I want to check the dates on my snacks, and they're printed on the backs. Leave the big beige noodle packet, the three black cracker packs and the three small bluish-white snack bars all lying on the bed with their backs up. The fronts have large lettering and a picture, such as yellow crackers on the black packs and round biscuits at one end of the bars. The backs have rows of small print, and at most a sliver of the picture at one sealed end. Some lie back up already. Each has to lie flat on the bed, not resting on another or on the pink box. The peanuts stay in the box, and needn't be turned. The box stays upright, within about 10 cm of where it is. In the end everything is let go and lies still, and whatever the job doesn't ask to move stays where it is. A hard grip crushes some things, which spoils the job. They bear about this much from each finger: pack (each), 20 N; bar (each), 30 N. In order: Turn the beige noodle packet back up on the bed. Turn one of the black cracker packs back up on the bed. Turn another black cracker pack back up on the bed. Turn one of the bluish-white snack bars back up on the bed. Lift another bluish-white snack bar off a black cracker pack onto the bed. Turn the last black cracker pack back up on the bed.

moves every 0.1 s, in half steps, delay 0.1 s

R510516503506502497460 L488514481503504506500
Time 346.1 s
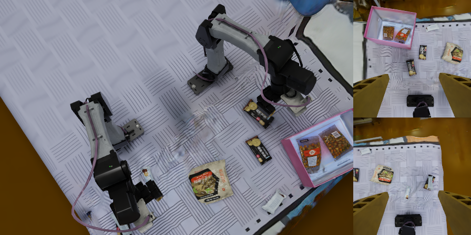C579 R477773232530586458418501443094 L586775316529588464419503441094

R521532508513502493460 L478528462503508510500
R533550513519504490460 L466542445506512515500
R542558516523504486460 L461552438506512519500
R548556517524504481460 L461552434506510521500
R537536510518504482479 L473536453504504516500
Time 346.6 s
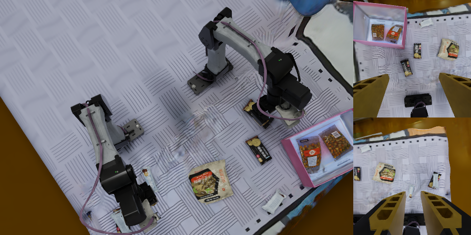C579 R480781233531589466417508445019 L582781308520591465414499448094

R541534510518504482500 L471536451504506518500
R545540511520504482500 L466538447504506520500
R552554517524502481500 L455548436504510524500
R540542514521502486500 L463538450502508520500
R541540512520504484500 L463536450502508520500
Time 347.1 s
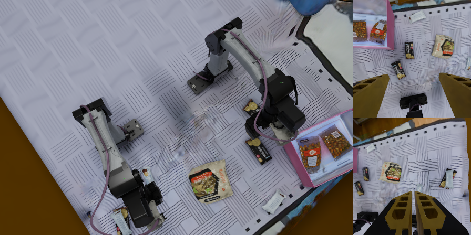C579 R486790235536590476416520449004 L576790297509595469411494454094

R544542514520504482500 L460536448502508520500
R550554517526504481500 L451546435504512524500
R540542516522502484500 L461534450502508520500
R544538514520502484500 L462532448502508522500
R546540515520502482500 L460528444500508522500
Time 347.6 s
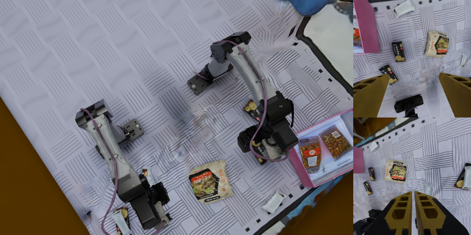C579 R492799236542590485416532455004 L571798287498596473409486460094

R550552519526502481500 L453536433502512524500
R540542516522502484500 L460526446502510520500
R542540516522504484500 L460524446502510520500
R544540518522504482500 L458522444500510520500
R550550521526502481500 L451530433502512524500
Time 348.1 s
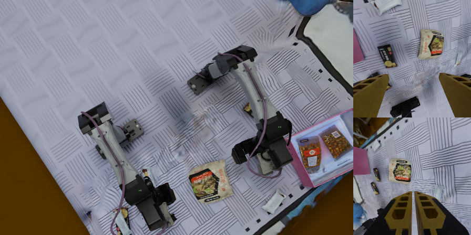C579 R497808238548587493418542462004 L565806277486596477408479466094

R540540518523502486500 L457526450502508522500
R542538516522502484500 L457528450504508522500
R544538518522502482500 L454526448504510524500
R548550521526502481500 L449530437505512526500
R538540520523502486500 L453526457506510523500
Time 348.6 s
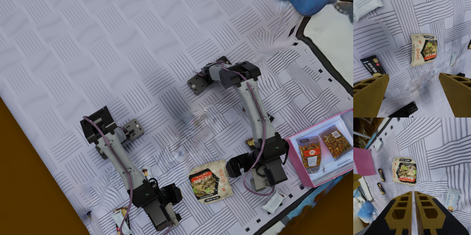C579 R504818240554584502420552470004 L560813265476595479408471473094

R540542518520502484500 L452534465510510523500
R542542516520502482500 L450534465510510523500
R544552520522502484500 L449538455509512525500
R538544518521500486500 L452534469508512523500
R532534515515500488500 L456534484508508519500
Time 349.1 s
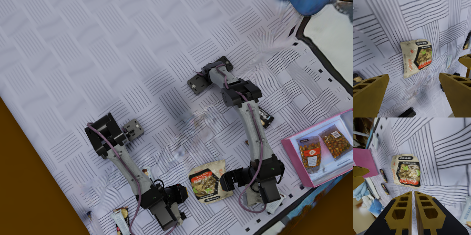C579 R509829242559580511423560479004 L554822254466593484410463478094

R527526511509500489500 L463528494508506515500
R524528514509498491500 L467526493505506514500
R520530516509498493500 L469530493505504514500
R518526514509498493500 L473530493505504512500
R516520514507498493500 L475524495503504512500
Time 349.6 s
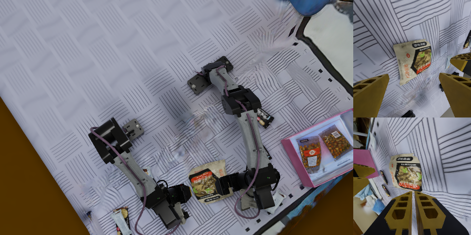C579 R513835242562578512424563482004 L551828252461591487411459479094

R514516515507498493500 L476522497503504510500
R514516515508496495500 L476522499505504510500
R512518517510496495500 L474524501505504512500
R512518517510496497500 L474528503507502511500
R508514517510498497500 L476522504507502511500
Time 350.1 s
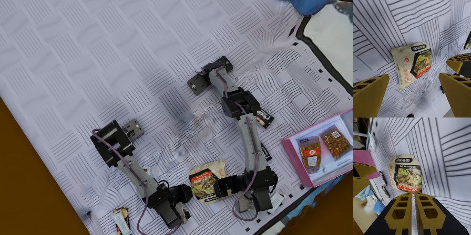C579 R514838242563577512425564482004 L549831249461591486411459481094

R506508517508498497500 L479518508507502511500
R504506518508496497500 L479514510509502509500
R504504518508496497500 L479512512509502509500
R504504518508496497500 L481512512509502509500
R504504518508496497500 L481512512509502509500
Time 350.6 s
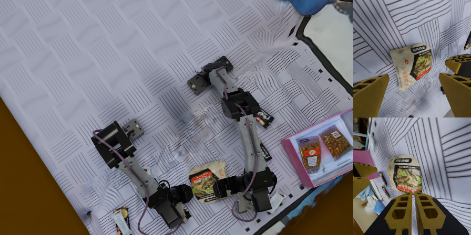C579 R515839242563576512426565483004 L549832249460591486411458482094

R504504516508496499500 L483510512509502509500
R501504512506498499500 L487506511507500507500
R499502506 L493498507
R498500504 L498496502
L500496502
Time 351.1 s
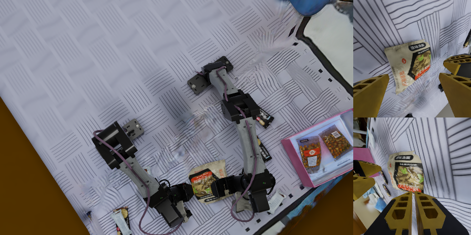C579 R515839244564575515427566483004 L547834250456589489413455480094

hold
hold
hold
hold
hold
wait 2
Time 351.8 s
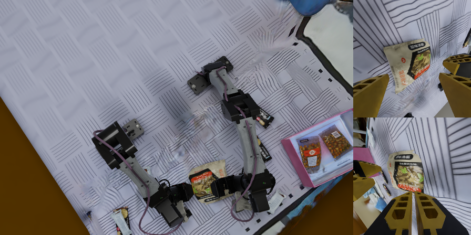C579 R515839244564575516427566484004 L547834250456589490413455480094

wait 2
R500502498 L502504500
R500506498 L502510500
R500508498 L502516500
R500508498 L502516498
R502510496 L502516496
R503514494 L502518496
R503516494 L502522496
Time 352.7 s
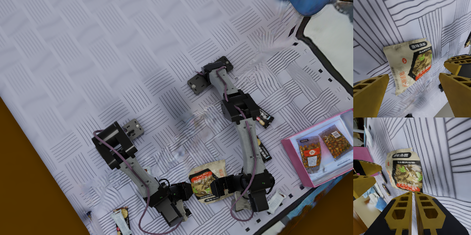C579 R515840245564575517426566484004 L546836251456589490413455480094

R505518491 L502522496
R505514491 L503516494
R505512491 L502518496
R505512491 L502522496
R505516491 L502528498
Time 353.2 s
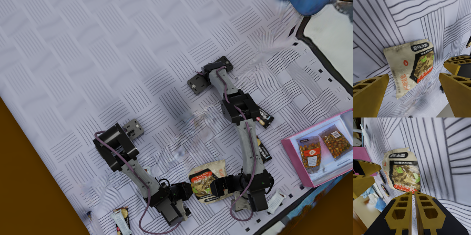C579 R514843245563575517426566484004 L546838251456589490413455480094

R505518491 L502530498
R505514491 L502532498
R505508491 L502532498
R505502491 L502532496
R505502491 L502536496
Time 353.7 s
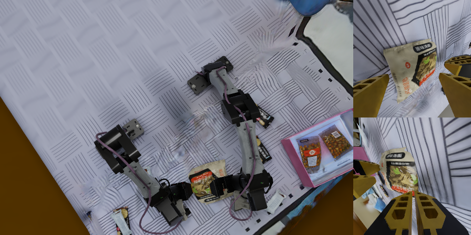C579 R514845245563575517426566485004 L546840251456589489413455480094

R503502494 L502538498
R502502496 L502540500
L502540500
L502538500
L502532500
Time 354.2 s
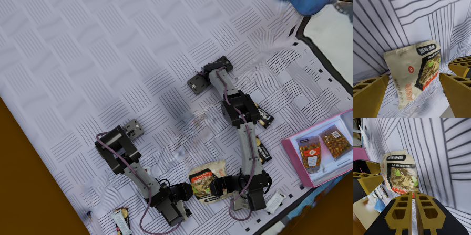C579 R515845244564575516427566484004 L546844250456589489413455481094

L502526500
L502520498
L500518500
L500518500
L502518500
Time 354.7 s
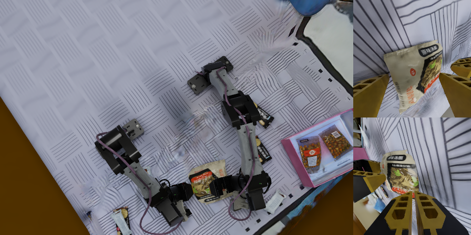C579 R515845244564575516427566484004 L547846250456589489413455481094

L500518500
L500500500
L500500500
L502498500
L502498500
L500496500
L500496500
R500514500 L500498500
R500528500 L502502500
R506540501
R512542503
R528526503
R541512504
R549502503
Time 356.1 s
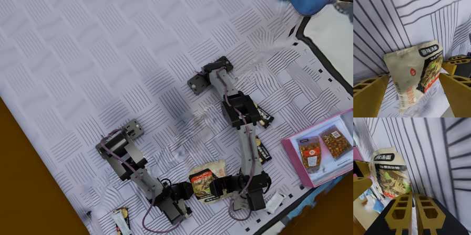C579 R517852246563576518426565484004 L547846250456589489413455481094

R553500503
R548500499
R546500497
R536500496 L494502499
R534500496 L488502499
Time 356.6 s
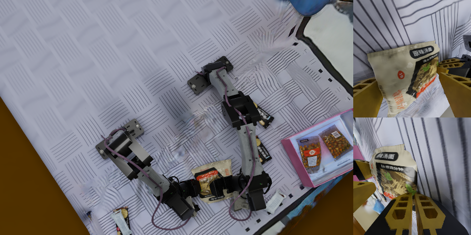C579 R523852248563575517426566484003 L547846250456589489413455480094

R530500495 L480502498
R528500495 L472500497
R526500495 L472494497
R526500495496498496500 L472486497
R526498495494498497500 L474476499497504508500
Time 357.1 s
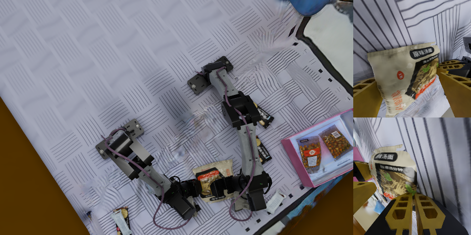C579 R524852248563576517425565486003 L547846250457590489413456479094

R526498495494498497500 L476466499495504515500
R524498496494498497500 L478452500494504523500
R524498496494498497500 L478438500493504529500
R522500496496498496500 L478424502488504541500
R519500494 L476414501485504550500
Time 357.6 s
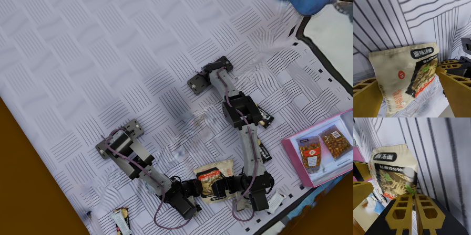C579 R525852248563576517425565485003 L549845250456589489414454478094

R519500494 L472410501482506558500
R517500494 L470410501480506560500
R518500496 L466408502480506562500
R518500496 L464406502480506562500
R518498496 L462404500479506565500
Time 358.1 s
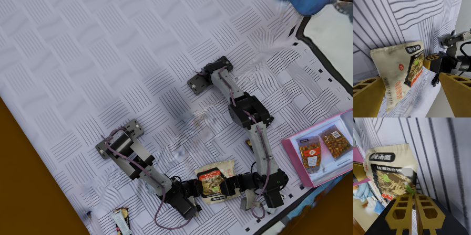C579 R525852248563576517425565486003 L552837250434573483429432481094

R518498496 L458402500479504565500
R518498496496498496500 L452406501484504554500
R518500496496498496500 L446410500486502542500
R510500495 L460430498490502523500
R502500496 L472446499491502513500
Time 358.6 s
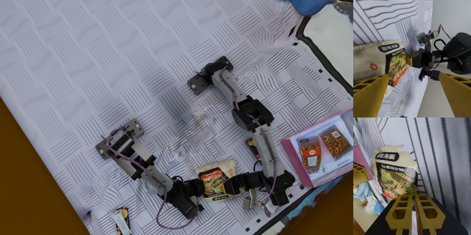C579 R527852248564575516427566484003 L549830250417552480449415487094

L478464498493502509500
L480476498493500507500
L476494497494500497500
L472512497497500488500
L473512495496502482500
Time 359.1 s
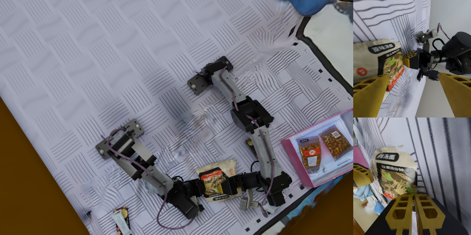C579 R528852248564575516427566484003 L546831250416550480452413486094

L477514492496504476500
L481524494496504478500
L485534495496504480500
L490536499494506485500
L492540499494508485500
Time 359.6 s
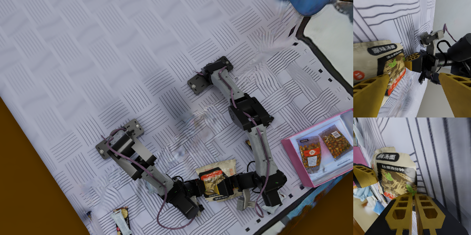C579 R528852248564575516427566484003 L544833249419554478448416484094

L494542503496508484495
L496544502496508484495
R496498496 L498546502497508486493
R490498497 L498546504497508486493
R483494496 L498544504497508488493
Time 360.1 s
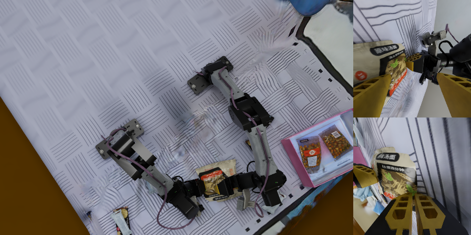C579 R528852248564575516427566484003 L544834249420555478447417483085

R477492496 L496540502495508488493
R477492496 L496538502495508490493
R476488501 L496536502497508490493
R478484504 L496534502497508490493
R477480506 L494532503497508490493
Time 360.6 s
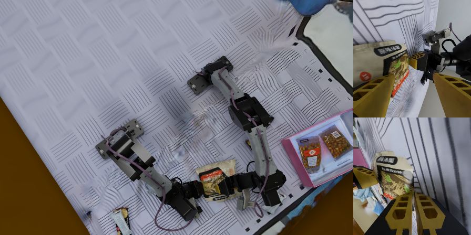C579 R526852246564575515427566484003 L545835249420556478446417484072

R479474506 L494530503495508490493
R483474508 L494528503495508492493
R489476509 L494526503495508492493
R493478509500494496500 L494524503495508492493
R495480511500496496500 L494522503495508492493
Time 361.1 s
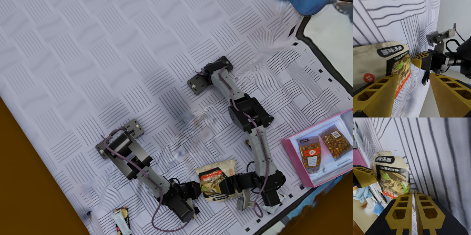C579 R523851246563576515425564485003 L545837249421557479445418484057

R497480508500496496500 L492520503495508492493
R499482506500496496500 L492518503495506492493
R497490508 L492514503497506494493
R497498508 L494512503497506494493
R499500508 L492508503497506494493
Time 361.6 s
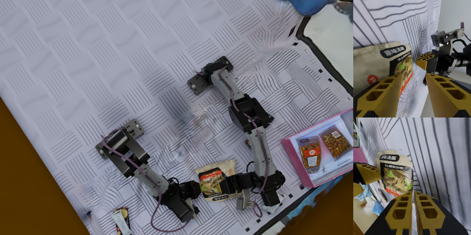C579 R523849246563576515426565483003 L545839249421558479444418486044

R501500506 L492508503500504496493
L494506503500502498493
L494502503500502500493
L494500505502502500493
L494498505502502500495
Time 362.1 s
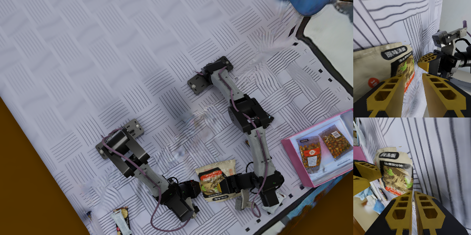C579 R523849247563576517426565483003 L545840249422559479442419488030

L496498504
L500496504
L504496504
L504496504
L504496504
L502496504
L502496504
L504496502
L502496502
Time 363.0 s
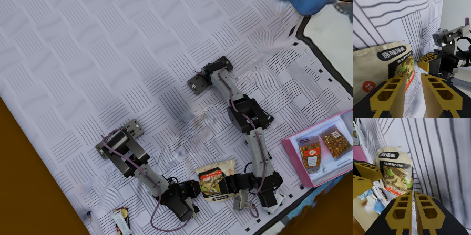C579 R523849247563576517426565483003 L543840249422560480441420489027

L502496502
L500496498
hold
L502498496
L502496496
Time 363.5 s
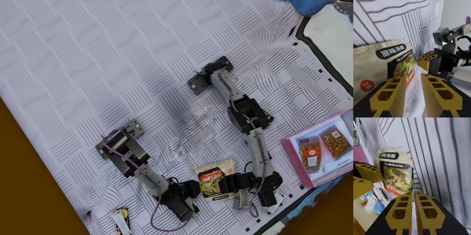C579 R523849247563576517426565483003 L543840250422559482442420487027

L510476499
L518456500
L531446511502496484540
L546444521505492469540
L550460533508488457540
L554474539510486445529
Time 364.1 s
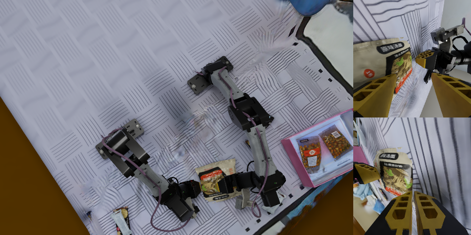C579 R523849247563576517426566483003 L546836252425564483438423484070

R498506502 L552480535510484443519
R498510504 L553484525506484439505
R497516508 L544504514503486449500
R497518508 L535516504498488460500
R497520508 L521522494493492471500
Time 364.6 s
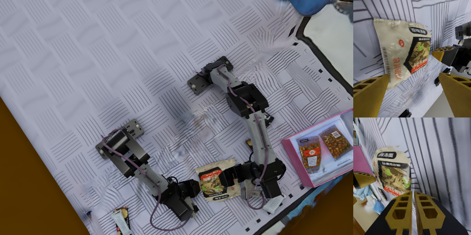C579 R522850247564575516426566483003 L553837261448584488421447471094

R498514504 L515508486490494479500
R500510502 L510496479486496483500
R502508500 L509490473483498488500
R502508500 L506492477485498490500
R500508502 L502492480485498492500
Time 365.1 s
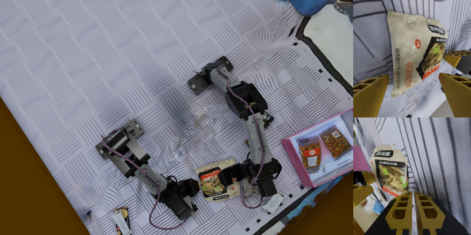C579 R522851248564575516427566483003 L554844262455589489417454468094

R500510502 L502488482487498493500
R500510502 L500490482487500493500
R500510502 L502492482487500495500
R498508502 L502498482487500495500
L500498482487500495500
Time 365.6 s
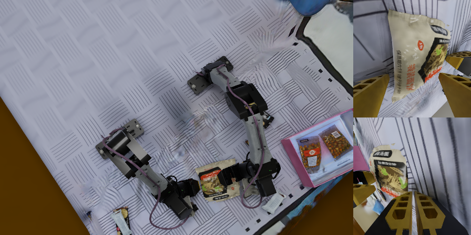C579 R522852248564575516427566484003 L554846262456589489417455468094

L500496482487500495500
L500496484489500495500
L500496484489500495500
L500496484489500495500
L500496484489500495500
L500496484489500495500
L500496484489500495500
L500496484489500495500
R508500501 L500496484489500495500
R517500504 L500496482489498495500
R531498507 L500496482489500495500
R543498508 L500496484489500495500
R551498507 L500496484489500495500
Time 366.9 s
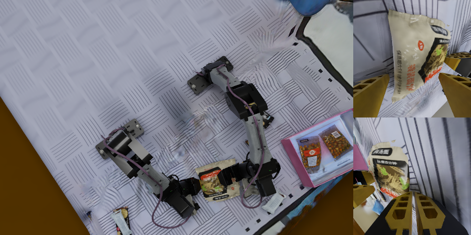C579 R524852249563576517426566483003 L554846262456589489417455468094

R551498505 L500496482487500495500
R540500502 L500496482487500495500
R536500500 L500496484489500495500
R530500499 L500496484489500495500
R528500497 L500496484489500495500
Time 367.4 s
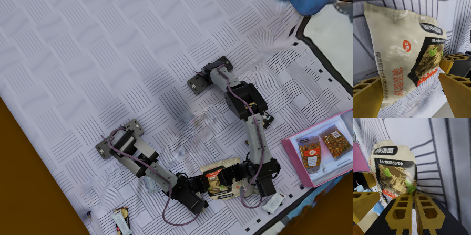C579 R531852251563575517427566483003 L554846262456589489417455468094

R520500498 L500496484489500495500
R522500500 L494496483489500495500
R528500501 L488496481489500495500
R526500501 L490496481489500495500
R524500501 L484496480489500495500
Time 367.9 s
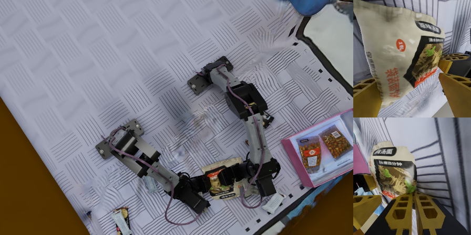C579 R533852251563576516426565484003 L554846262457589489417455467094

R522500502 L474494479490500497500
R520500502 L474494479488502499500
R520498502 L474494481488502499500
R520498502 L474492481488502501500
R520498502 L476492480488502501500
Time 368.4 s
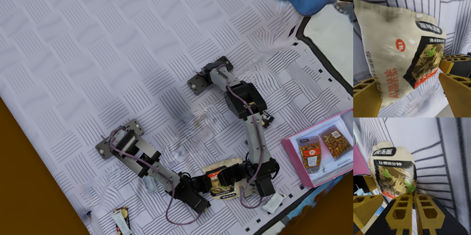C579 R534852251563576516425565485003 L554846261459590488416458467094

R520498502 L476492478488502503500
R520498502 L474492481488502503500
R520498502 L474492481488502503500
R520498502 L474492481488502503500
R520498502 L476492480488502503500
R520498502 L474486481488502503500
R520498502 L474482481488502503500
R520498502 L476472480487502507500
R520498502 L478462478483502514500
R520500502 L480450480480502520500
R520498502 L480438480479502528500
R520500502 L482424480474502539500
R516500502 L480410480469502549500
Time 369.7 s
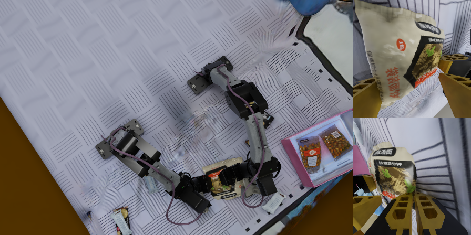C579 R534852251563576516425565485003 L555845262456589487418454467094

R514500501 L476406478466502556500
R514500501 L472406479466504558500
R514500501 L468422479471504547500
R512500501 L464440480475504535500
R510500501 L460450482481504526500
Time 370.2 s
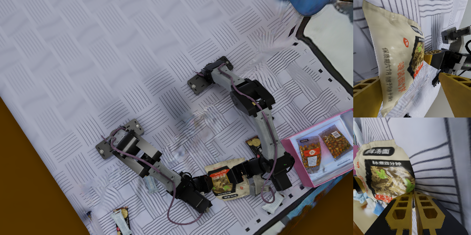C579 R535852251563576516426565484003 L558837262440577478429436471094

R510500501 L462454482482504524500
R510500501 L462456482484504522500
R510500501 L464456482484502522500
R510500501 L468460483486502520500
R508500501 L478468484487502513500
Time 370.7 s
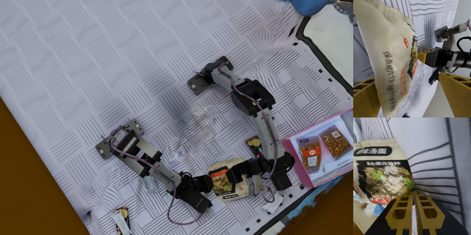C579 R536852251563576516426565484003 L555835261434571476434430474094

R504500500 L493478489490500505500
L507486493494498499500
L512494497497498494500
L512496499497498494500
L512496499497498494500
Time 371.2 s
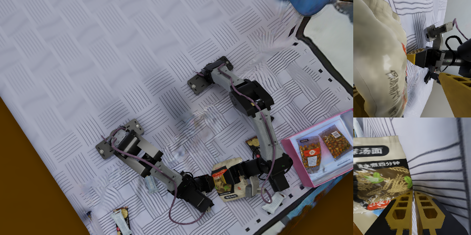C579 R537852252564576516426565483003 L552832260429566475438425477094

L512496499497498494500
L510496499497500494500
L506498499
L506502499
L504504502
L504504502
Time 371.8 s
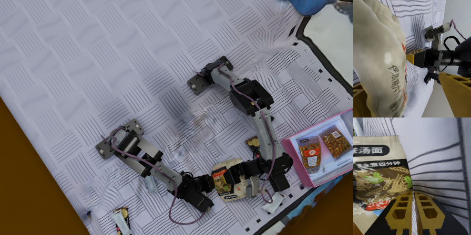C579 R537852252564576516426565483003 L552831259430566474438425478094

L504504502
L502504502
hold
hold
hold
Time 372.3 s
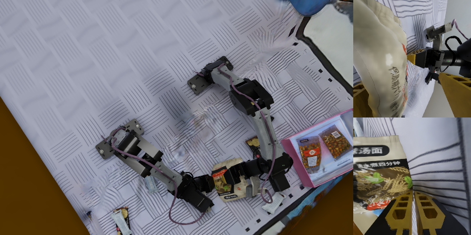C579 R537852252564576516426565483003 L553831260431567474436426478094

hold
L498500500498500504500
L496500498497500508500
L498506500497500510495
L500514502497498512495
L504520504499498512493
L505528506501498512493
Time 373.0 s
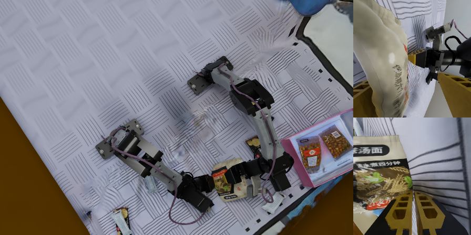C579 R537852252563576516426565483003 L554831259431567473436426480089

L499530508503500512493
L497534508503500512493
L497538508505500512493
L497542510507498513493
L499544512507498513493
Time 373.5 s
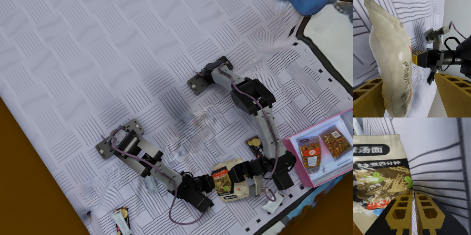C579 R537852252563576516426565483003 L556832259431566471435426483076

L499548514509498513493
L495546513509498513493
L493542511509500513493
L489538509509500513493
L487536509510500515493
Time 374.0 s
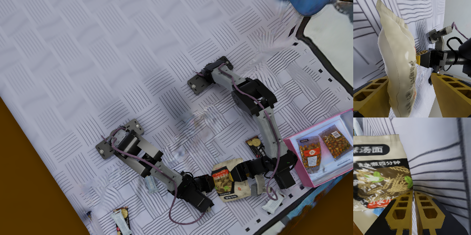C579 R537852252563576516426565483003 L558833260432566470435426483063

L487534509510500515493
L487532509509498513493
L489526509509498513493
L491514507507498509493
L496504502503498506493
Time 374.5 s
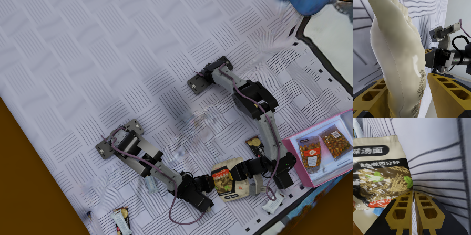C579 R537852252563576516426565483003 L557837261429565472438424481052

L496500502502500504493
L498498502502500502493
L498498502502500502493
L498498502502500500493
L500500500502500500493
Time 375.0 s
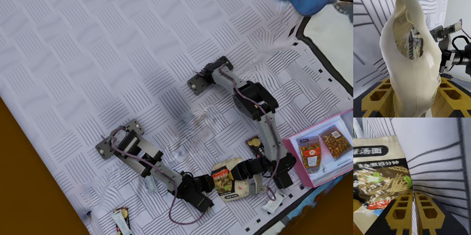C579 R537852252563576516426565483003 L556838261428563472440423480038

L500500500500500500493
L500500500500500500493
L500500500500500500495
hold
hold
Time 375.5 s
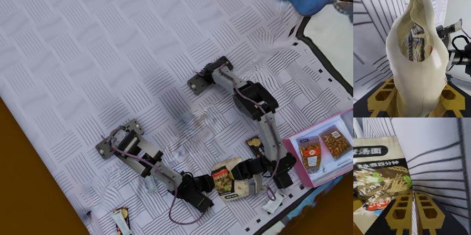C579 R537852252563576516426565483003 L556838261427563473440422480030

R490476499 L504488500
R481452496 L506476501
R457416488494498501500 L510452501501500492500
R441384474486496501500 L516432498498502484500
R434384465478494502500 L514432497499504474500
R432402467473490507500 L508438497500506464500
R427430471471488513500 L504440500500506458500
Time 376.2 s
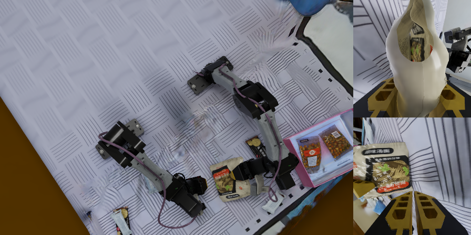C579 R527838249561578514424562482003 L557833261429566475438425477030

R442460482477490512500 L502448498498506464500
R441462476475490513540 L502452496496506462500
R438456468469490513540 L505456493498504460500
R429444457463490514540 L505456493497504456500
R448448461467490509524 L507454491494504462500
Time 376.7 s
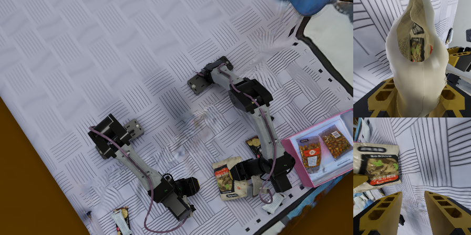C579 R514832247552585510419552473046 L555829262440577481426437478030

R446448461467490509515 L509450489494504460500
R438452462467488513500 L511450489493502456500
R425448458463488516500 L509450489493504452500
R444450464467490511500 L509450491492502461500
R444450466467488511500 L511448487492502461500
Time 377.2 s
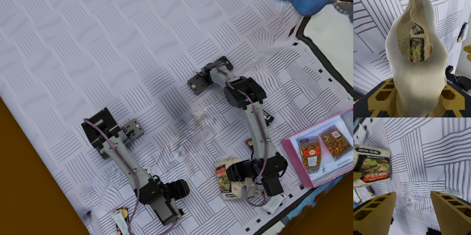C579 R501824241544590500417541463065 L553827261453587486415451480030

R438450464465488514500 L517448486491502457500
R423444458463490516500 L515446486493502452500
R442450462467490513500 L511448489492502461500
R442448464467488513500 L513446489490502459500
R436450462465488516500 L517444490489502457500
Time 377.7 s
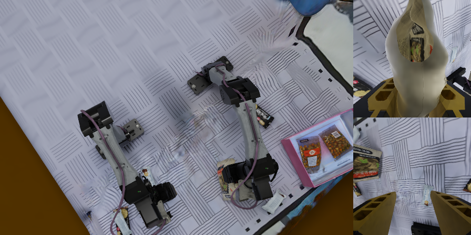C579 R490818237537592490416529454065 L551825260468594490407466483030

R423444460464488518500 L517440488489502453500
R440448464467490513500 L515442486488502459500
R442448464465488516500 L515440486488502459500
R436448462466488518500 L519442488489500457500
R423442458462488518500 L519440486489502453500
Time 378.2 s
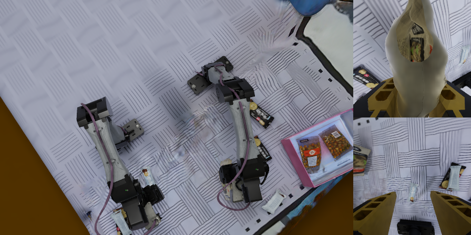C579 R478812233530593480417515446065 L549822260483598493402483487030

R440446464467490513500 L517444486488500459500
R467458475473490511500 L517452486489502453500
R488472483483492506500 L519458486490502445500
R496478484486496503500 L518466484489504437500
R498478484486498501500 L516474480489506433500
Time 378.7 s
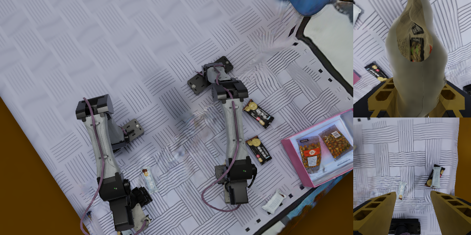C579 R469808230525593472418505442065 L546821260503600496400503492030

R498476484486498501500 L522484480491504431500
R498476482486500501500 L528496479491504429500
R498478484486500501500 L530504481493502428500
R501482486488500499500 L530514479492502426500
R501490490492500499500 L528514477492504426500
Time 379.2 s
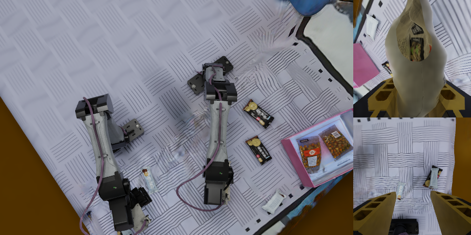C579 R469806229524592470419502442065 L543822259534594496406534501030

R501494492 L526512475492504426500
R501498494 L526504475490506425500
R502500496 L525500473488506425500
L526500475488508425500
L524502475488508425500
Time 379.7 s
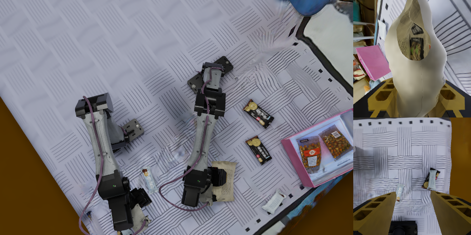C579 R469805228525591467419501441065 L541831258563578497423562510030

L522514478487508433500
L522526480486506443500
L520510482485504457500
L518500482485504471500
L514492484486502481534
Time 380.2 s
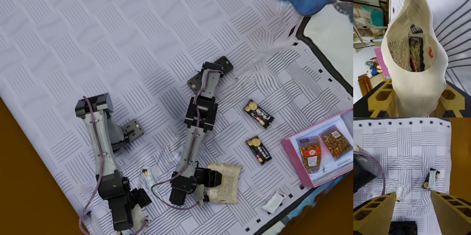C579 R469805228525591466419500441065 L541839257581559495443581513030

L512486485488502485534
L513480487488502485519
L511480487488502485500
L511492487489502493500
L511504487490502503500
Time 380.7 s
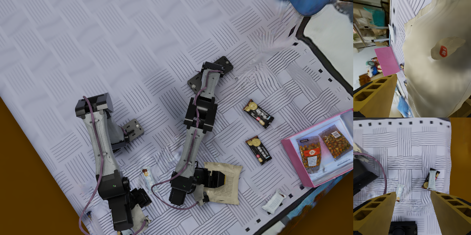C579 R469805228525591466419500441065 L541839257581558494443581513063

L497518488493502513500
L483524490494502521500
L459502488490502515500
L441484490489502507500
L449444491490502499500
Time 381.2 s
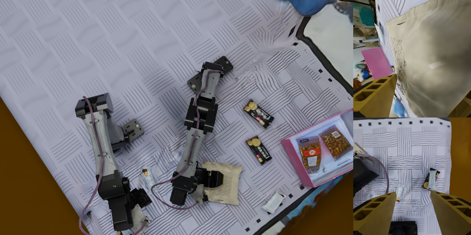C579 R469805228525591467419501441065 L538845258574567496434574514063

L455412491489502495500
L475400495491500491500
L514402515488492497500
L540404532484488504500
L544414534483488506500
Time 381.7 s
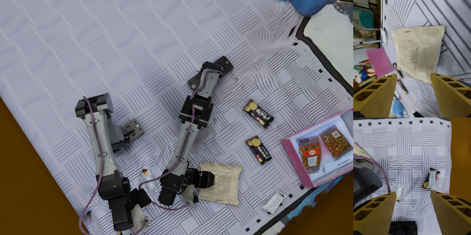C579 R469805228525591467419501441065 L529836257571570493431572513063

L560426534473484513500
L568450531468482517500
L561472528470484517500
L562476518466484520500
L562478512460484522500
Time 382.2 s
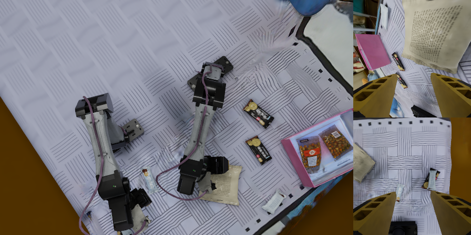C579 R469805228525591467419501441065 L540829269564577499423564502063

L553478511464488518500
L560474512462486518500
L561474510460484520500
L555478508465488516500
L564476511464486518515
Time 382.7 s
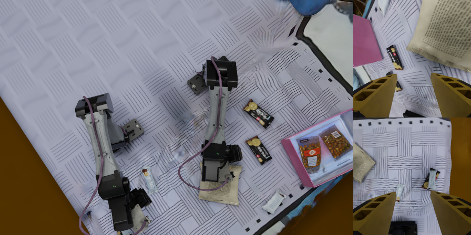C579 R469805228525591467419501441065 L552830278548587496414547482063

L564478511462486518515
L556478512467488515508
L564476513465486516500
L566478513464486518500
L558480512467490513500
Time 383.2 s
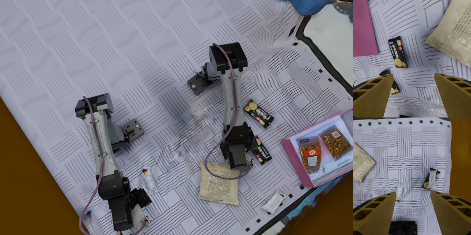C579 R469805228525591467419501441065 L563830286533594490411528465078

L566480515467488513500
L564482511467488513500
L558484512469490511500
L549498505474494505500
L531506493478500498500
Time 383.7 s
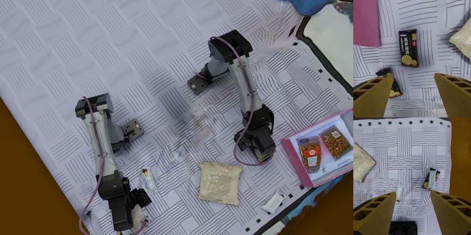C579 R469805228525591467419501441065 L574831293521596483413510452078

L523514488481502494500
L525510485483500490500
L529506485485498488500
L531502485487498487500
L531502485487498487500
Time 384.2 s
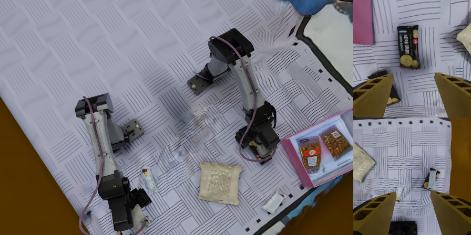C579 R469805228525591467419501441065 L576836295515596478413502450078

L529506487489498487500
L529510491491498489500
L527508491493498489500
L527502491493498489500
L525496489493498487500
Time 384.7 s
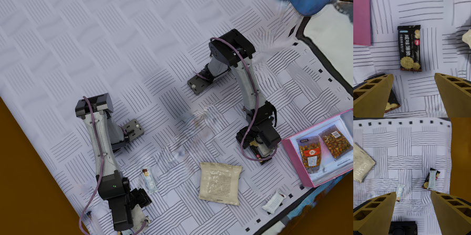C579 R469805228525591467419501441065 L577839295514596475414500450078

L523494490493498487500
L523492492495498486500
L523492492495498486500
L523492492495498486500
L521494494495498488500
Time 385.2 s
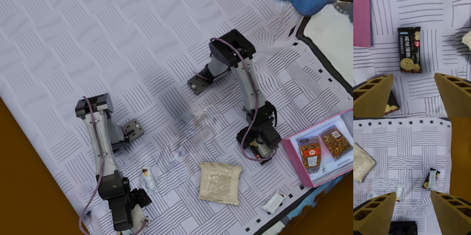C579 R469805228525591467419501441065 L577839294515595474413499450078

L516494496497498490500
L512494499499498492500
L508494499
L504494502
L500494500
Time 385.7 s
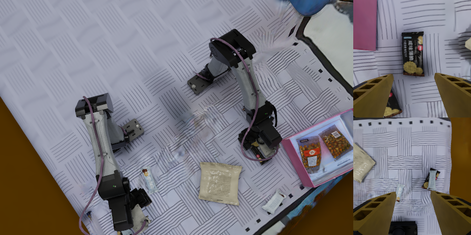C579 R469805228525591467419501441065 L579839294518594473414502449078

L500496500
L498496500
L498496498
L498496498
hold
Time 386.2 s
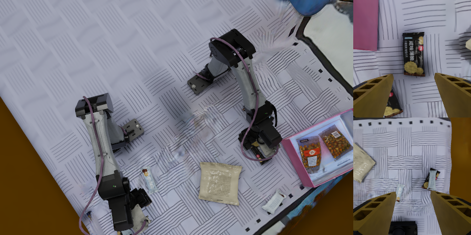C579 R469805228525591467419501441065 L580839294519594473414503449078

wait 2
L500504498
L501508494
L503512492
L505516487
L507520485
L507526485500498502500
L506526483
L508526483
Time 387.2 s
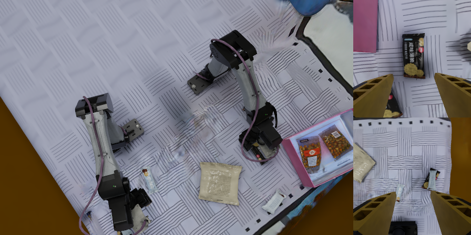C579 R469805228525591467419501441065 L580840293520594472414503449078

L506526483
L507528485500496502500
L505528485
L505528487
L503530490
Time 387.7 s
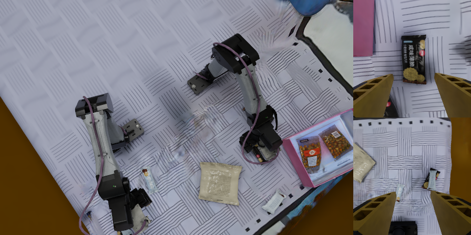C579 R469805228525591467419501441065 L581843291520594472414503449078

L501532492
L500534496
L498532498
L496532500
L496534500
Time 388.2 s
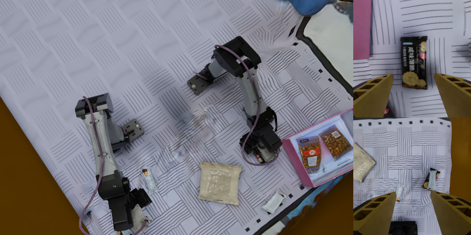C579 R469805228525591467419501441065 L582846290520594472414503449078

L496538500
L496540502
L496534500
L496526500
L496520500
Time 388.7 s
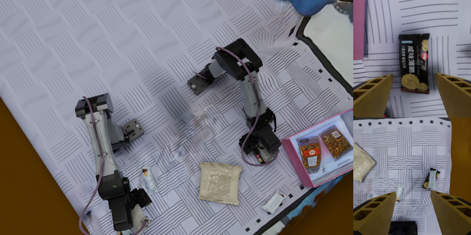C579 R469805228525591467419501441065 L582849290520594472414503448078

L496520500
L496520502
L494520503
L494518503
L496512502
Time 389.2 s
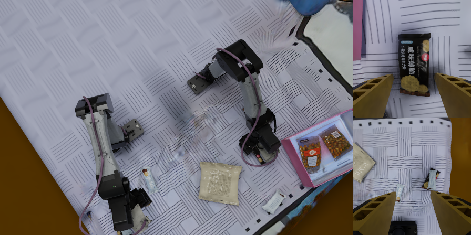C579 R469805228525591467419501441065 L582850290520594472415502448078

L498504500
hold
hold
hold
L500500500500500498495
L500500500500500498495
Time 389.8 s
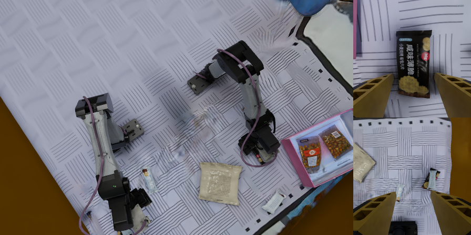C579 R469805228525591467419501441065 L581851290519594473415502447077

L500500500500500500494
L502498500500500500494
L500500500500500500494
L500500500500500500494
L502498500500500500494
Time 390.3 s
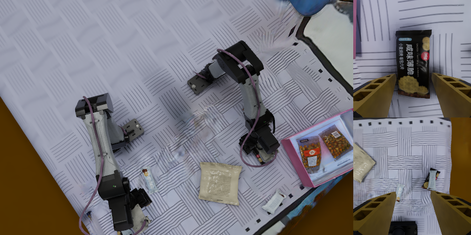C579 R469805228525591467419501441065 L581851290520594473415503447067

L500500500500500500494
L500500500500500500494
L502500500500500500494
hold
hold
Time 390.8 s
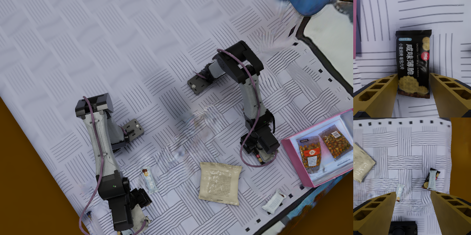C579 R469805228525591467419501441065 L581851290520594473415503447056

hold
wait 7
L500498500500500500495
L500498500500500500495
L500500500500500500495
hold
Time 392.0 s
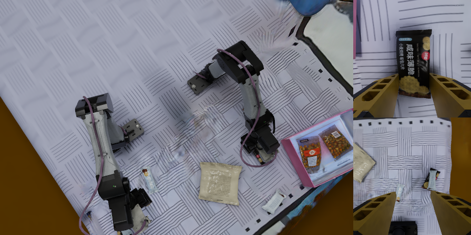C579 R469805228525591467419501441065 L581851290520594473415503447051

hold
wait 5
L498476498
L498456498
R511500505506500495500 L487428493493500509500
R521500508509500489500 L478406484484500518500
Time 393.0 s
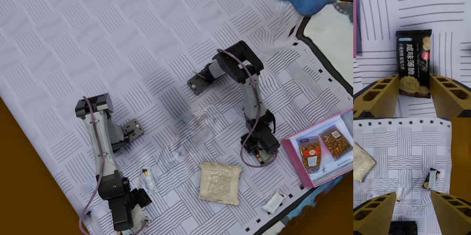C579 R469805228525591467419501441065 L581850291519595474415503448050

R525500509511500487500 L476406482482498518500
R544494514518500476500 L461420476475498531500
R562490520523498467500 L447438477474498539500
R577488524528498459500 L437444474469498548500
R583484526529498455500 L436436466465498550500
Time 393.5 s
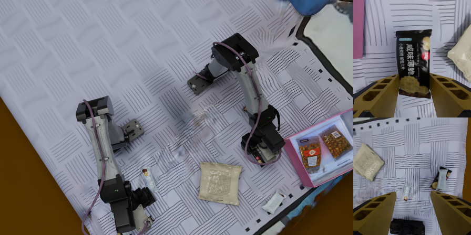C579 R474807231534591477420516442065 L576838287506593465416486448050

R585482527531498452500 L436428460461496550500
R587480527533498450500 L437424456459496551500
R589478527533498450500 L437422456457498553500
R589476527533498448500 L437420456457498553500
R589478525533498448519 L437420456455498553500
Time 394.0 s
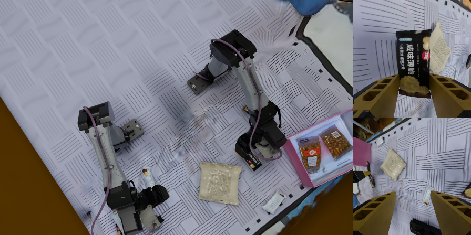C579 R488807235557582496428547449065 L566831282481584449426454451050

R589482527533498448519 L435420457455498551500
R587486527535498448510 L434422461455498553500
R587484527535498448500 L434424461455500553500
R587480523535498448500 L436420460455500553500
R589478521533498448500 L431416459453502551500
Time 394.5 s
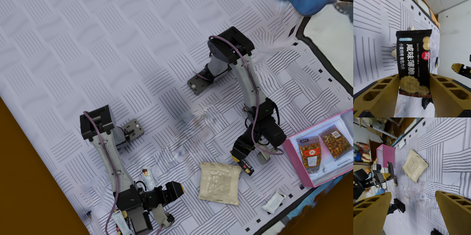C579 R502807241577563512445575463083 L558823276463564432447426459050

R586476519533498446500 L431410459453504549500
R586474517533498446500 L433406459451504549500
R586470515533498446500 L440402460449504548500
R586466513530498445500 L440400462449504548500
R590462513528498445500 L442396462449504548500
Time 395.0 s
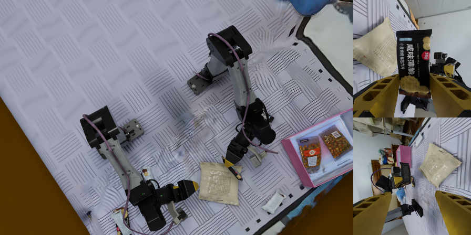C579 R517810247591536523467593485083 L547816270451536421475407474050

R594454512526498443500 L442398464449504548500
R600448514519498448500 L459416476459504532500
R603446519511498453500 L477426490466502518500
R597446524508498459500 L494436499473500507500
R576448516500502466500 L496454502480500502500
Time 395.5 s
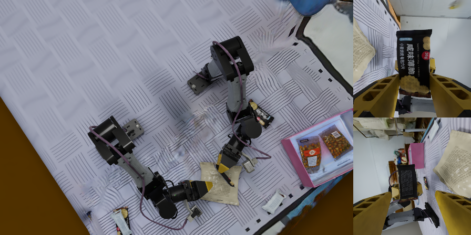C579 R531811250595514528485599503083 L540808264445509417497400491050

R557448504495508472500 L497472506488500499500
R539450492492510477500 L495482507492500499500
R537460490490510483500 L495486507492500499500
R537470492491508487500 L496488504494502497500
R533472492491508489500 L496488502494502497500
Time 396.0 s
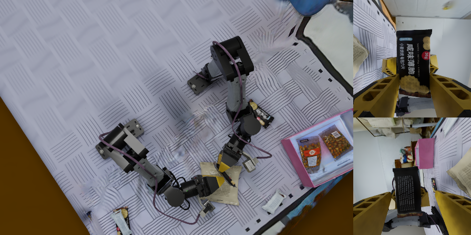C579 R541809254596505529493600507083 L539805265446504416499400496050

R531474491491508489500 L496490500
R529478491491508491500 L498492500
R529478493491506491500 L498494500
R527478491491506491500 L500496500
R521480490491506491500
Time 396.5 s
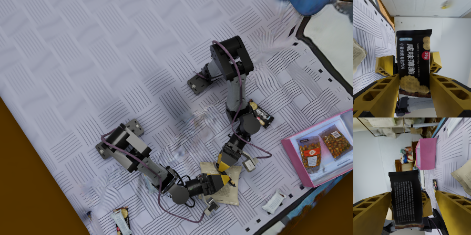C579 R544808255596504529494600506083 L539804265445503416498400498050

R517482488491506491500
R513482489491506491500
R513480489491504491500
R513480489491504491500
R513480491491504491500
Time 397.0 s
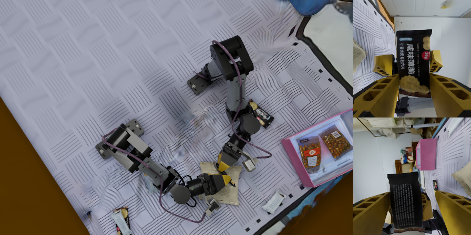C579 R545808255596504528494600506083 L539803265445503416497400498050

R509482493493504493500
R506486495493504495500
R502492498
R502494498
hold
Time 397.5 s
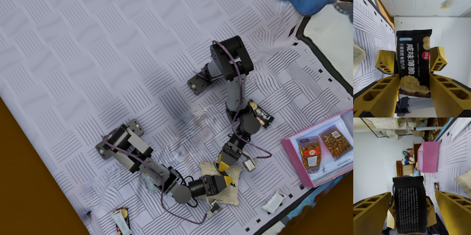C579 R547806254597502526497600503083 L539803265445503416497400499050

hold
hold
hold
hold
R498496502500498500495
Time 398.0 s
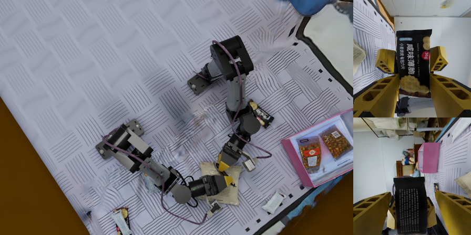C579 R547806254597502526498600502083 L539803265445503416497400499050

R498494502502498500495
R498494500502498500494
R498494500502500500494
R498494500502500500494
R498496500502500500494
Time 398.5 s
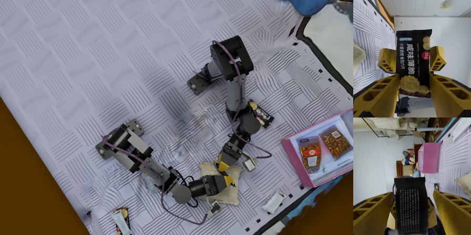C579 R547805253597502526498600502074 L539803265445503416497400499050

R498496502502500500494
R498496502502500500494
R498496500502500500494
R498496502500500500494
R498496502500500500494
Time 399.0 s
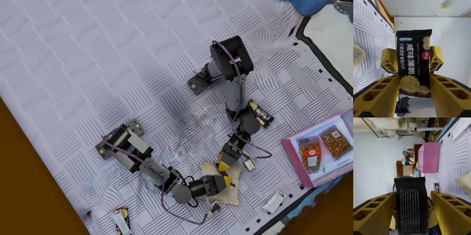C579 R547805253597502526498600503064 L539803265445503416497400499050

R498496500500500500494
R498500500500500500494
R500502500500500502494
R500504500500500502494
R500504500500500502494
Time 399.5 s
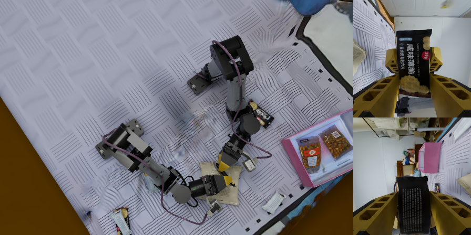C579 R547804254597501526498600502054 L539803265445503416497400498050

R500504500500500502495
R500504500
R500504500
R500504500
R500504500 L502498502500500500532
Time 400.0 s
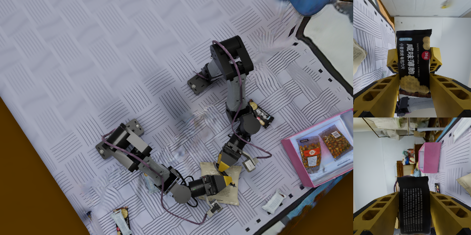C579 R547804254597501526498600502051 L539804265445503416497400498050

L502498502500500500532
R472510497495500507500 L512498515500500500518
R443514494487500513500 L517500528
R443512498489498511500 L515502527
R446526504482498522500 L525516546508500497500
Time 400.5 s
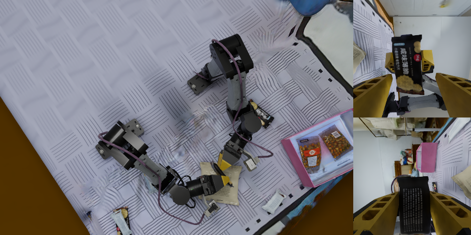C579 R543805253597506525494600499051 L540801266445502416496400501082

R455548517479496532500 L531528565514500495500
R466552520485494532500 L526532558514500497500
R464554518482496536500 L522540558521500492500
R465558514478498540500 L518554556529502487500
R459558514473500545500 L521562562536500482500
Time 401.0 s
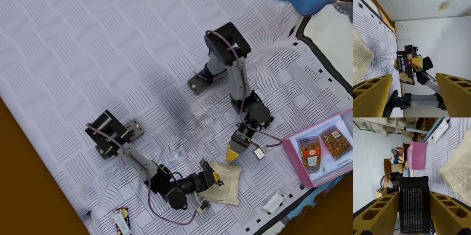C579 R536809255594524525479597487051 L547800275448506415490401499082

R455556515469500548500 L524562560538498478500
R451560515467500550500 L520564556540500478500
R452564519467500552500 L516570559544500479500
R450564519467500552500 L517574563544498479500
R449562515467500552500 L517570565544498477500
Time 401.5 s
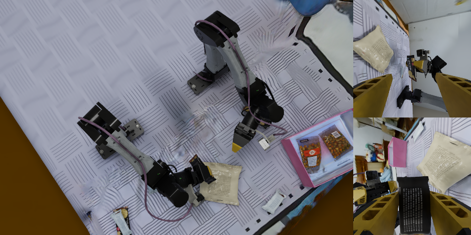C579 R528817259583553517454583469051 L553804283454528416473405483082

R451556511465500552500 L517566567542498478500
R450554507465502550500 L519560566542496476500
R450550505463502550500 L519558566540496476500
R448548503463504550500 L517554567539496474500
R448550503465504550500 L521552566539496474500
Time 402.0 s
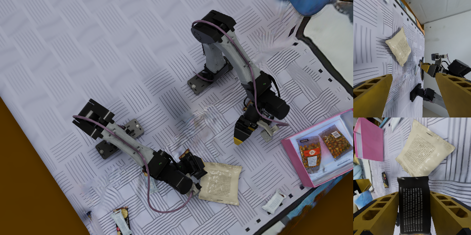C579 R520826264563577505434557452051 L558811292464551422458416465082

R446550502465506550500 L523550564539496474500
R444552502465506550500 L525548564539496474500
R442552502463506550500 L523548566540496476500
R438564502463508550500 L523546566539496474500
R434578501465510552500 L525544568539494474500
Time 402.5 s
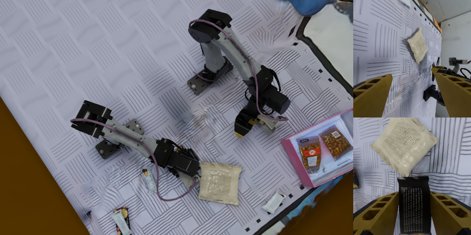C579 R514832268541590487425526440051 L563816301477570432446433449082

R441596496474514543500 L527542566537494474500
R453606491481514534500 L529542567537494474500
R468592485488514519500 L527544568540494476500
R486572485491512507500 L525546570540494476500
R501542486492510499500 L523548570540494476500
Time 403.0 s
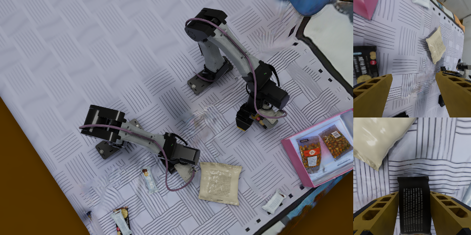C579 R505848269519595476421500438051 L569820309495583444436454438082

R503524490494508497500 L524550574540492476500
R501514492496506498522 L522554576542492478500
R495514494496506502522 L522556578542492480500
R490512497498506504513 L524558576542492478500
R488508497499506506500 L524560576542492478500
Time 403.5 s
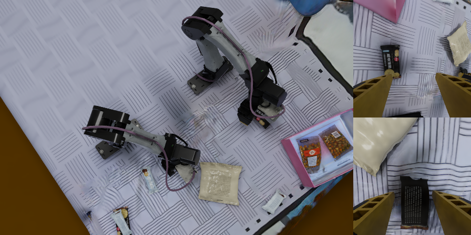C579 R507850268522594473421501439071 L574824317511590458432476430082

R488478499499506506500 L521576568538492478500
R488452499501504506500 L520586560534492480500
R490444499500504504500 L515578549527494487500
R496438498 L511552533519496492500
R488450499501504506500 L508530521512498495500
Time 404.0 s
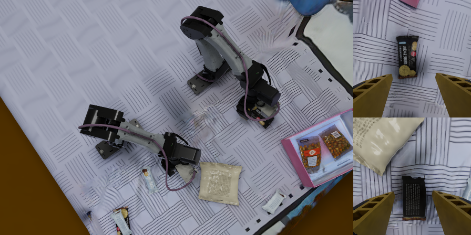C579 R508844268522593472420501440071 L578835326525593475433498425082

R482458502501504510500 L502522518510498499500
R484462502501504508500 L492526521512498503500
R486466501501504506500 L488526523513498505500
R486472501500504504500 L488526523513498507500
R488474499500504504500 L488524521511498507500
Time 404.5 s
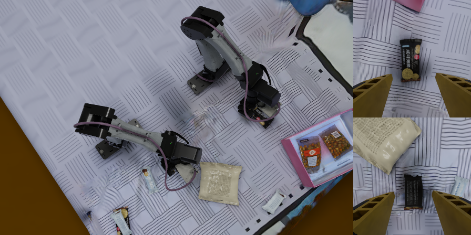C579 R507836268521594473420500440071 L580836326529593476434501425082

R490476499 L491516513507498505500
R494474499 L493510511504500504500
R496474498 L495504507
R496478498 L496502504
R496484498
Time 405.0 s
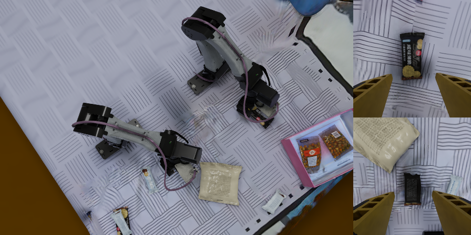C579 R507833268520594473420500440071 L578838328527594479434503425082

R494490499
R494492499
R496492498
R498492496
R500494498
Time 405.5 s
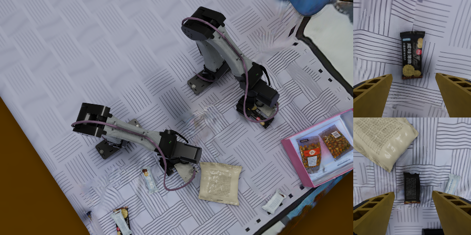C579 R506832268519594473420499440072 L578838328527594479434503425082

hold
hold
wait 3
L504504498
L508510495500506500500
L510512495500508500500
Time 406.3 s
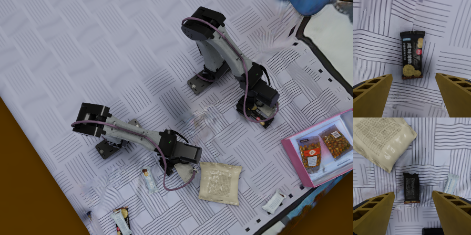C579 R506831268519594472419499441072 L578839328527594480434503425082

L513514491498510498500
L515510488496510496500
L516510484496512496500
L516510484496512498500
L514506484494510499500
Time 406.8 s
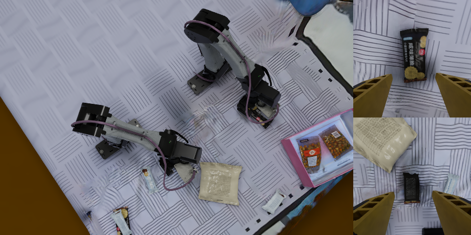C579 R506831268519594472419499441072 L580842329525595481430504428082

L512506485494510499500
L512506483494510497500
L510512485494510499500
L510514485496508498500
L509514487494506499500
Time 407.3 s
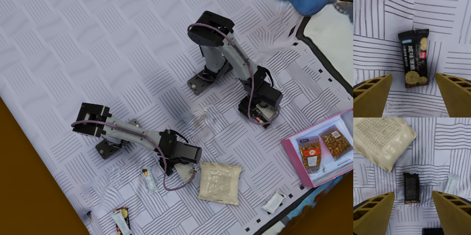C579 R506831268519594472419499441072 L582844328524595480427504432082

L508514485494506497500
L507514487494504499500
L507514487494502499500
L507514487494502499500
L505516487494502497500
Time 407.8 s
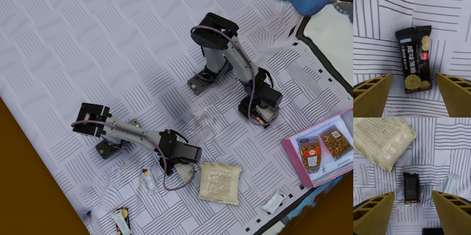C579 R506831268519594472419499441072 L582848328524595479426504433082

L505516487494502499500
L507516487494502499500
L509508487494502497500
L507502487494502497500
L505498487494502497500
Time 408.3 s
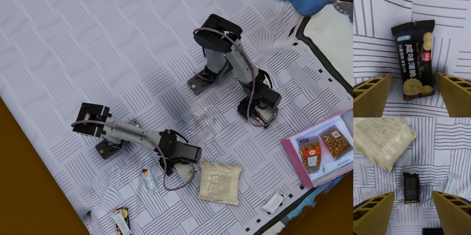C579 R506831268519594472419499441072 L582851328524595479426504433082

L505500489
L503500490
L503500490
L501500492
L501500494
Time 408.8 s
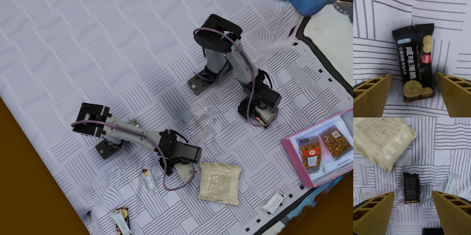C579 R506831268519594472419499441072 L583851328525594478426504433082

L500500496
hold
hold
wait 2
L496500498502490502495
L491498495502480502495
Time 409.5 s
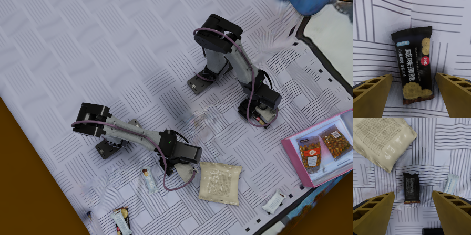C579 R506831268519594472419499441072 L583851327525594476425503434081

L494498497502478502494
L498498502502482500494
L503498508502486500494
L503498508502490500494
L503498508502492500494
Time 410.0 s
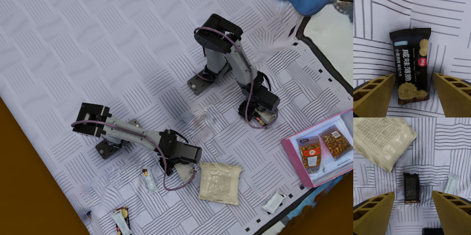C579 R506831268519594472419499441072 L582851326526594477429502429070

L503498508502494500494
L503498506502494500494
L500498504502496500494
L500498504502498500494
L500498504502498500494
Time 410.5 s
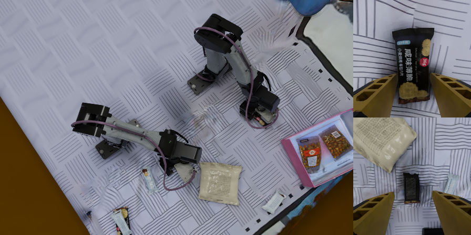C579 R506831268519594472419499441072 L582851326526594478431502427060

L500498502502500500495
hold
hold
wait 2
L502498498500502498495
L502498498500502498495
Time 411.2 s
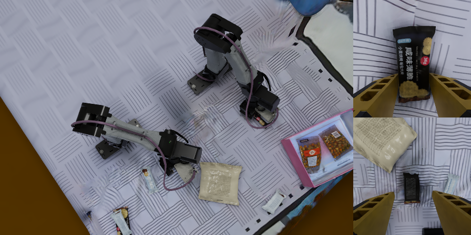C579 R506831268519594472419499441072 L582851326526594479432503427053

hold
L502498496
L502498496
L502498498
L502474496
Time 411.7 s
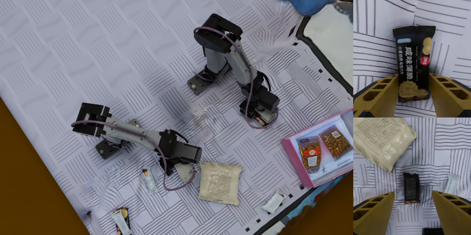C579 R506831268519594472419499441072 L582851327526594479432503427050

L502452496498500500500
R504496498504500496500 L492430481491500507500
R508492495507500489500 L483420468484502516500
R511490493511500487500 L470434467484502522500
R519482490518500476500 L451450455477504533500
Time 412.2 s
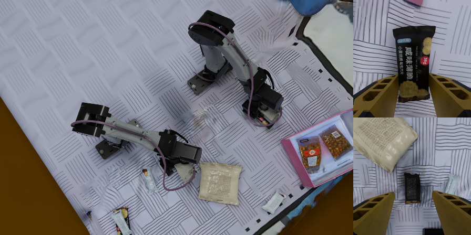C579 R506830268521594473419501441072 L582840324526593475431500428050

R525480487525498469500 L438462444472504541500
R523482494521496472500 L447474453475502535500
R528480497525494467500 L450470445472502537500
R532478499529492465500 L447466437468502540500
R526484499523492471500 L458470444471502533500
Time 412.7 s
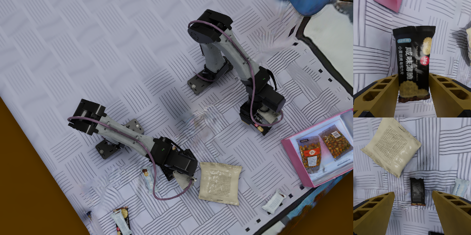C579 R509827264536592483419521445072 L575833316509592463431479431050

R528480497525492467500 L455466438470502535500
R534476500526490461500 L451462433466502540500
R528478501523492467500 L460468442471502533500
R530476499525492465500 L457462436468504536500
R532476501528492461500 L456456428464504538500
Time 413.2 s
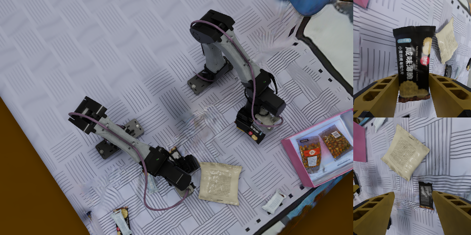C579 R513823261552585494424543450072 L567828307491586449436456437050

R528480501523492467500 L465460437469504531500
R530480499525492465513 L465454431465504534500
R532482501530490463512 L460450426462504536500
R526488503527492469507 L467456435467504530500
R526486497529494465500 L463452432463504532500
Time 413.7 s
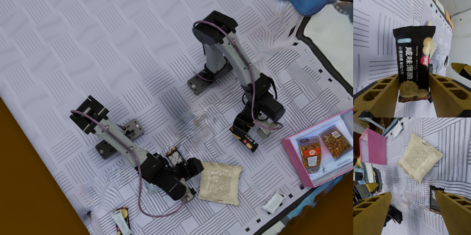C579 R517818258568573504435563457083 L560823298475574437445436446050

R528482501532492460500 L460450428462504536500
R524488501529494469500 L466460439467504532500
R524486499531494467500 L459462438468504536500
R528480499532494460500 L457460436466504540500
R522484500527494467500 L462466448469506533500
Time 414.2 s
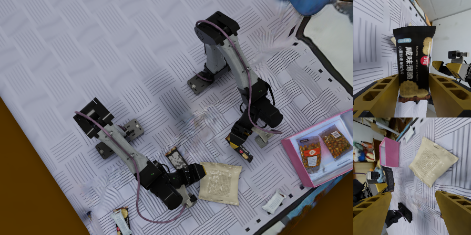C579 R521814256580558513449579466083 L554817287464557426457420459050

R522482496529494465500 L462458442466506536500
R526474495530492461500 L461448436462506538500
R520480496527494467500 L464456447467508532500
R520478496529494465500 L464450443465508532500
R521472494530494459500 L462440440459508534500
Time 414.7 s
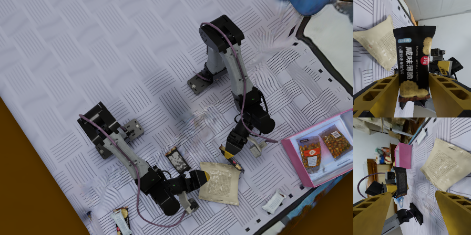C579 R525811253590540519464591479083 L547813277454537420474408472050

R517478494525494465500 L467450451465508528500
R519474492526492463500 L463444452463508530500
R525462491526492459500 L462430446457506531500
R517468494518494464500 L467438457460506524500
R532472503515494470500 L482454478471502515500
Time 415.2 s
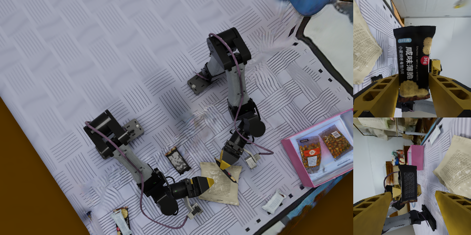C579 R530809250596518523483598495083 L540808266446515417493401487050

R545468511509494473500 L500458496477498506500
R554472514507494475500 L504468502482498500500
R541480510506496483500 L504482504488498499500
R534478500501500486500 L504492504492498499500
R530478497497502488500 L502494504494500499500
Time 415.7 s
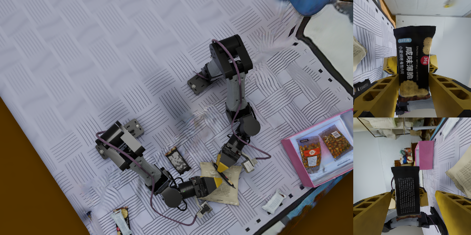C579 R538807253596505527494600504083 L538804265444505417498400496050

R532490501497502492500 L502496502
R528502501
R524506499
R520506498 L502506500
R520506498 L502506500
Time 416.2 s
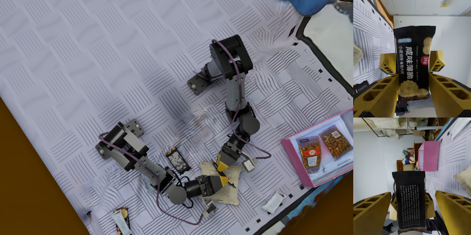C579 R544804254596502527498600503083 L538802265444502417497400499050

R520508500 L500504500
R518508500
R512508499
R508508495
R506510495
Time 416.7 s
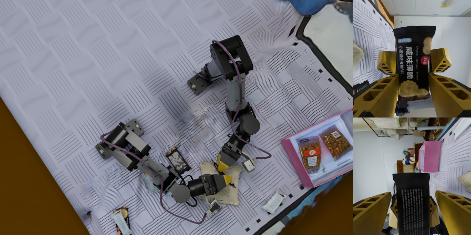C579 R546804254596501526498600503083 L538803265445503417497400498050

R504510496
R504512496
R504512498
R502508498
hold
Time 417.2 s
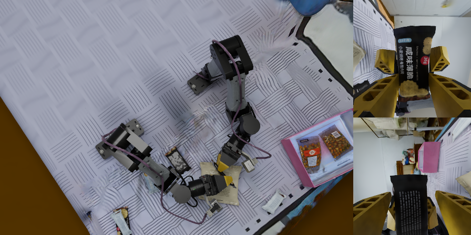C579 R547805254597502526497600503083 L538803265445503417498400498050

R500496500
hold
hold
hold
hold
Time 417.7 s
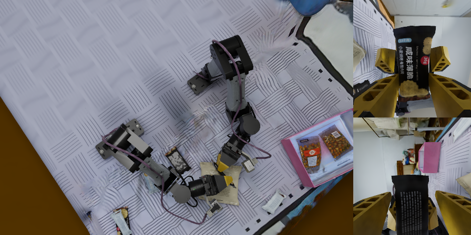C579 R547805254597501526498600502083 L538803265445503417498400498050

hold
R500502500500500502495
R500502500500500502495
R500500500500500500494
R500502500500500502494
R498502500500500502494
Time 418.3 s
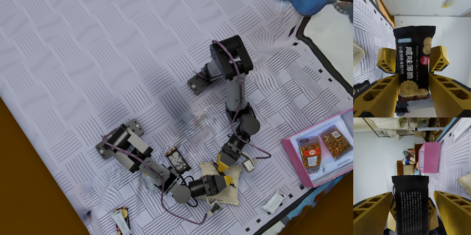C579 R547805254597501526499600502077 L538803265445503417497400498050

R500502500500500502494
R500502500500500500494
R500500500498500500494
R500498500498500500494
R498498500498500500494
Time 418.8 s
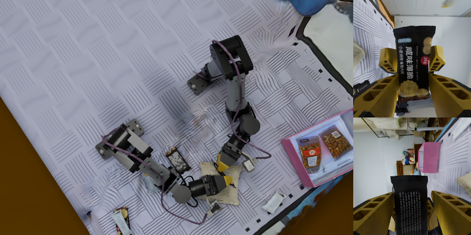C579 R547805254597502526498600503067 L538803265445503417497400498050

R498498500500500500494
R498498500500500500494
R498498500500500500494
hold
L500496500
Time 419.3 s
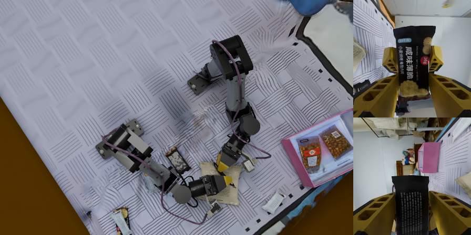C579 R547805254597502526498600502057 L538804265445504417498400497050

L500496500
L500496500
L500496500
R498498502500500500495 L500496500
R500498502500500500495 L500496500
R500500500500500500494 L500496500
hold
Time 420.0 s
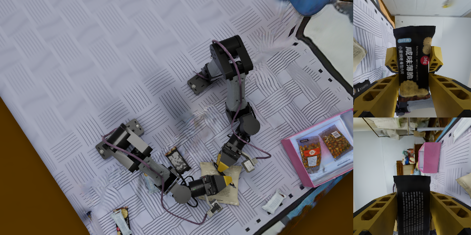C579 R547805254597501526498600502052 L538804265445504417498400497050

R500504500
R500504500
R500504500
R500504500
R500504500 L500498502498500500532
R500504500 L502498504498500500532
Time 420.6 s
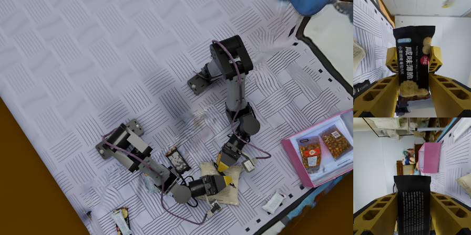C579 R547805254597501526498600502050 L538803265445503417497400498057

R472510487495500507500 L521504524502500500517
R447514473489500513500 L541512544506500503500
R443512476489498513500 L539516546508500503500
R449516477484498518500 L546514533508504503500
R463526488482494522500 L552516521508508503500
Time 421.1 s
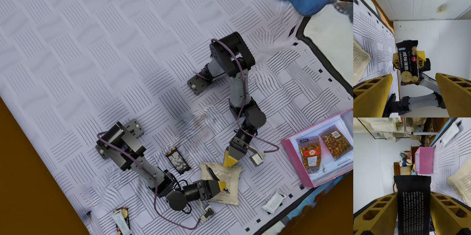C579 R541806248597508523492600499050 L546802269449501414496400502081

R467532487481492528500 L566518513509510505500
R465532475475492533500 L551518505509508505500
R458534464470494537500 L518520502509510507500
R452540465468494544500 L492516503509512507500
R448550467467494548500 L490516501511510507500
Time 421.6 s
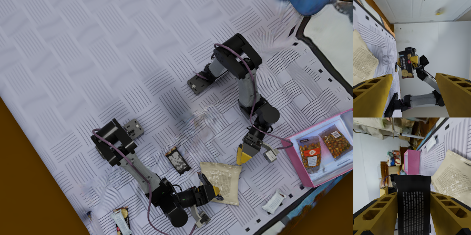C579 R535811242593529522474595485050 L557802271449500414494400503081

R445556470467496550500 L494518499511508509500
R444562468469496551500 L496518496511506509500
R444568466471496553500 L496518496511504509500
R445570459472498555500 L498514498511502507500
R445568455470498555500 L498508498507502505500
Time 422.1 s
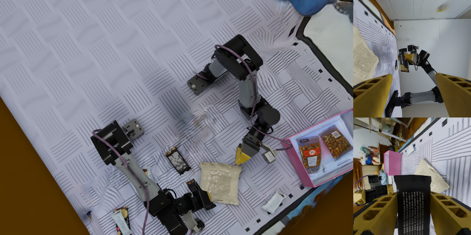C579 R527817235581557514450579464050 L556803272446502416496400501081

R443564456469498553500 L498504498
R443560452469500553500
R442558448469500551500
R444556446467502552500
R446556443467502552500
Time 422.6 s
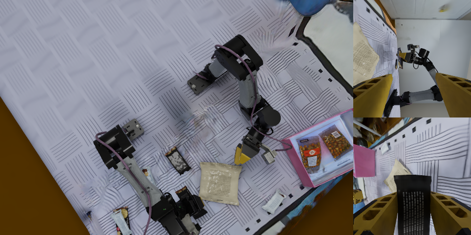C579 R518827227559580501431552450050 L556804271445503416498400499081

R446554443467502552500
R448550441467502552500
R448558441467502552500
R450564441467500550500
R465578453472500539500
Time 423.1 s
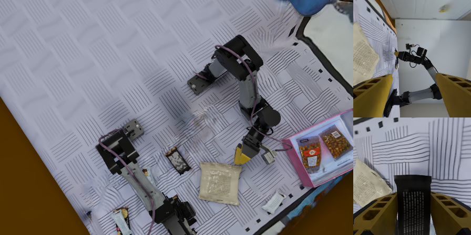C579 R508836218533593483420518443050 L556804271445503416498400498081

R478590464479500526500
R488586481488500515500
R495576488493500509500
R503544488492500503500
R507522489494500501500
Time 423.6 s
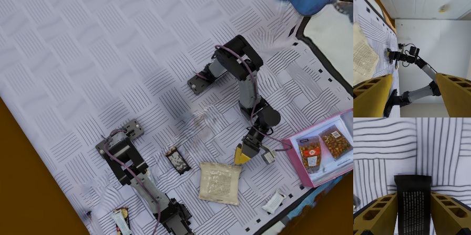C579 R504850215520595476419502441050 L556804271445502416498400499081

R507512493496502500522
R504512498498502502522
R502508500500502502513
R502506502
R500480502
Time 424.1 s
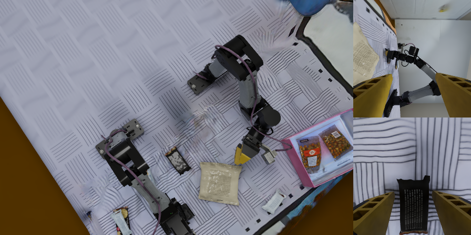C579 R505851213520594473419500441071 L556804271445502416498400499081

R500456502
R495430513
R488406521498504500500
R483396530498506498500
R471418547498510500500
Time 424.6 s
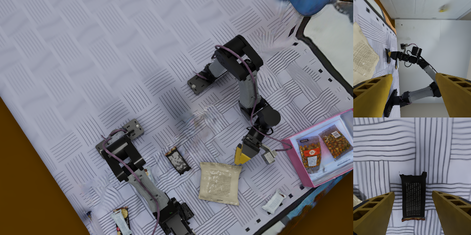C579 R504845215519595474419500441071 L556804271445502416498400499081

R458448565502514500500
R446476582504516502500
R437496591506518503495
R441500587504518504495
R444498582502520502494
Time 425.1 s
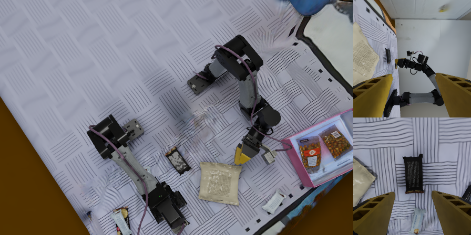C579 R496834227519594471416500445068 L556804271445502416498400499081

R461496554502516502494
R459498555502516502494
R456500559502518502494
R446504578502518502495
R458500559502516502500
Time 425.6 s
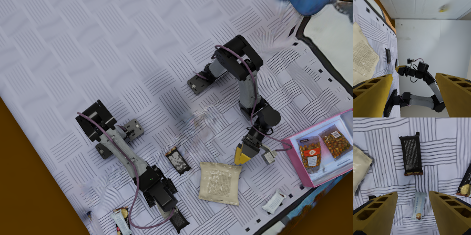C579 R488834240517594470413500451059 L556804271445502416498400499081

R458500557502516502500
R452506559502518504500
R445510572504518504500
R452506559504516504500
R461516546502516504500
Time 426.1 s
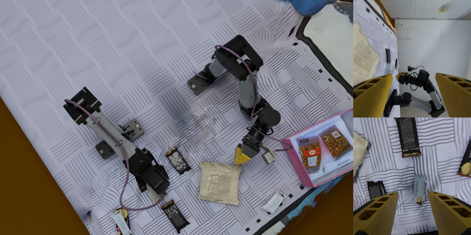C579 R482833250516594469410501456057 L556804271445502416498400499081

R466526538503514506500
R468532536505512506500
R471526527502512504500
R476520519500510504500
R480516516500510502500
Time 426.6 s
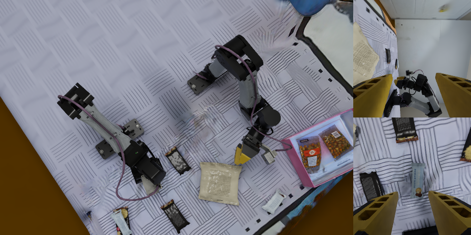C579 R477837258514594469408500460057 L556804271445502416498400499081

R483516514500508502500
R483514514500508502500
R483514514500508502500
R485512512500508502500
R487510507500508502500
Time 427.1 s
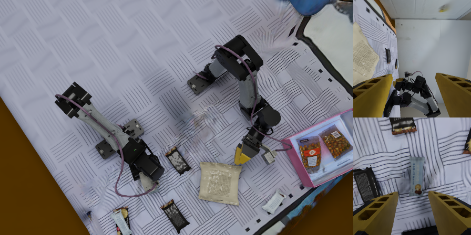C579 R475839260513594469408500461057 L556804271445502416498400499081

R488506505498506502500
R490504503498506502500
R492504503
R492504503500506504500
R492504503
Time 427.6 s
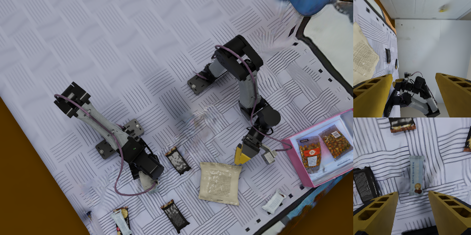C579 R474840261513594469407500462057 L556804271445502416498400499081

R492504501
R492504503
R492504503
R494504503
R496502502
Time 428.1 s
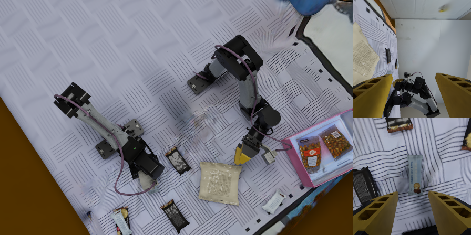C579 R474840261511594468406499465057 L556804271445502416498400499081

hold
hold
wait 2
R500504496
R499510494
R501514492
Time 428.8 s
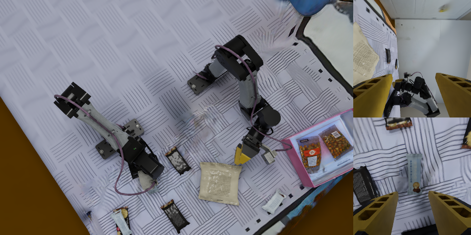C579 R473841262510594469406499465057 L556804271445502416498400499081

R503514488
R508510485495500494500
R510510483495498494500
R510512485495498494500
R510512483497498494500
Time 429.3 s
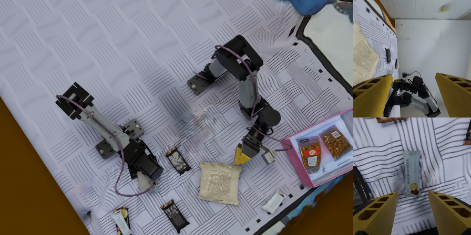C579 R472844261508595469406497466057 L556804271445502416498400499081

R510512485497498494500
R513512487497498492500
R515514488497496492500
R513514491497496492500
R513514493497496492500
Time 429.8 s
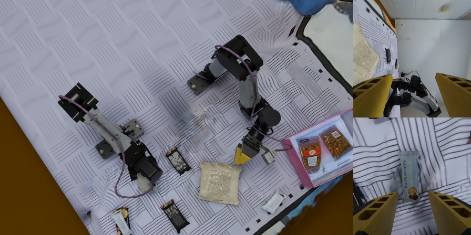C579 R471848260508595469406497467057 L556804271445502416498400499081

R515514492497496492500
R515514492497496492500
R515514492497496494500
R515514492497498492500
R515514492497498492500
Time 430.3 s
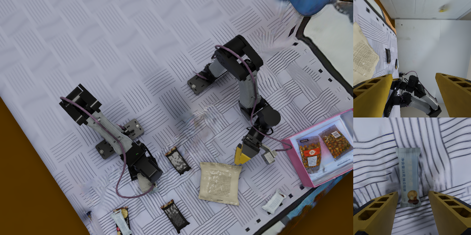C579 R471851260508595469406497467057 L556804271445502416498400499081

R515514492497498492500
R500500500500500500500
R500500500
hold
hold
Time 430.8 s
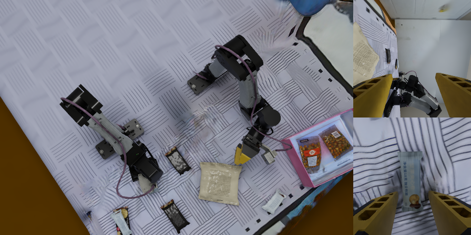C579 R472852259510594467406498467057 L556804271445502416498400499081

R498502502502500502495
R498502502502500502495
R498500502500500502491
R498500500500500502491
R496500500500500502491
R496502500500500502491
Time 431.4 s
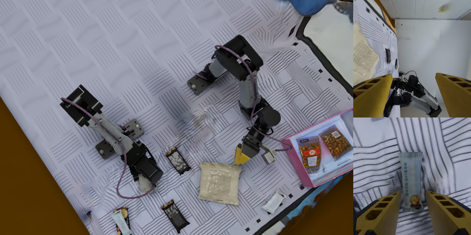C579 R472852258510594467406499467046 L556804271445502416498400499081

R496500502500500502492
R496502502500500502495
R494502503
R494502503
R496502502
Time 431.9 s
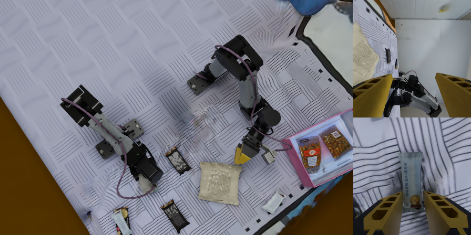C579 R472852258510594467406498467036 L556804271445502416498400499081

R496502502
R496502502502500502495
R496502502502500502495
R496502502502500502493
R498502502502500502495
R498502502
hold
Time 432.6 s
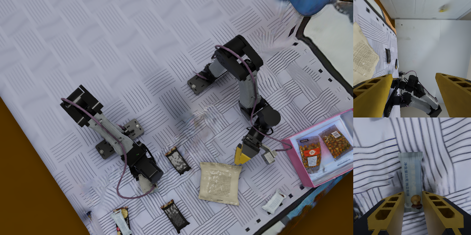C579 R472852258510594467406498467030 L556804271445502416498400499081

hold
R498500502500500500507
R502470502500500498500
R504440502502500498500
R524420503508498485500
R556406494509496469500
R562422494508494463500
R574438500514492456500
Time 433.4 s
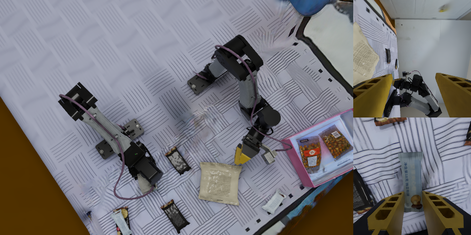C579 R473842260510596473405501467030 L556804271445502416498400499081

R587446503517490448500
R602440499520490440500
R616434494519488434500
R622430493519488430500
R626426493516488426500
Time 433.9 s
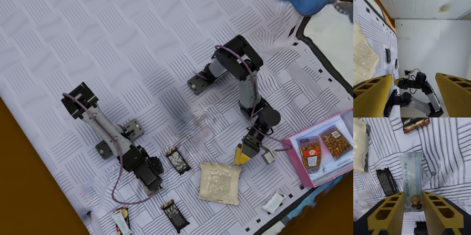C579 R482837262530595489408525469030 L556804271445502416498400499081

R628420489516490424500 L500500500500500500495
R627414487514490424500 L500500500500500500495
R629408485514490422500 L500500500500500500491
R627404485514490420500 L500500500500500500491
R627402485514490420500 L500500500500500500492
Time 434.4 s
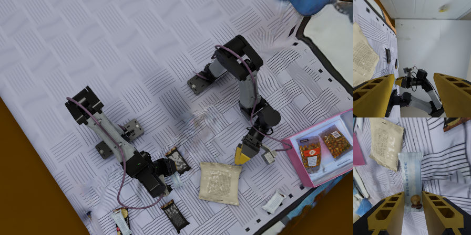C579 R497831264557582505421556475030 L556804271445502416498400499072

R625398487514490420500
R624394489514490420500
R622392491514488418500
R616392498514486420500
R611396502514486420500
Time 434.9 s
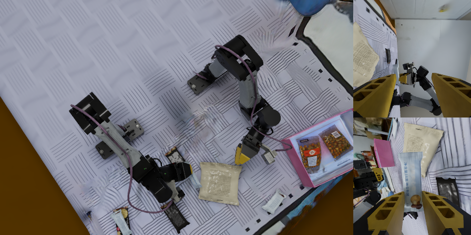C579 R514824262580558514443581487030 L556804271445502416498400499067

R607392505514486420500 L488500483
R603386505512484418500 L476500466
R595380504508486421500 L467500449
R583378505504486423500 L470500445
R570382511501486430500 L479500450502494500500
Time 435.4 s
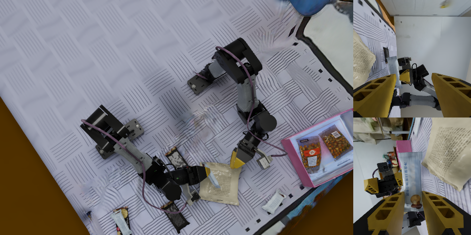C579 R531819261593530521469595504030 L551804267442502418497400499067

R548394513496486440500 L492500465502492500500
R526404513489486451500 L497502468502492500500
R511412513484488459500 L497504472500494500500
R506426515480488466500 L493504473
R504440516481488472500 L494502477
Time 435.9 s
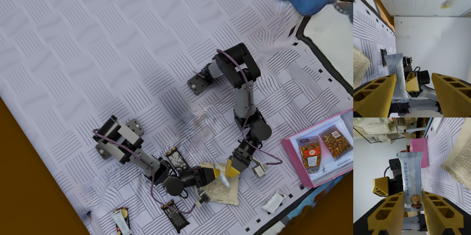C579 R538812260597511522487599510030 L547804260443503418497400498067

R502448516483488476500 L496498480
R502452516484488478500 L496496480
R502456516484488480500 L492498481
R502460516484490482500 L488500479
R501464514486490483500 L490502485
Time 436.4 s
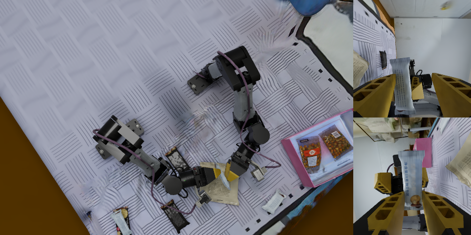C579 R539810261597507523491599508030 L546804256445503417497400499067

R501470510489494487500 L491502491
R502478504491498491500 L494502497
R501488492495504494500
R503492486498508498500
R501496488498508500500
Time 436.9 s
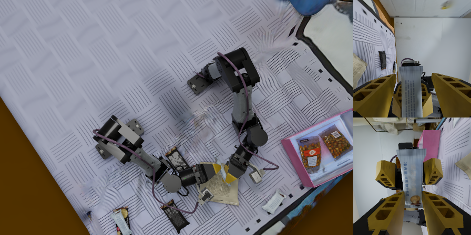C579 R539806264595502530498600502030 L545804255444503417497400499067

R501500488500508500500
R501502490500506502500
R499502492
R499502494
hold
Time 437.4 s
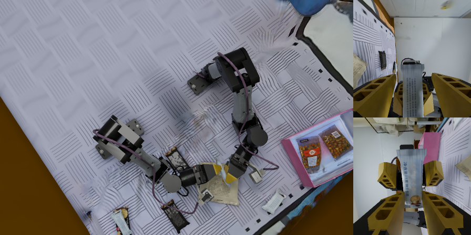C579 R539805263596502528498600502030 L545804255444503417497400499067

hold
hold
hold
hold
hold
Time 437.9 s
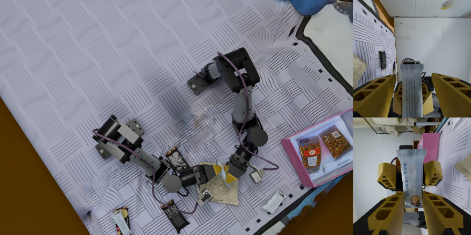C579 R539806263596502528497600502030 L545804255445503417497400499067

hold
L500504500500500500495
L500508500500500500495
L500508500500500500491
L500504500500498500491
L500498500498500500491
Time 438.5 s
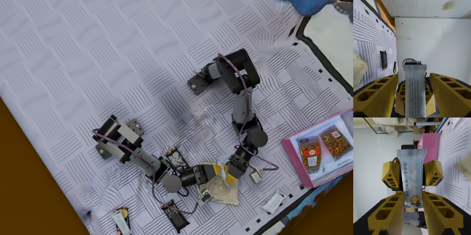C579 R539806263596502528497600502030 L545805255445504417498400497057

L500496502498500498491
L498496502498500498491
L498496502498500498491
L498496502498500498491
L498496502498500498491
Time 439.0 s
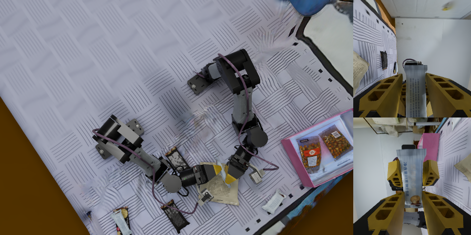C579 R539806263596502528497600502030 L545806255445504417498400497040

L498496502498500498491
L498498502498500500492
L498498502498500500495
hold
hold
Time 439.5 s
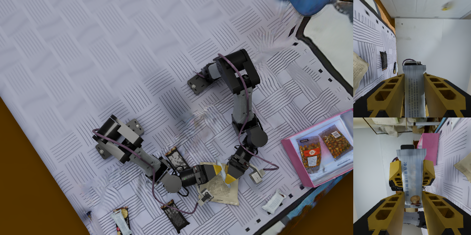C579 R539806263596503528497600502030 L545805255445503416497400498031

hold
R498498500500500498531 L498500502500500500506
R498500500500500498531
R483500496500500500518 L513510527507500493500
R467502491 L529518551513500487500
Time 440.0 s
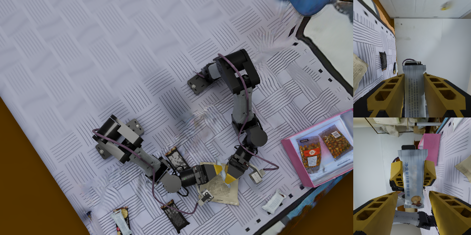C579 R539805263596502527498600501059 L545805255445503416497400499031

R469506493 L529514549513500487500
R449516495503496508500 L529518545518502476500
R433526493501494514500 L516536541525506469500
R439528496503494514500 L508536533526506475500
R435534495500494522500 L511536533527506471500
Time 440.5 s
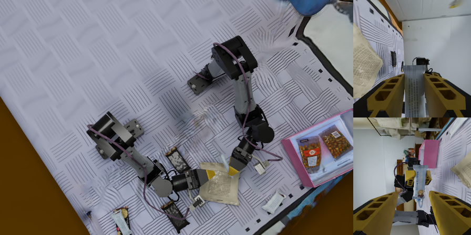C579 R531802257597501524499600497060 L549808262448517416484402490031

R433548497497490530500 L516540535531504467500
R444550502501490528500 L515530529525502473500
R445546496499490530500 L518532534527502469500
R443554498500490536500 L520538538530502465500
R431556495498490540500 L525540544534500458500
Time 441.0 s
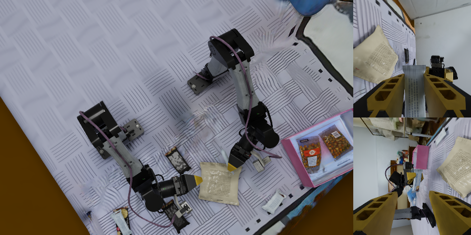C579 R521804252597514522488599489060 L550814267451538421467409477031

R421554494494490543500 L525538548535500454500
R416558505497488545500 L526540552537500452500
R414564507499488548500 L526542552539500452500
R412568509501490550500 L526542552539500452500
R415566513503490548500 L524540552539502452500
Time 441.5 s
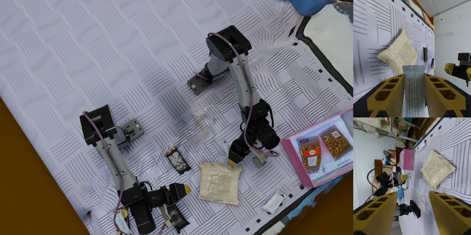C579 R508807242591537517467591475060 L554821273466564431444428460031

R417558513503490546500 L524536552539502452500
R420552506501490544500 L525532550537502452500
R420548502500492542500 L527530549537500450500
R422546502500492542500 L529528549537500450500
R422546500500494542500 L531528551537498450500
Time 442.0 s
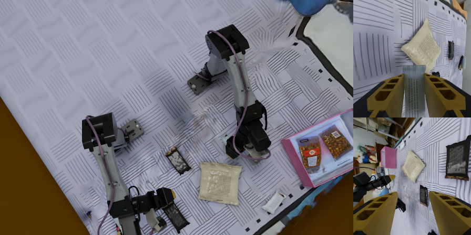C579 R494813237579560512447577465060 L556830280487585448426457448031

R423544498500494542500 L534530555539498452500
R423542498502494542500 L534542557539498452500
R423542496502494540500 L532554559541498451500
R423542496502494540500 L526578554536496462500
R423542496502496540500 L523594546529496473500
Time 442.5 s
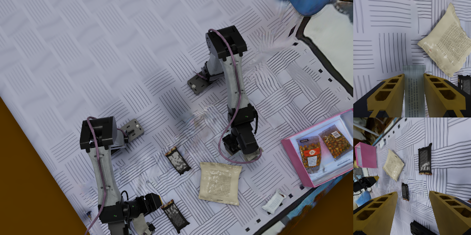C579 R481817230562578503431557456060 L559836286512592464418489444031

R423542496502496540500 L521586532518496484500
R425540494502496540500 L518566516509496489500
R425540492500496540500 L512532503503498494500
R424540488498496538500 L510514499
R424540486498498538500 L506506503504500498519
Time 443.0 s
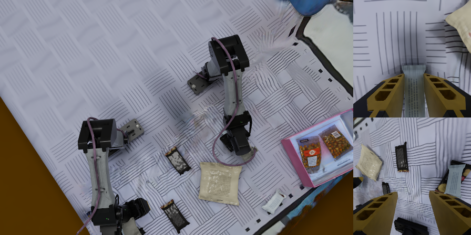C579 R467821224542590494420534452060 L561849290521594472418501443031

R424540484496498539500 L505506512506500497519
R426546484496498539500 L504504516508500499512
R426552484496496539500 L502502518510500499500
R432574489500498534500 L502472518510498499500
R442594500505498528500 L502446518510498499500
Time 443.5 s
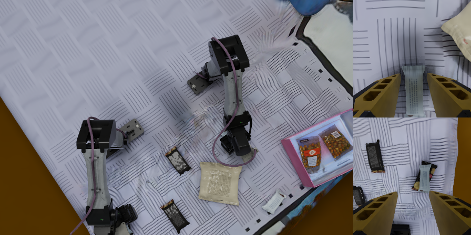C579 R454824217521596481414509449060 L561849289521593471418501443049

R459590508510498521500 L501436512508498499500
R475564515511498513500 L503426506
R489538513511498507500 L501438512
R496528521512498503500 L498448518508500501500
R499530528514500501500 L498454518508500501500
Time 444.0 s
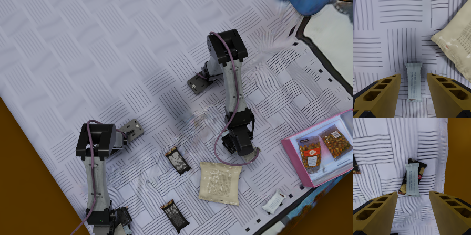C579 R448833213510597477414497449060 L562839288522593471418502443049

R499530530516500500500 L500458516506500501500
R500532534518500500500 L499462514506500501500
R501528530518500500500 L499466512
R501520526514500499500 L499466510
R500512518510500499500 L501466510
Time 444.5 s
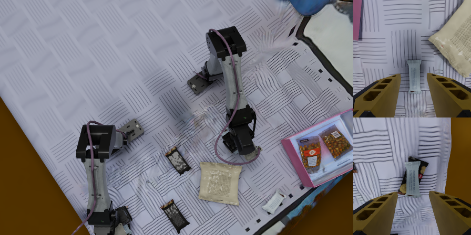C579 R448835215510598480414498448060 L561834289522594473418503443049

R501504512 L501464508
R501500506 L501468508
L501474508
L501480508
L501482508
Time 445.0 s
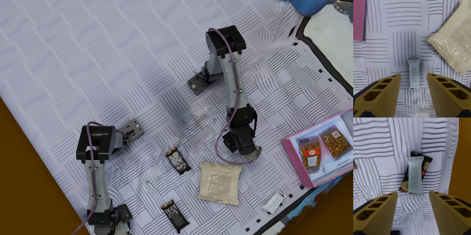C579 R447836217510598484414500448060 L561832290521594474418503443049

L501480506
L502482504
L500490504
L500498504
L498502504
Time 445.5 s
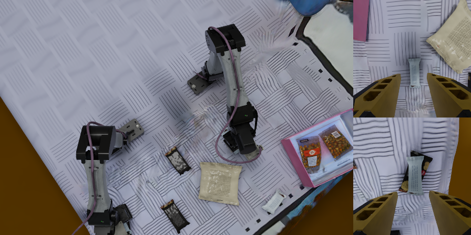C579 R447836217510598484414500448060 L561829290522594473418503443049

hold
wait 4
R501504494
R501510492
R501510490
R501512488
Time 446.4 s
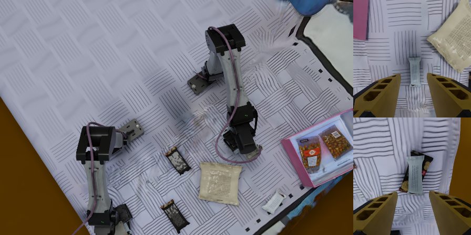C579 R447837217510598485414501448060 L561829291521594474418503443049

R500510484
R500512482
R500514482496502500500
R500514480
R500514480
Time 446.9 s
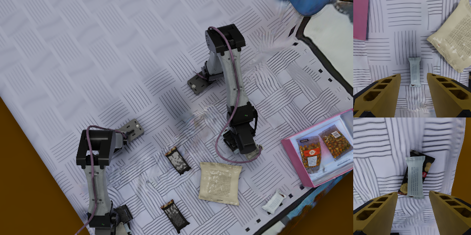C579 R447840216510599486414502448060 L561829291521594474418503443049

R500516482
R500516484
R501518486
R501520490
R501522492
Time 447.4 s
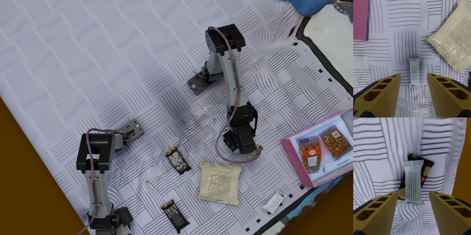C579 R447843214510598485414501448060 L561829290521594474418503443049

R502524496
R502524498
R502524498
R502524498
R502524496
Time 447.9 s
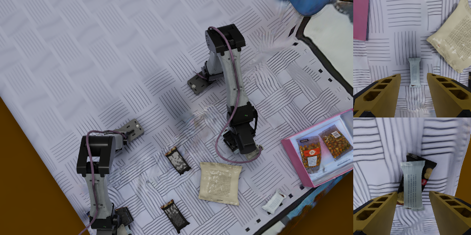C579 R447846214510598485414501448060 L561829290521594474418503443049

R502518496
R502512498
R502506498
R502506498
R502506500
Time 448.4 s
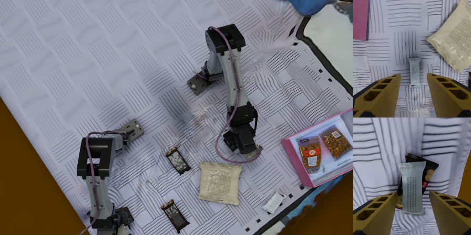C579 R447848213510598485414501448060 L561829290521594474418503443049

R502506500
R500506500
R500504500
hold
hold
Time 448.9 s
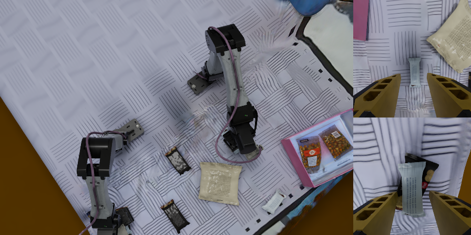C579 R447849213510598484414500449060 L561829290521594474418503443049

hold
hold
R498500500500502500495
R500498500500502500495
R500498500500500500491
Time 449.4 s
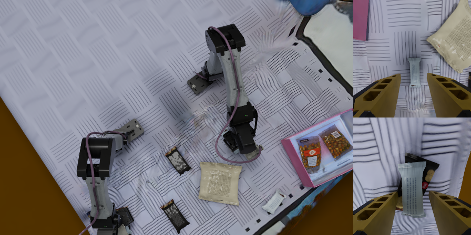C579 R447849213510598484414501450057 L561829290521594474418503443049

R500498500500500500491
R498498500500500500491
R500498500500500500491
R500498502500500500491
R500500502500500500491
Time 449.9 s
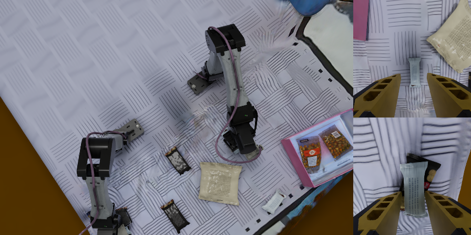C579 R447849213510598484413501450042 L561829290521594474418503443049

R500500502500500500491
R500500502500500500491
R500500502500500500493
hold
hold
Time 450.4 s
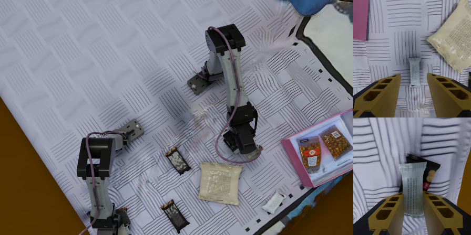C579 R447849213510598483413500450029 L561829290521594474418503443049

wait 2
R503476506
R507452509
R523444532
R539440548
R552444557
R555464569
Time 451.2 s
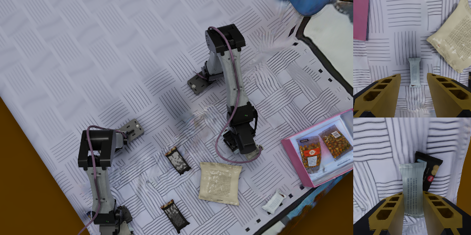C579 R451843218511598483414500449029 L561829290521594474418503443049

R552480571
R552490571
R537490550500506502500
R537494546498506502500
R539498546496508502500
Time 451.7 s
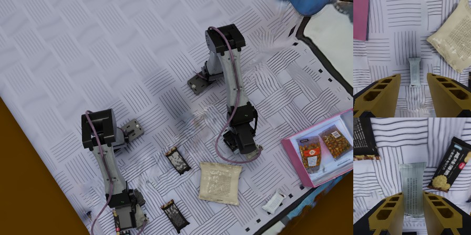C579 R462841232511598485415501448029 L561829290521594474418503443049

R546504552496506500500
R534498533494506501500
R519508512492508499500
R512516499492508499500
R512524497492506499500
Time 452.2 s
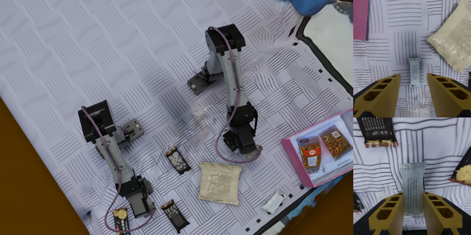C579 R468844242509599488414502448029 L561829290521594474418503443049

R515520492490504499500
R515514486490502499500
R510512483492502499500
R506512481492502499500
R506512483492502499500
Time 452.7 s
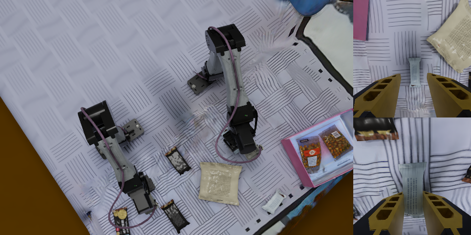C579 R470849244509599486414501450029 L561829290521594474418503443049

R505514485494502501500
R504512483494500501500
R506508483494500501500
R507502485494500501500
R505498485494500501500
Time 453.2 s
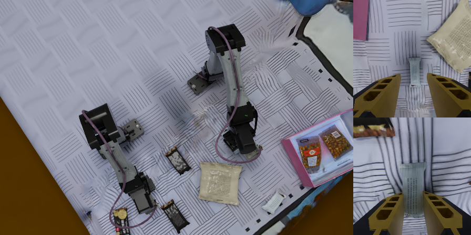C579 R470852244509599486413501450029 L561829290521594474418503443049

R505496487494500501500
R505496487
R505496487
R503498490
R503498492
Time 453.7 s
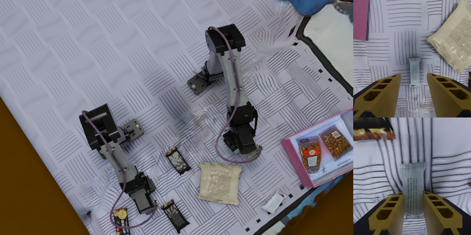C579 R470852243509598485413500450029 L561829290521594474418503443049

R503496492
R501496494
R502496496
R502496496
R502496496
R502496496
R502496496
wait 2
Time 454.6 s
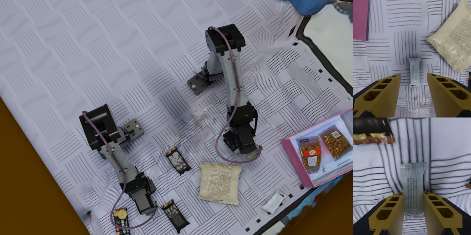C579 R470852242509598484413500450029 L561829290521594474418503443049

hold
hold
R500502502500500500522
R500504502500500500522
R500504502500500500513
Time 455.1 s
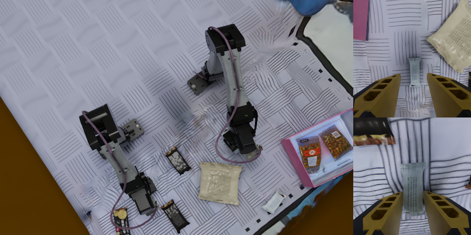C579 R470852242509598483413499450043 L561829290521594474418503443049

hold
R500500502
R500496502
R496470500
R494444497500502500500
R469422471494516497528
R443416452490528497528
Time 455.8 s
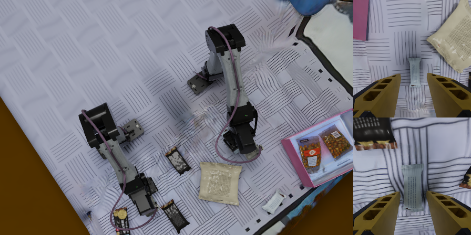C579 R471847240509598482413499451056 L561829290521594474418503443049

R424446448492536497516
R427472455494532499500
R438492466496526498500
R459498476498516498500
R469502471496512498500
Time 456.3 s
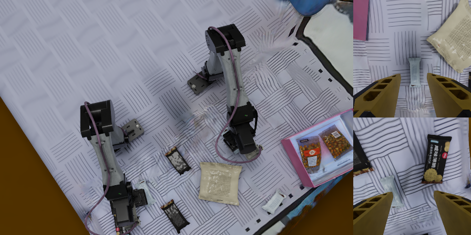C579 R457838230506596474404499473078 L561829290521594474418503443049

R477502468494510499500
R476502466492512497500
R479502468492510497500
R481500470492510497500
R485500473492508497500
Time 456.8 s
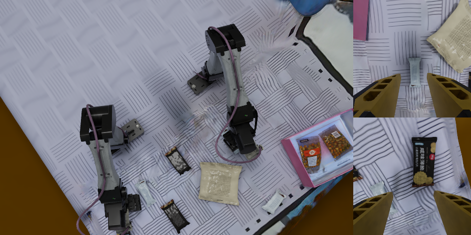C579 R452840226504596472402499481078 L561829290521594474418503443049

R487498475492508497500
R489498475494506497500
R488500477494508497500
R490500479494506497500
R494498483494504497500
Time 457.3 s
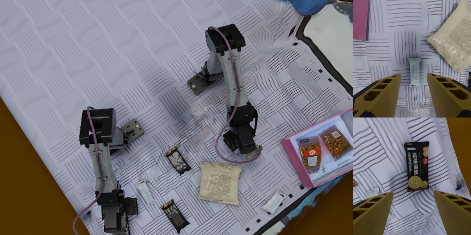C579 R449840223503595470401498486078 L561829290521594474418503443049

R499498488
R501498490
R501498492
R499498494
R499498494
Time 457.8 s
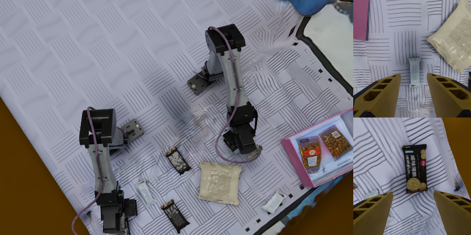C579 R449840222503595468401498487078 L561829290521594474418503443049

R502498496
hold
hold
hold
hold
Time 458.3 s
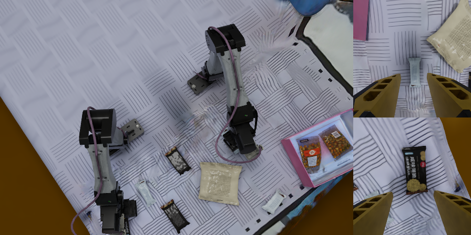C579 R449840222504595468401499487078 L561829290521594474418503443049

hold
R498504496
R497508492
R495512488500498500500
R493512487500496500500
R492510485
R492510483498492502500
R492510485498492502500
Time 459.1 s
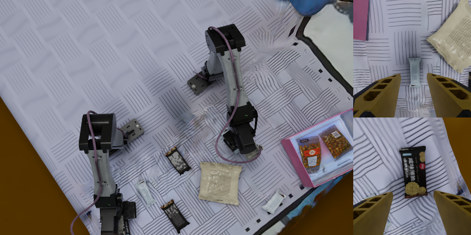C579 R448843220504595469401500488078 L561829290521594474418503443049

R492510485498492502500
R495506490498494502500
R497508490498494500500
R497510490498494500500
R495514490500494500500
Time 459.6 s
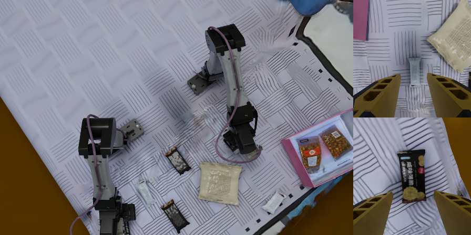C579 R447845218505595468401500486078 L561829290521594474418503443049

R495516492500494502500
R495516494498494502500
R497516494498494502500
R498518498
R498524504
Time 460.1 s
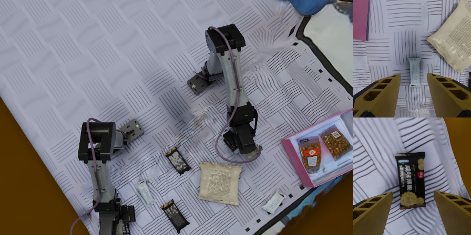C579 R446847216505594468401500484078 L561829290521594474418503443049

R497520508
R497524512
R498528516
R498532518
R498534518
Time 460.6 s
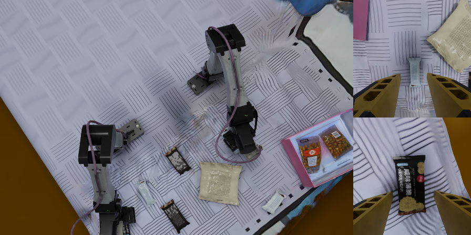C579 R446849214505594466401499484078 L561829290521594474418503443049

R498528516
R498520516
R498516516
R500514516
R498514518
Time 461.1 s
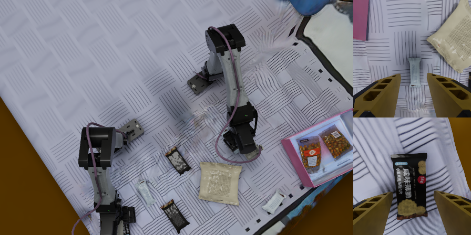C579 R446851214505594466401499484078 L561829290521594474418503443049

R498514520
R500512518
R499508510
R499506510
R499506510
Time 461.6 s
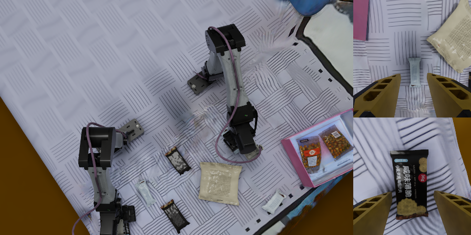C579 R446852215505594467402500483078 L561829290521594474418503443049

R499504510504500500495
R499502510504500500495
R499502510504500502494
R497502510504500502494
R497502510504502502494
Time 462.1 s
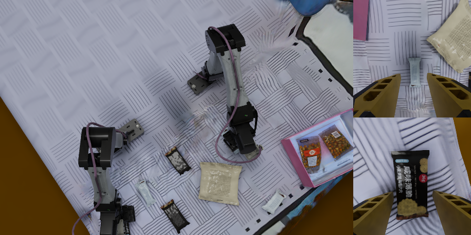C579 R446852215506594467402500482071 L561829290521594474418503443049

R497502510504502502494
R497502510504502502494
R497502510504502502494
R497502510504502502494
R499500508502502502494
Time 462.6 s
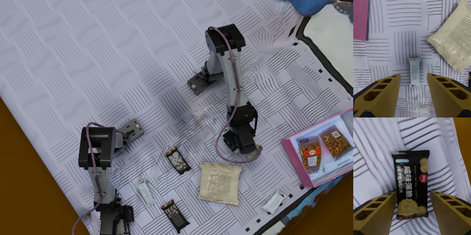C579 R446852215506594467402500482061 L561829290521594474418503443049

R499500506502502502494
R499500506502502500494
R499500506502500500494
R500500504502500500494
hold
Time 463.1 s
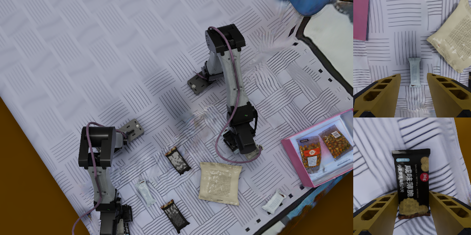C579 R446852216506594467402500482052 L561829290521594474418503443049

hold
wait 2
R504470504
R511442507504500496500
R512432503
R531420493496498484500
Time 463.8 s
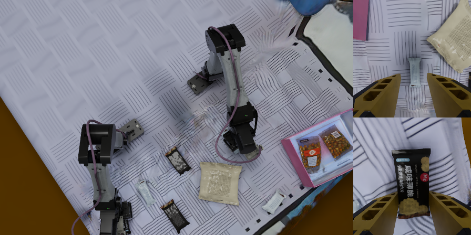C579 R446850220505596474402501483051 L561829290521594474418503443049

R554420492495494474500
R570428501499492468500
R585434507502490462500 L500496496496500504500
R594440510504490457500 L497492492491500511500
R589446509502492460500 L495490490489500513500
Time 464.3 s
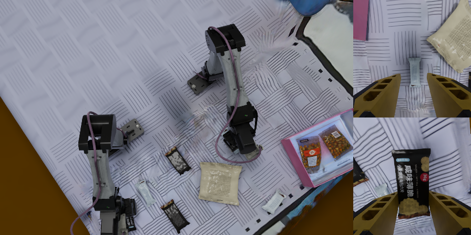C579 R454840225517596480403513481051 L561829290521594474418503443049

R593444508502492458500 L492484483482500522500
R597440508501492454500 L490476477477500529500
R591440503499492456500 L487474473475502529500
R595436502499492454500 L483470470473504531500
R599436506499492452500 L480466466469506533500
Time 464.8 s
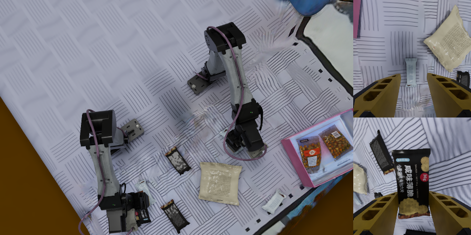C579 R467836232537592491408535481051 L561828289510594468420488441049

R595436504497492454500 L483466468471504531500
R597434506499492452500 L482462466469504531500
R598436510501492450500 L480460464467506534500
R594438510501492452500 L482460466469506531500
R596438514503492451500 L482460466467504534500
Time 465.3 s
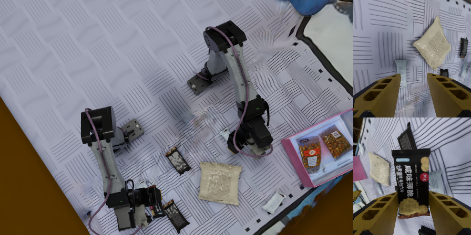C579 R481830238556583499418554482051 L560825286493589456425466444049

R598438518503492449500 L480458464467504534500
R594442516503492451500 L480460466467504534500
R596440516503492449500 L481460468468504536535
R600436514503492447500 L479462468468504538535
R594436512501494448500 L481464470471504535518
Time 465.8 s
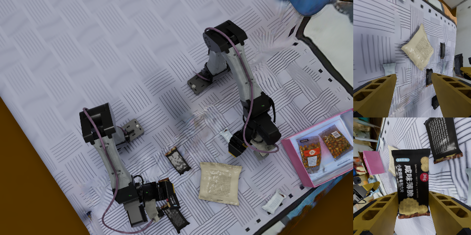C579 R495825245571570509431571486051 L559820282478579443433445450075

R596432514500492446500 L481464470470504535500
R598426514500492444500 L481466470470504537500
R596426512498492446500 L483470472472504537500
R598422514500492444500 L483468470472504537500
R598416514500492442500 L483466470470504537500
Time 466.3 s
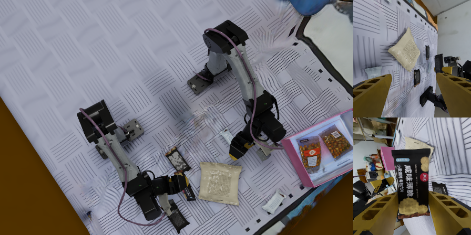C579 R509822252583553516447585493051 L557816279466565432445427459084

R594414512498490442500 L485466471471504535500
R594410514498490440500 L487464471470504537500
R598406516498488438500 L489462471468504538500
R590414517496488442500 L489464473470504535500
R591410521498488442500 L487460473470506535500
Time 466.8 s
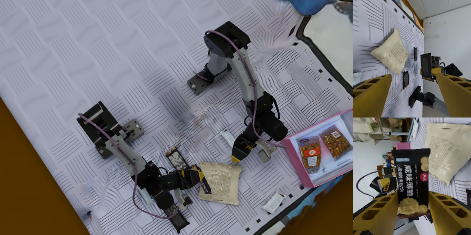C579 R524818258592532521467594502051 L556813275456547424461413469084

R591402523496490438500 L489454471468506536500
R583402524494490440500 L491454475469506533500
R556412512489494451500 L489452471466506536500
R530418499484500459500 L487446467462506540500
R515428494482500466500 L475446452463506534500
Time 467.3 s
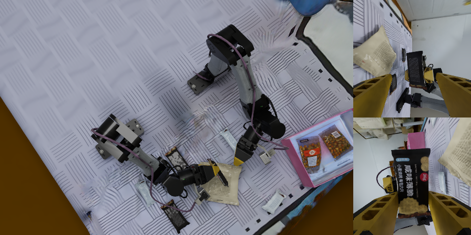C579 R537813263595513527484598510051 L555810271450526418482404481084

R512442497481500472500 L466444443466508526500
R510452499483498476500 L458438442467508515500
R508460499484498480500 L474446459473504509500
R508466501484498482500 L486456463478500504500
R506468501486498485500 L490464465484498500500
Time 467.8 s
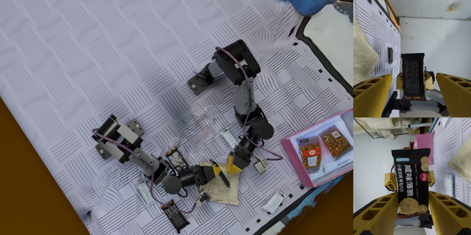C579 R538809262596506526492599507051 L549808263445508417498400492084

R506472499489498487500 L486472463488500497500
R504478498491500491500 L487476467490500497500
R504482498493500493500 L491482471490500497500
R502490498496500496500 L493486473492500497500
R502496500 L493486473492500497500
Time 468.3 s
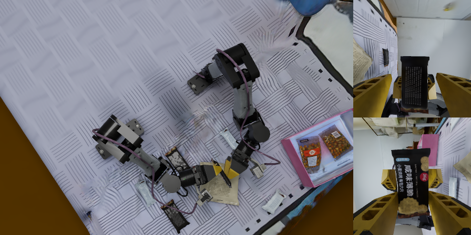C579 R539806262596502526497600503051 L546806259445505417499400495084

R500498500 L491484473492500497500
L493484475492500497500
L496488480494500499500
L498488484494500499500
L501488488494500499500
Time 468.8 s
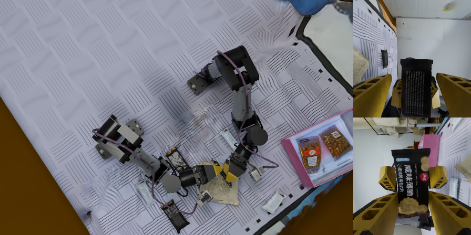C579 R539805262596502526498600502051 L545805256445505416498400495084

L499488488494502497500
L499488488494502497500
L499488488494502497500
L499490492494502499500
L498494496
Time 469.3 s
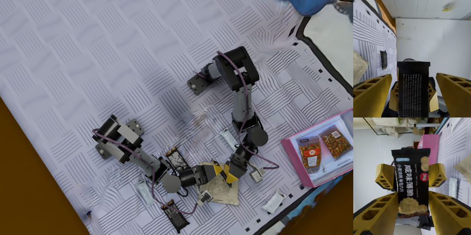C579 R539806262596502526497600502051 L545804255445504416498400496084

L498496498
L498496500
L500496500
hold
hold
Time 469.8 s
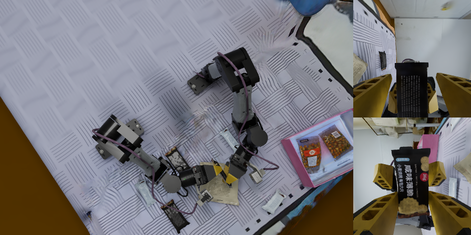C579 R539806262596502526497600502051 L545804255445503416497400498084

hold
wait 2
L500504500500500500495
L502508500500500500495
L500508500500500500494
L500504500500500500494
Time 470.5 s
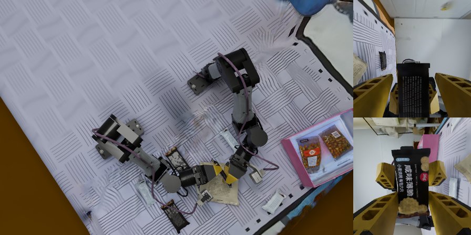C579 R539805262596502526497600502051 L545805255445503416498400498079

L500500502500500500494
L500500502500500500494
L500500502500500500494
L500500502500500500494
L500500502500500500494
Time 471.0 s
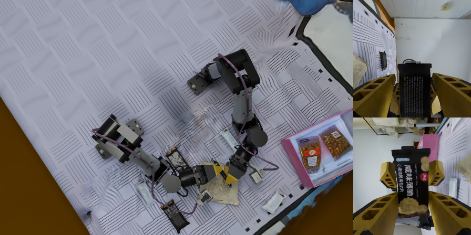C579 R539805262596502526497600502051 L545805254445503416498400498069

L500500502500500500494
L500500502500500500494
L500500502500500500494
L500500502500500500494
L500500502500500500494
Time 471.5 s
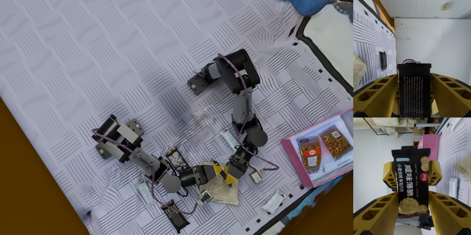C579 R539805262596502526497600502051 L545805254445503416498400498057

L498502502500500500494
L498500502500500500495
hold
hold
hold
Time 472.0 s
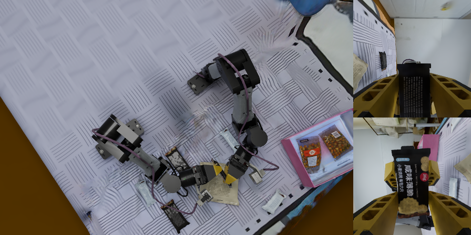C579 R539805262596502526497600502051 L545805254445503416497400499051

R500500500500500498531
R498500498500500498531
R471500491500500498519 L515508527505500493500
R446504486 L529514551511500487500
R436506485 L533514563510502483500
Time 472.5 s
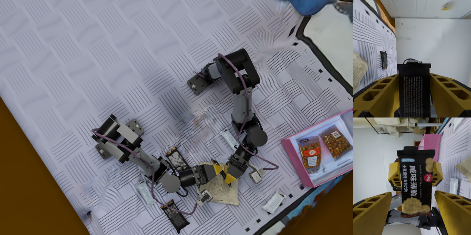C579 R537804262596501527499600501081 L545806256445505416497400496051

R422510488 L531512561512502477500
R419512492504494504500 L516524555517506474500
R409514491504494504500 L508538555525508471500
R436514499504492504500 L502536542520508480500
R465516512507490505500 L509536549523508473500
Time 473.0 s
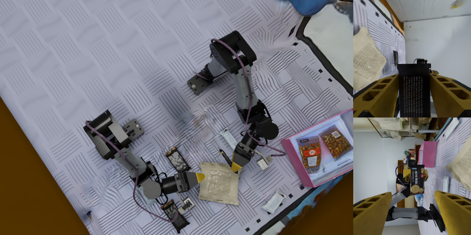C579 R522803255597500523500600499082 L552808266449519416483402488051

R486518518507490505500 L516536557527508467500
R492518517507494505500 L525534570530506459500
R493518511507496505500 L528536576531506452500
R495518509507498505500 L525548582537506452500
R497518506509500505500 L523554586539506454500
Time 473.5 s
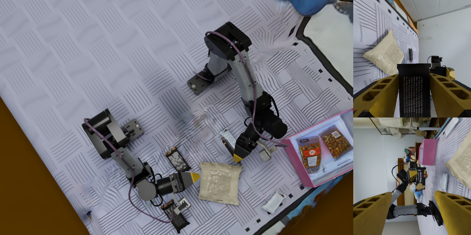C579 R520803256596500527500600499082 L557813276455542421463411474051

R498514504506500503500 L525552588541506453500
R498508500 L527546588539506452500
L531542585539506450500
L531538585537506450500
L533538587539506452500
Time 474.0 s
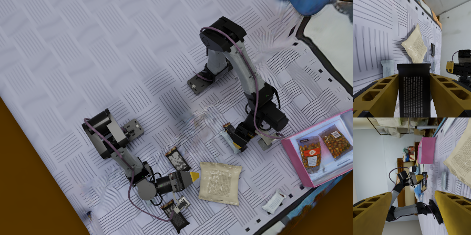C579 R519804257596501527499600501082 L562822290471569434440433456051

L533542589539504452500
L532550593541504453500
L530554595544504455500
L532550595544502455500
L536546593544502455500
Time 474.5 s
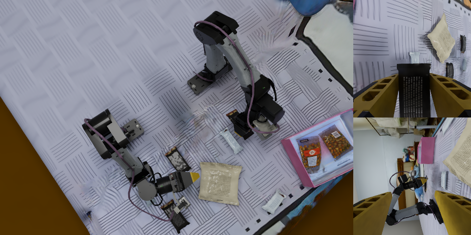C579 R519805257596501527498600503082 L567829303494586450424464447051

L536552593542502455500
L537560589542502455500
L529546567531500467500
L525552546521500474500
L523558526512502481500
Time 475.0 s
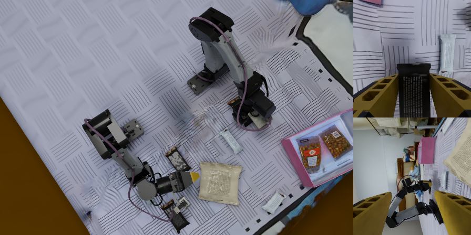C579 R519805257596501527499600502082 L571840317515594470418495442051

L516564516509502487500
L513558509507502491500
L514532501503502492500
L514510497499502492500
L510500497499502494521
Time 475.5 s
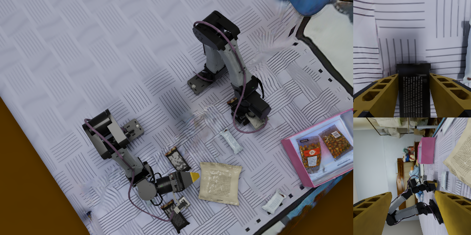C579 R519805257596501527499600502082 L572850320519595474418501443051

L504500502502502498521
L499498508504502500512
L497496510506502501500
L497466510506500501500
L497440510
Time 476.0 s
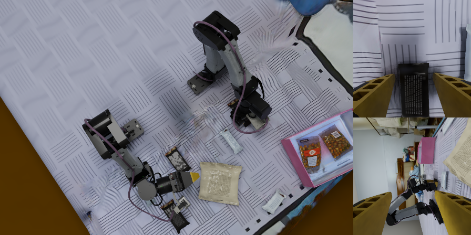C579 R519805257596501527499600502082 L574850318522593471418502443071

L501434506
L500434504
L491450513509500505500
L488456517509500507500
L492458515509500505500
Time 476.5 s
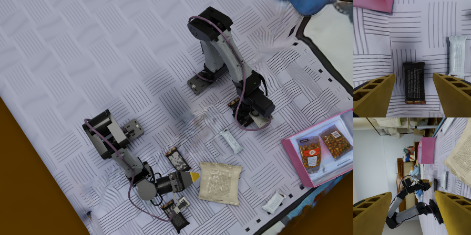C579 R519805257596501527499600502082 L575839318523593471418503443071

L493462513506500503500
L493468511506500503500
L493470511
L495470509
L497470506
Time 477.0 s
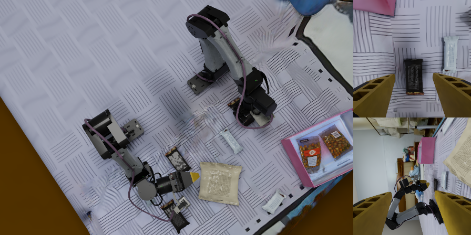C579 R519805257596501527499600502082 L574834319522594473418502443071

L499470506
L499474506
L499480506
L499484506
L498486504
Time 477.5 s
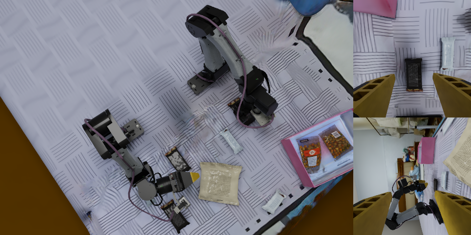C579 R519805257596501527499600502082 L574831319521594473418502443071

L500486504
L500486504
L500488502
L500492502
hold
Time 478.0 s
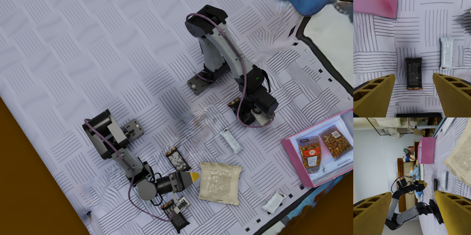C579 R519805257596501527499600502082 L574829319521594473418503443071

hold
hold
hold
hold
hold
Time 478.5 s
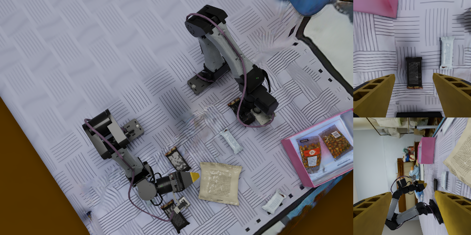C579 R519805257596501527499600502082 L574829320521594474418503443071

hold
hold
hold
hold
hold
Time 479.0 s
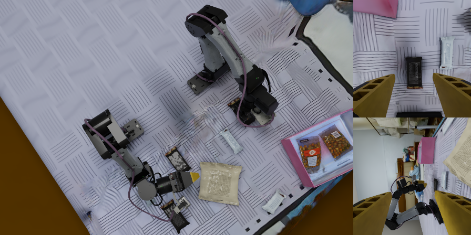C579 R519805257596501527499600502082 L574829320521594474418503443071

hold
hold
hold
hold
hold
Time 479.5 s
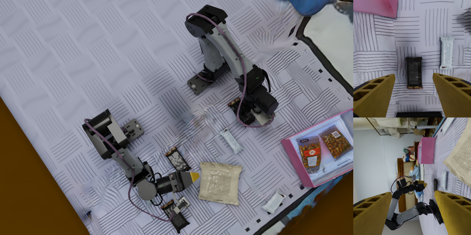C579 R519805257596501527499600502082 L574829320521594474418503443071

done
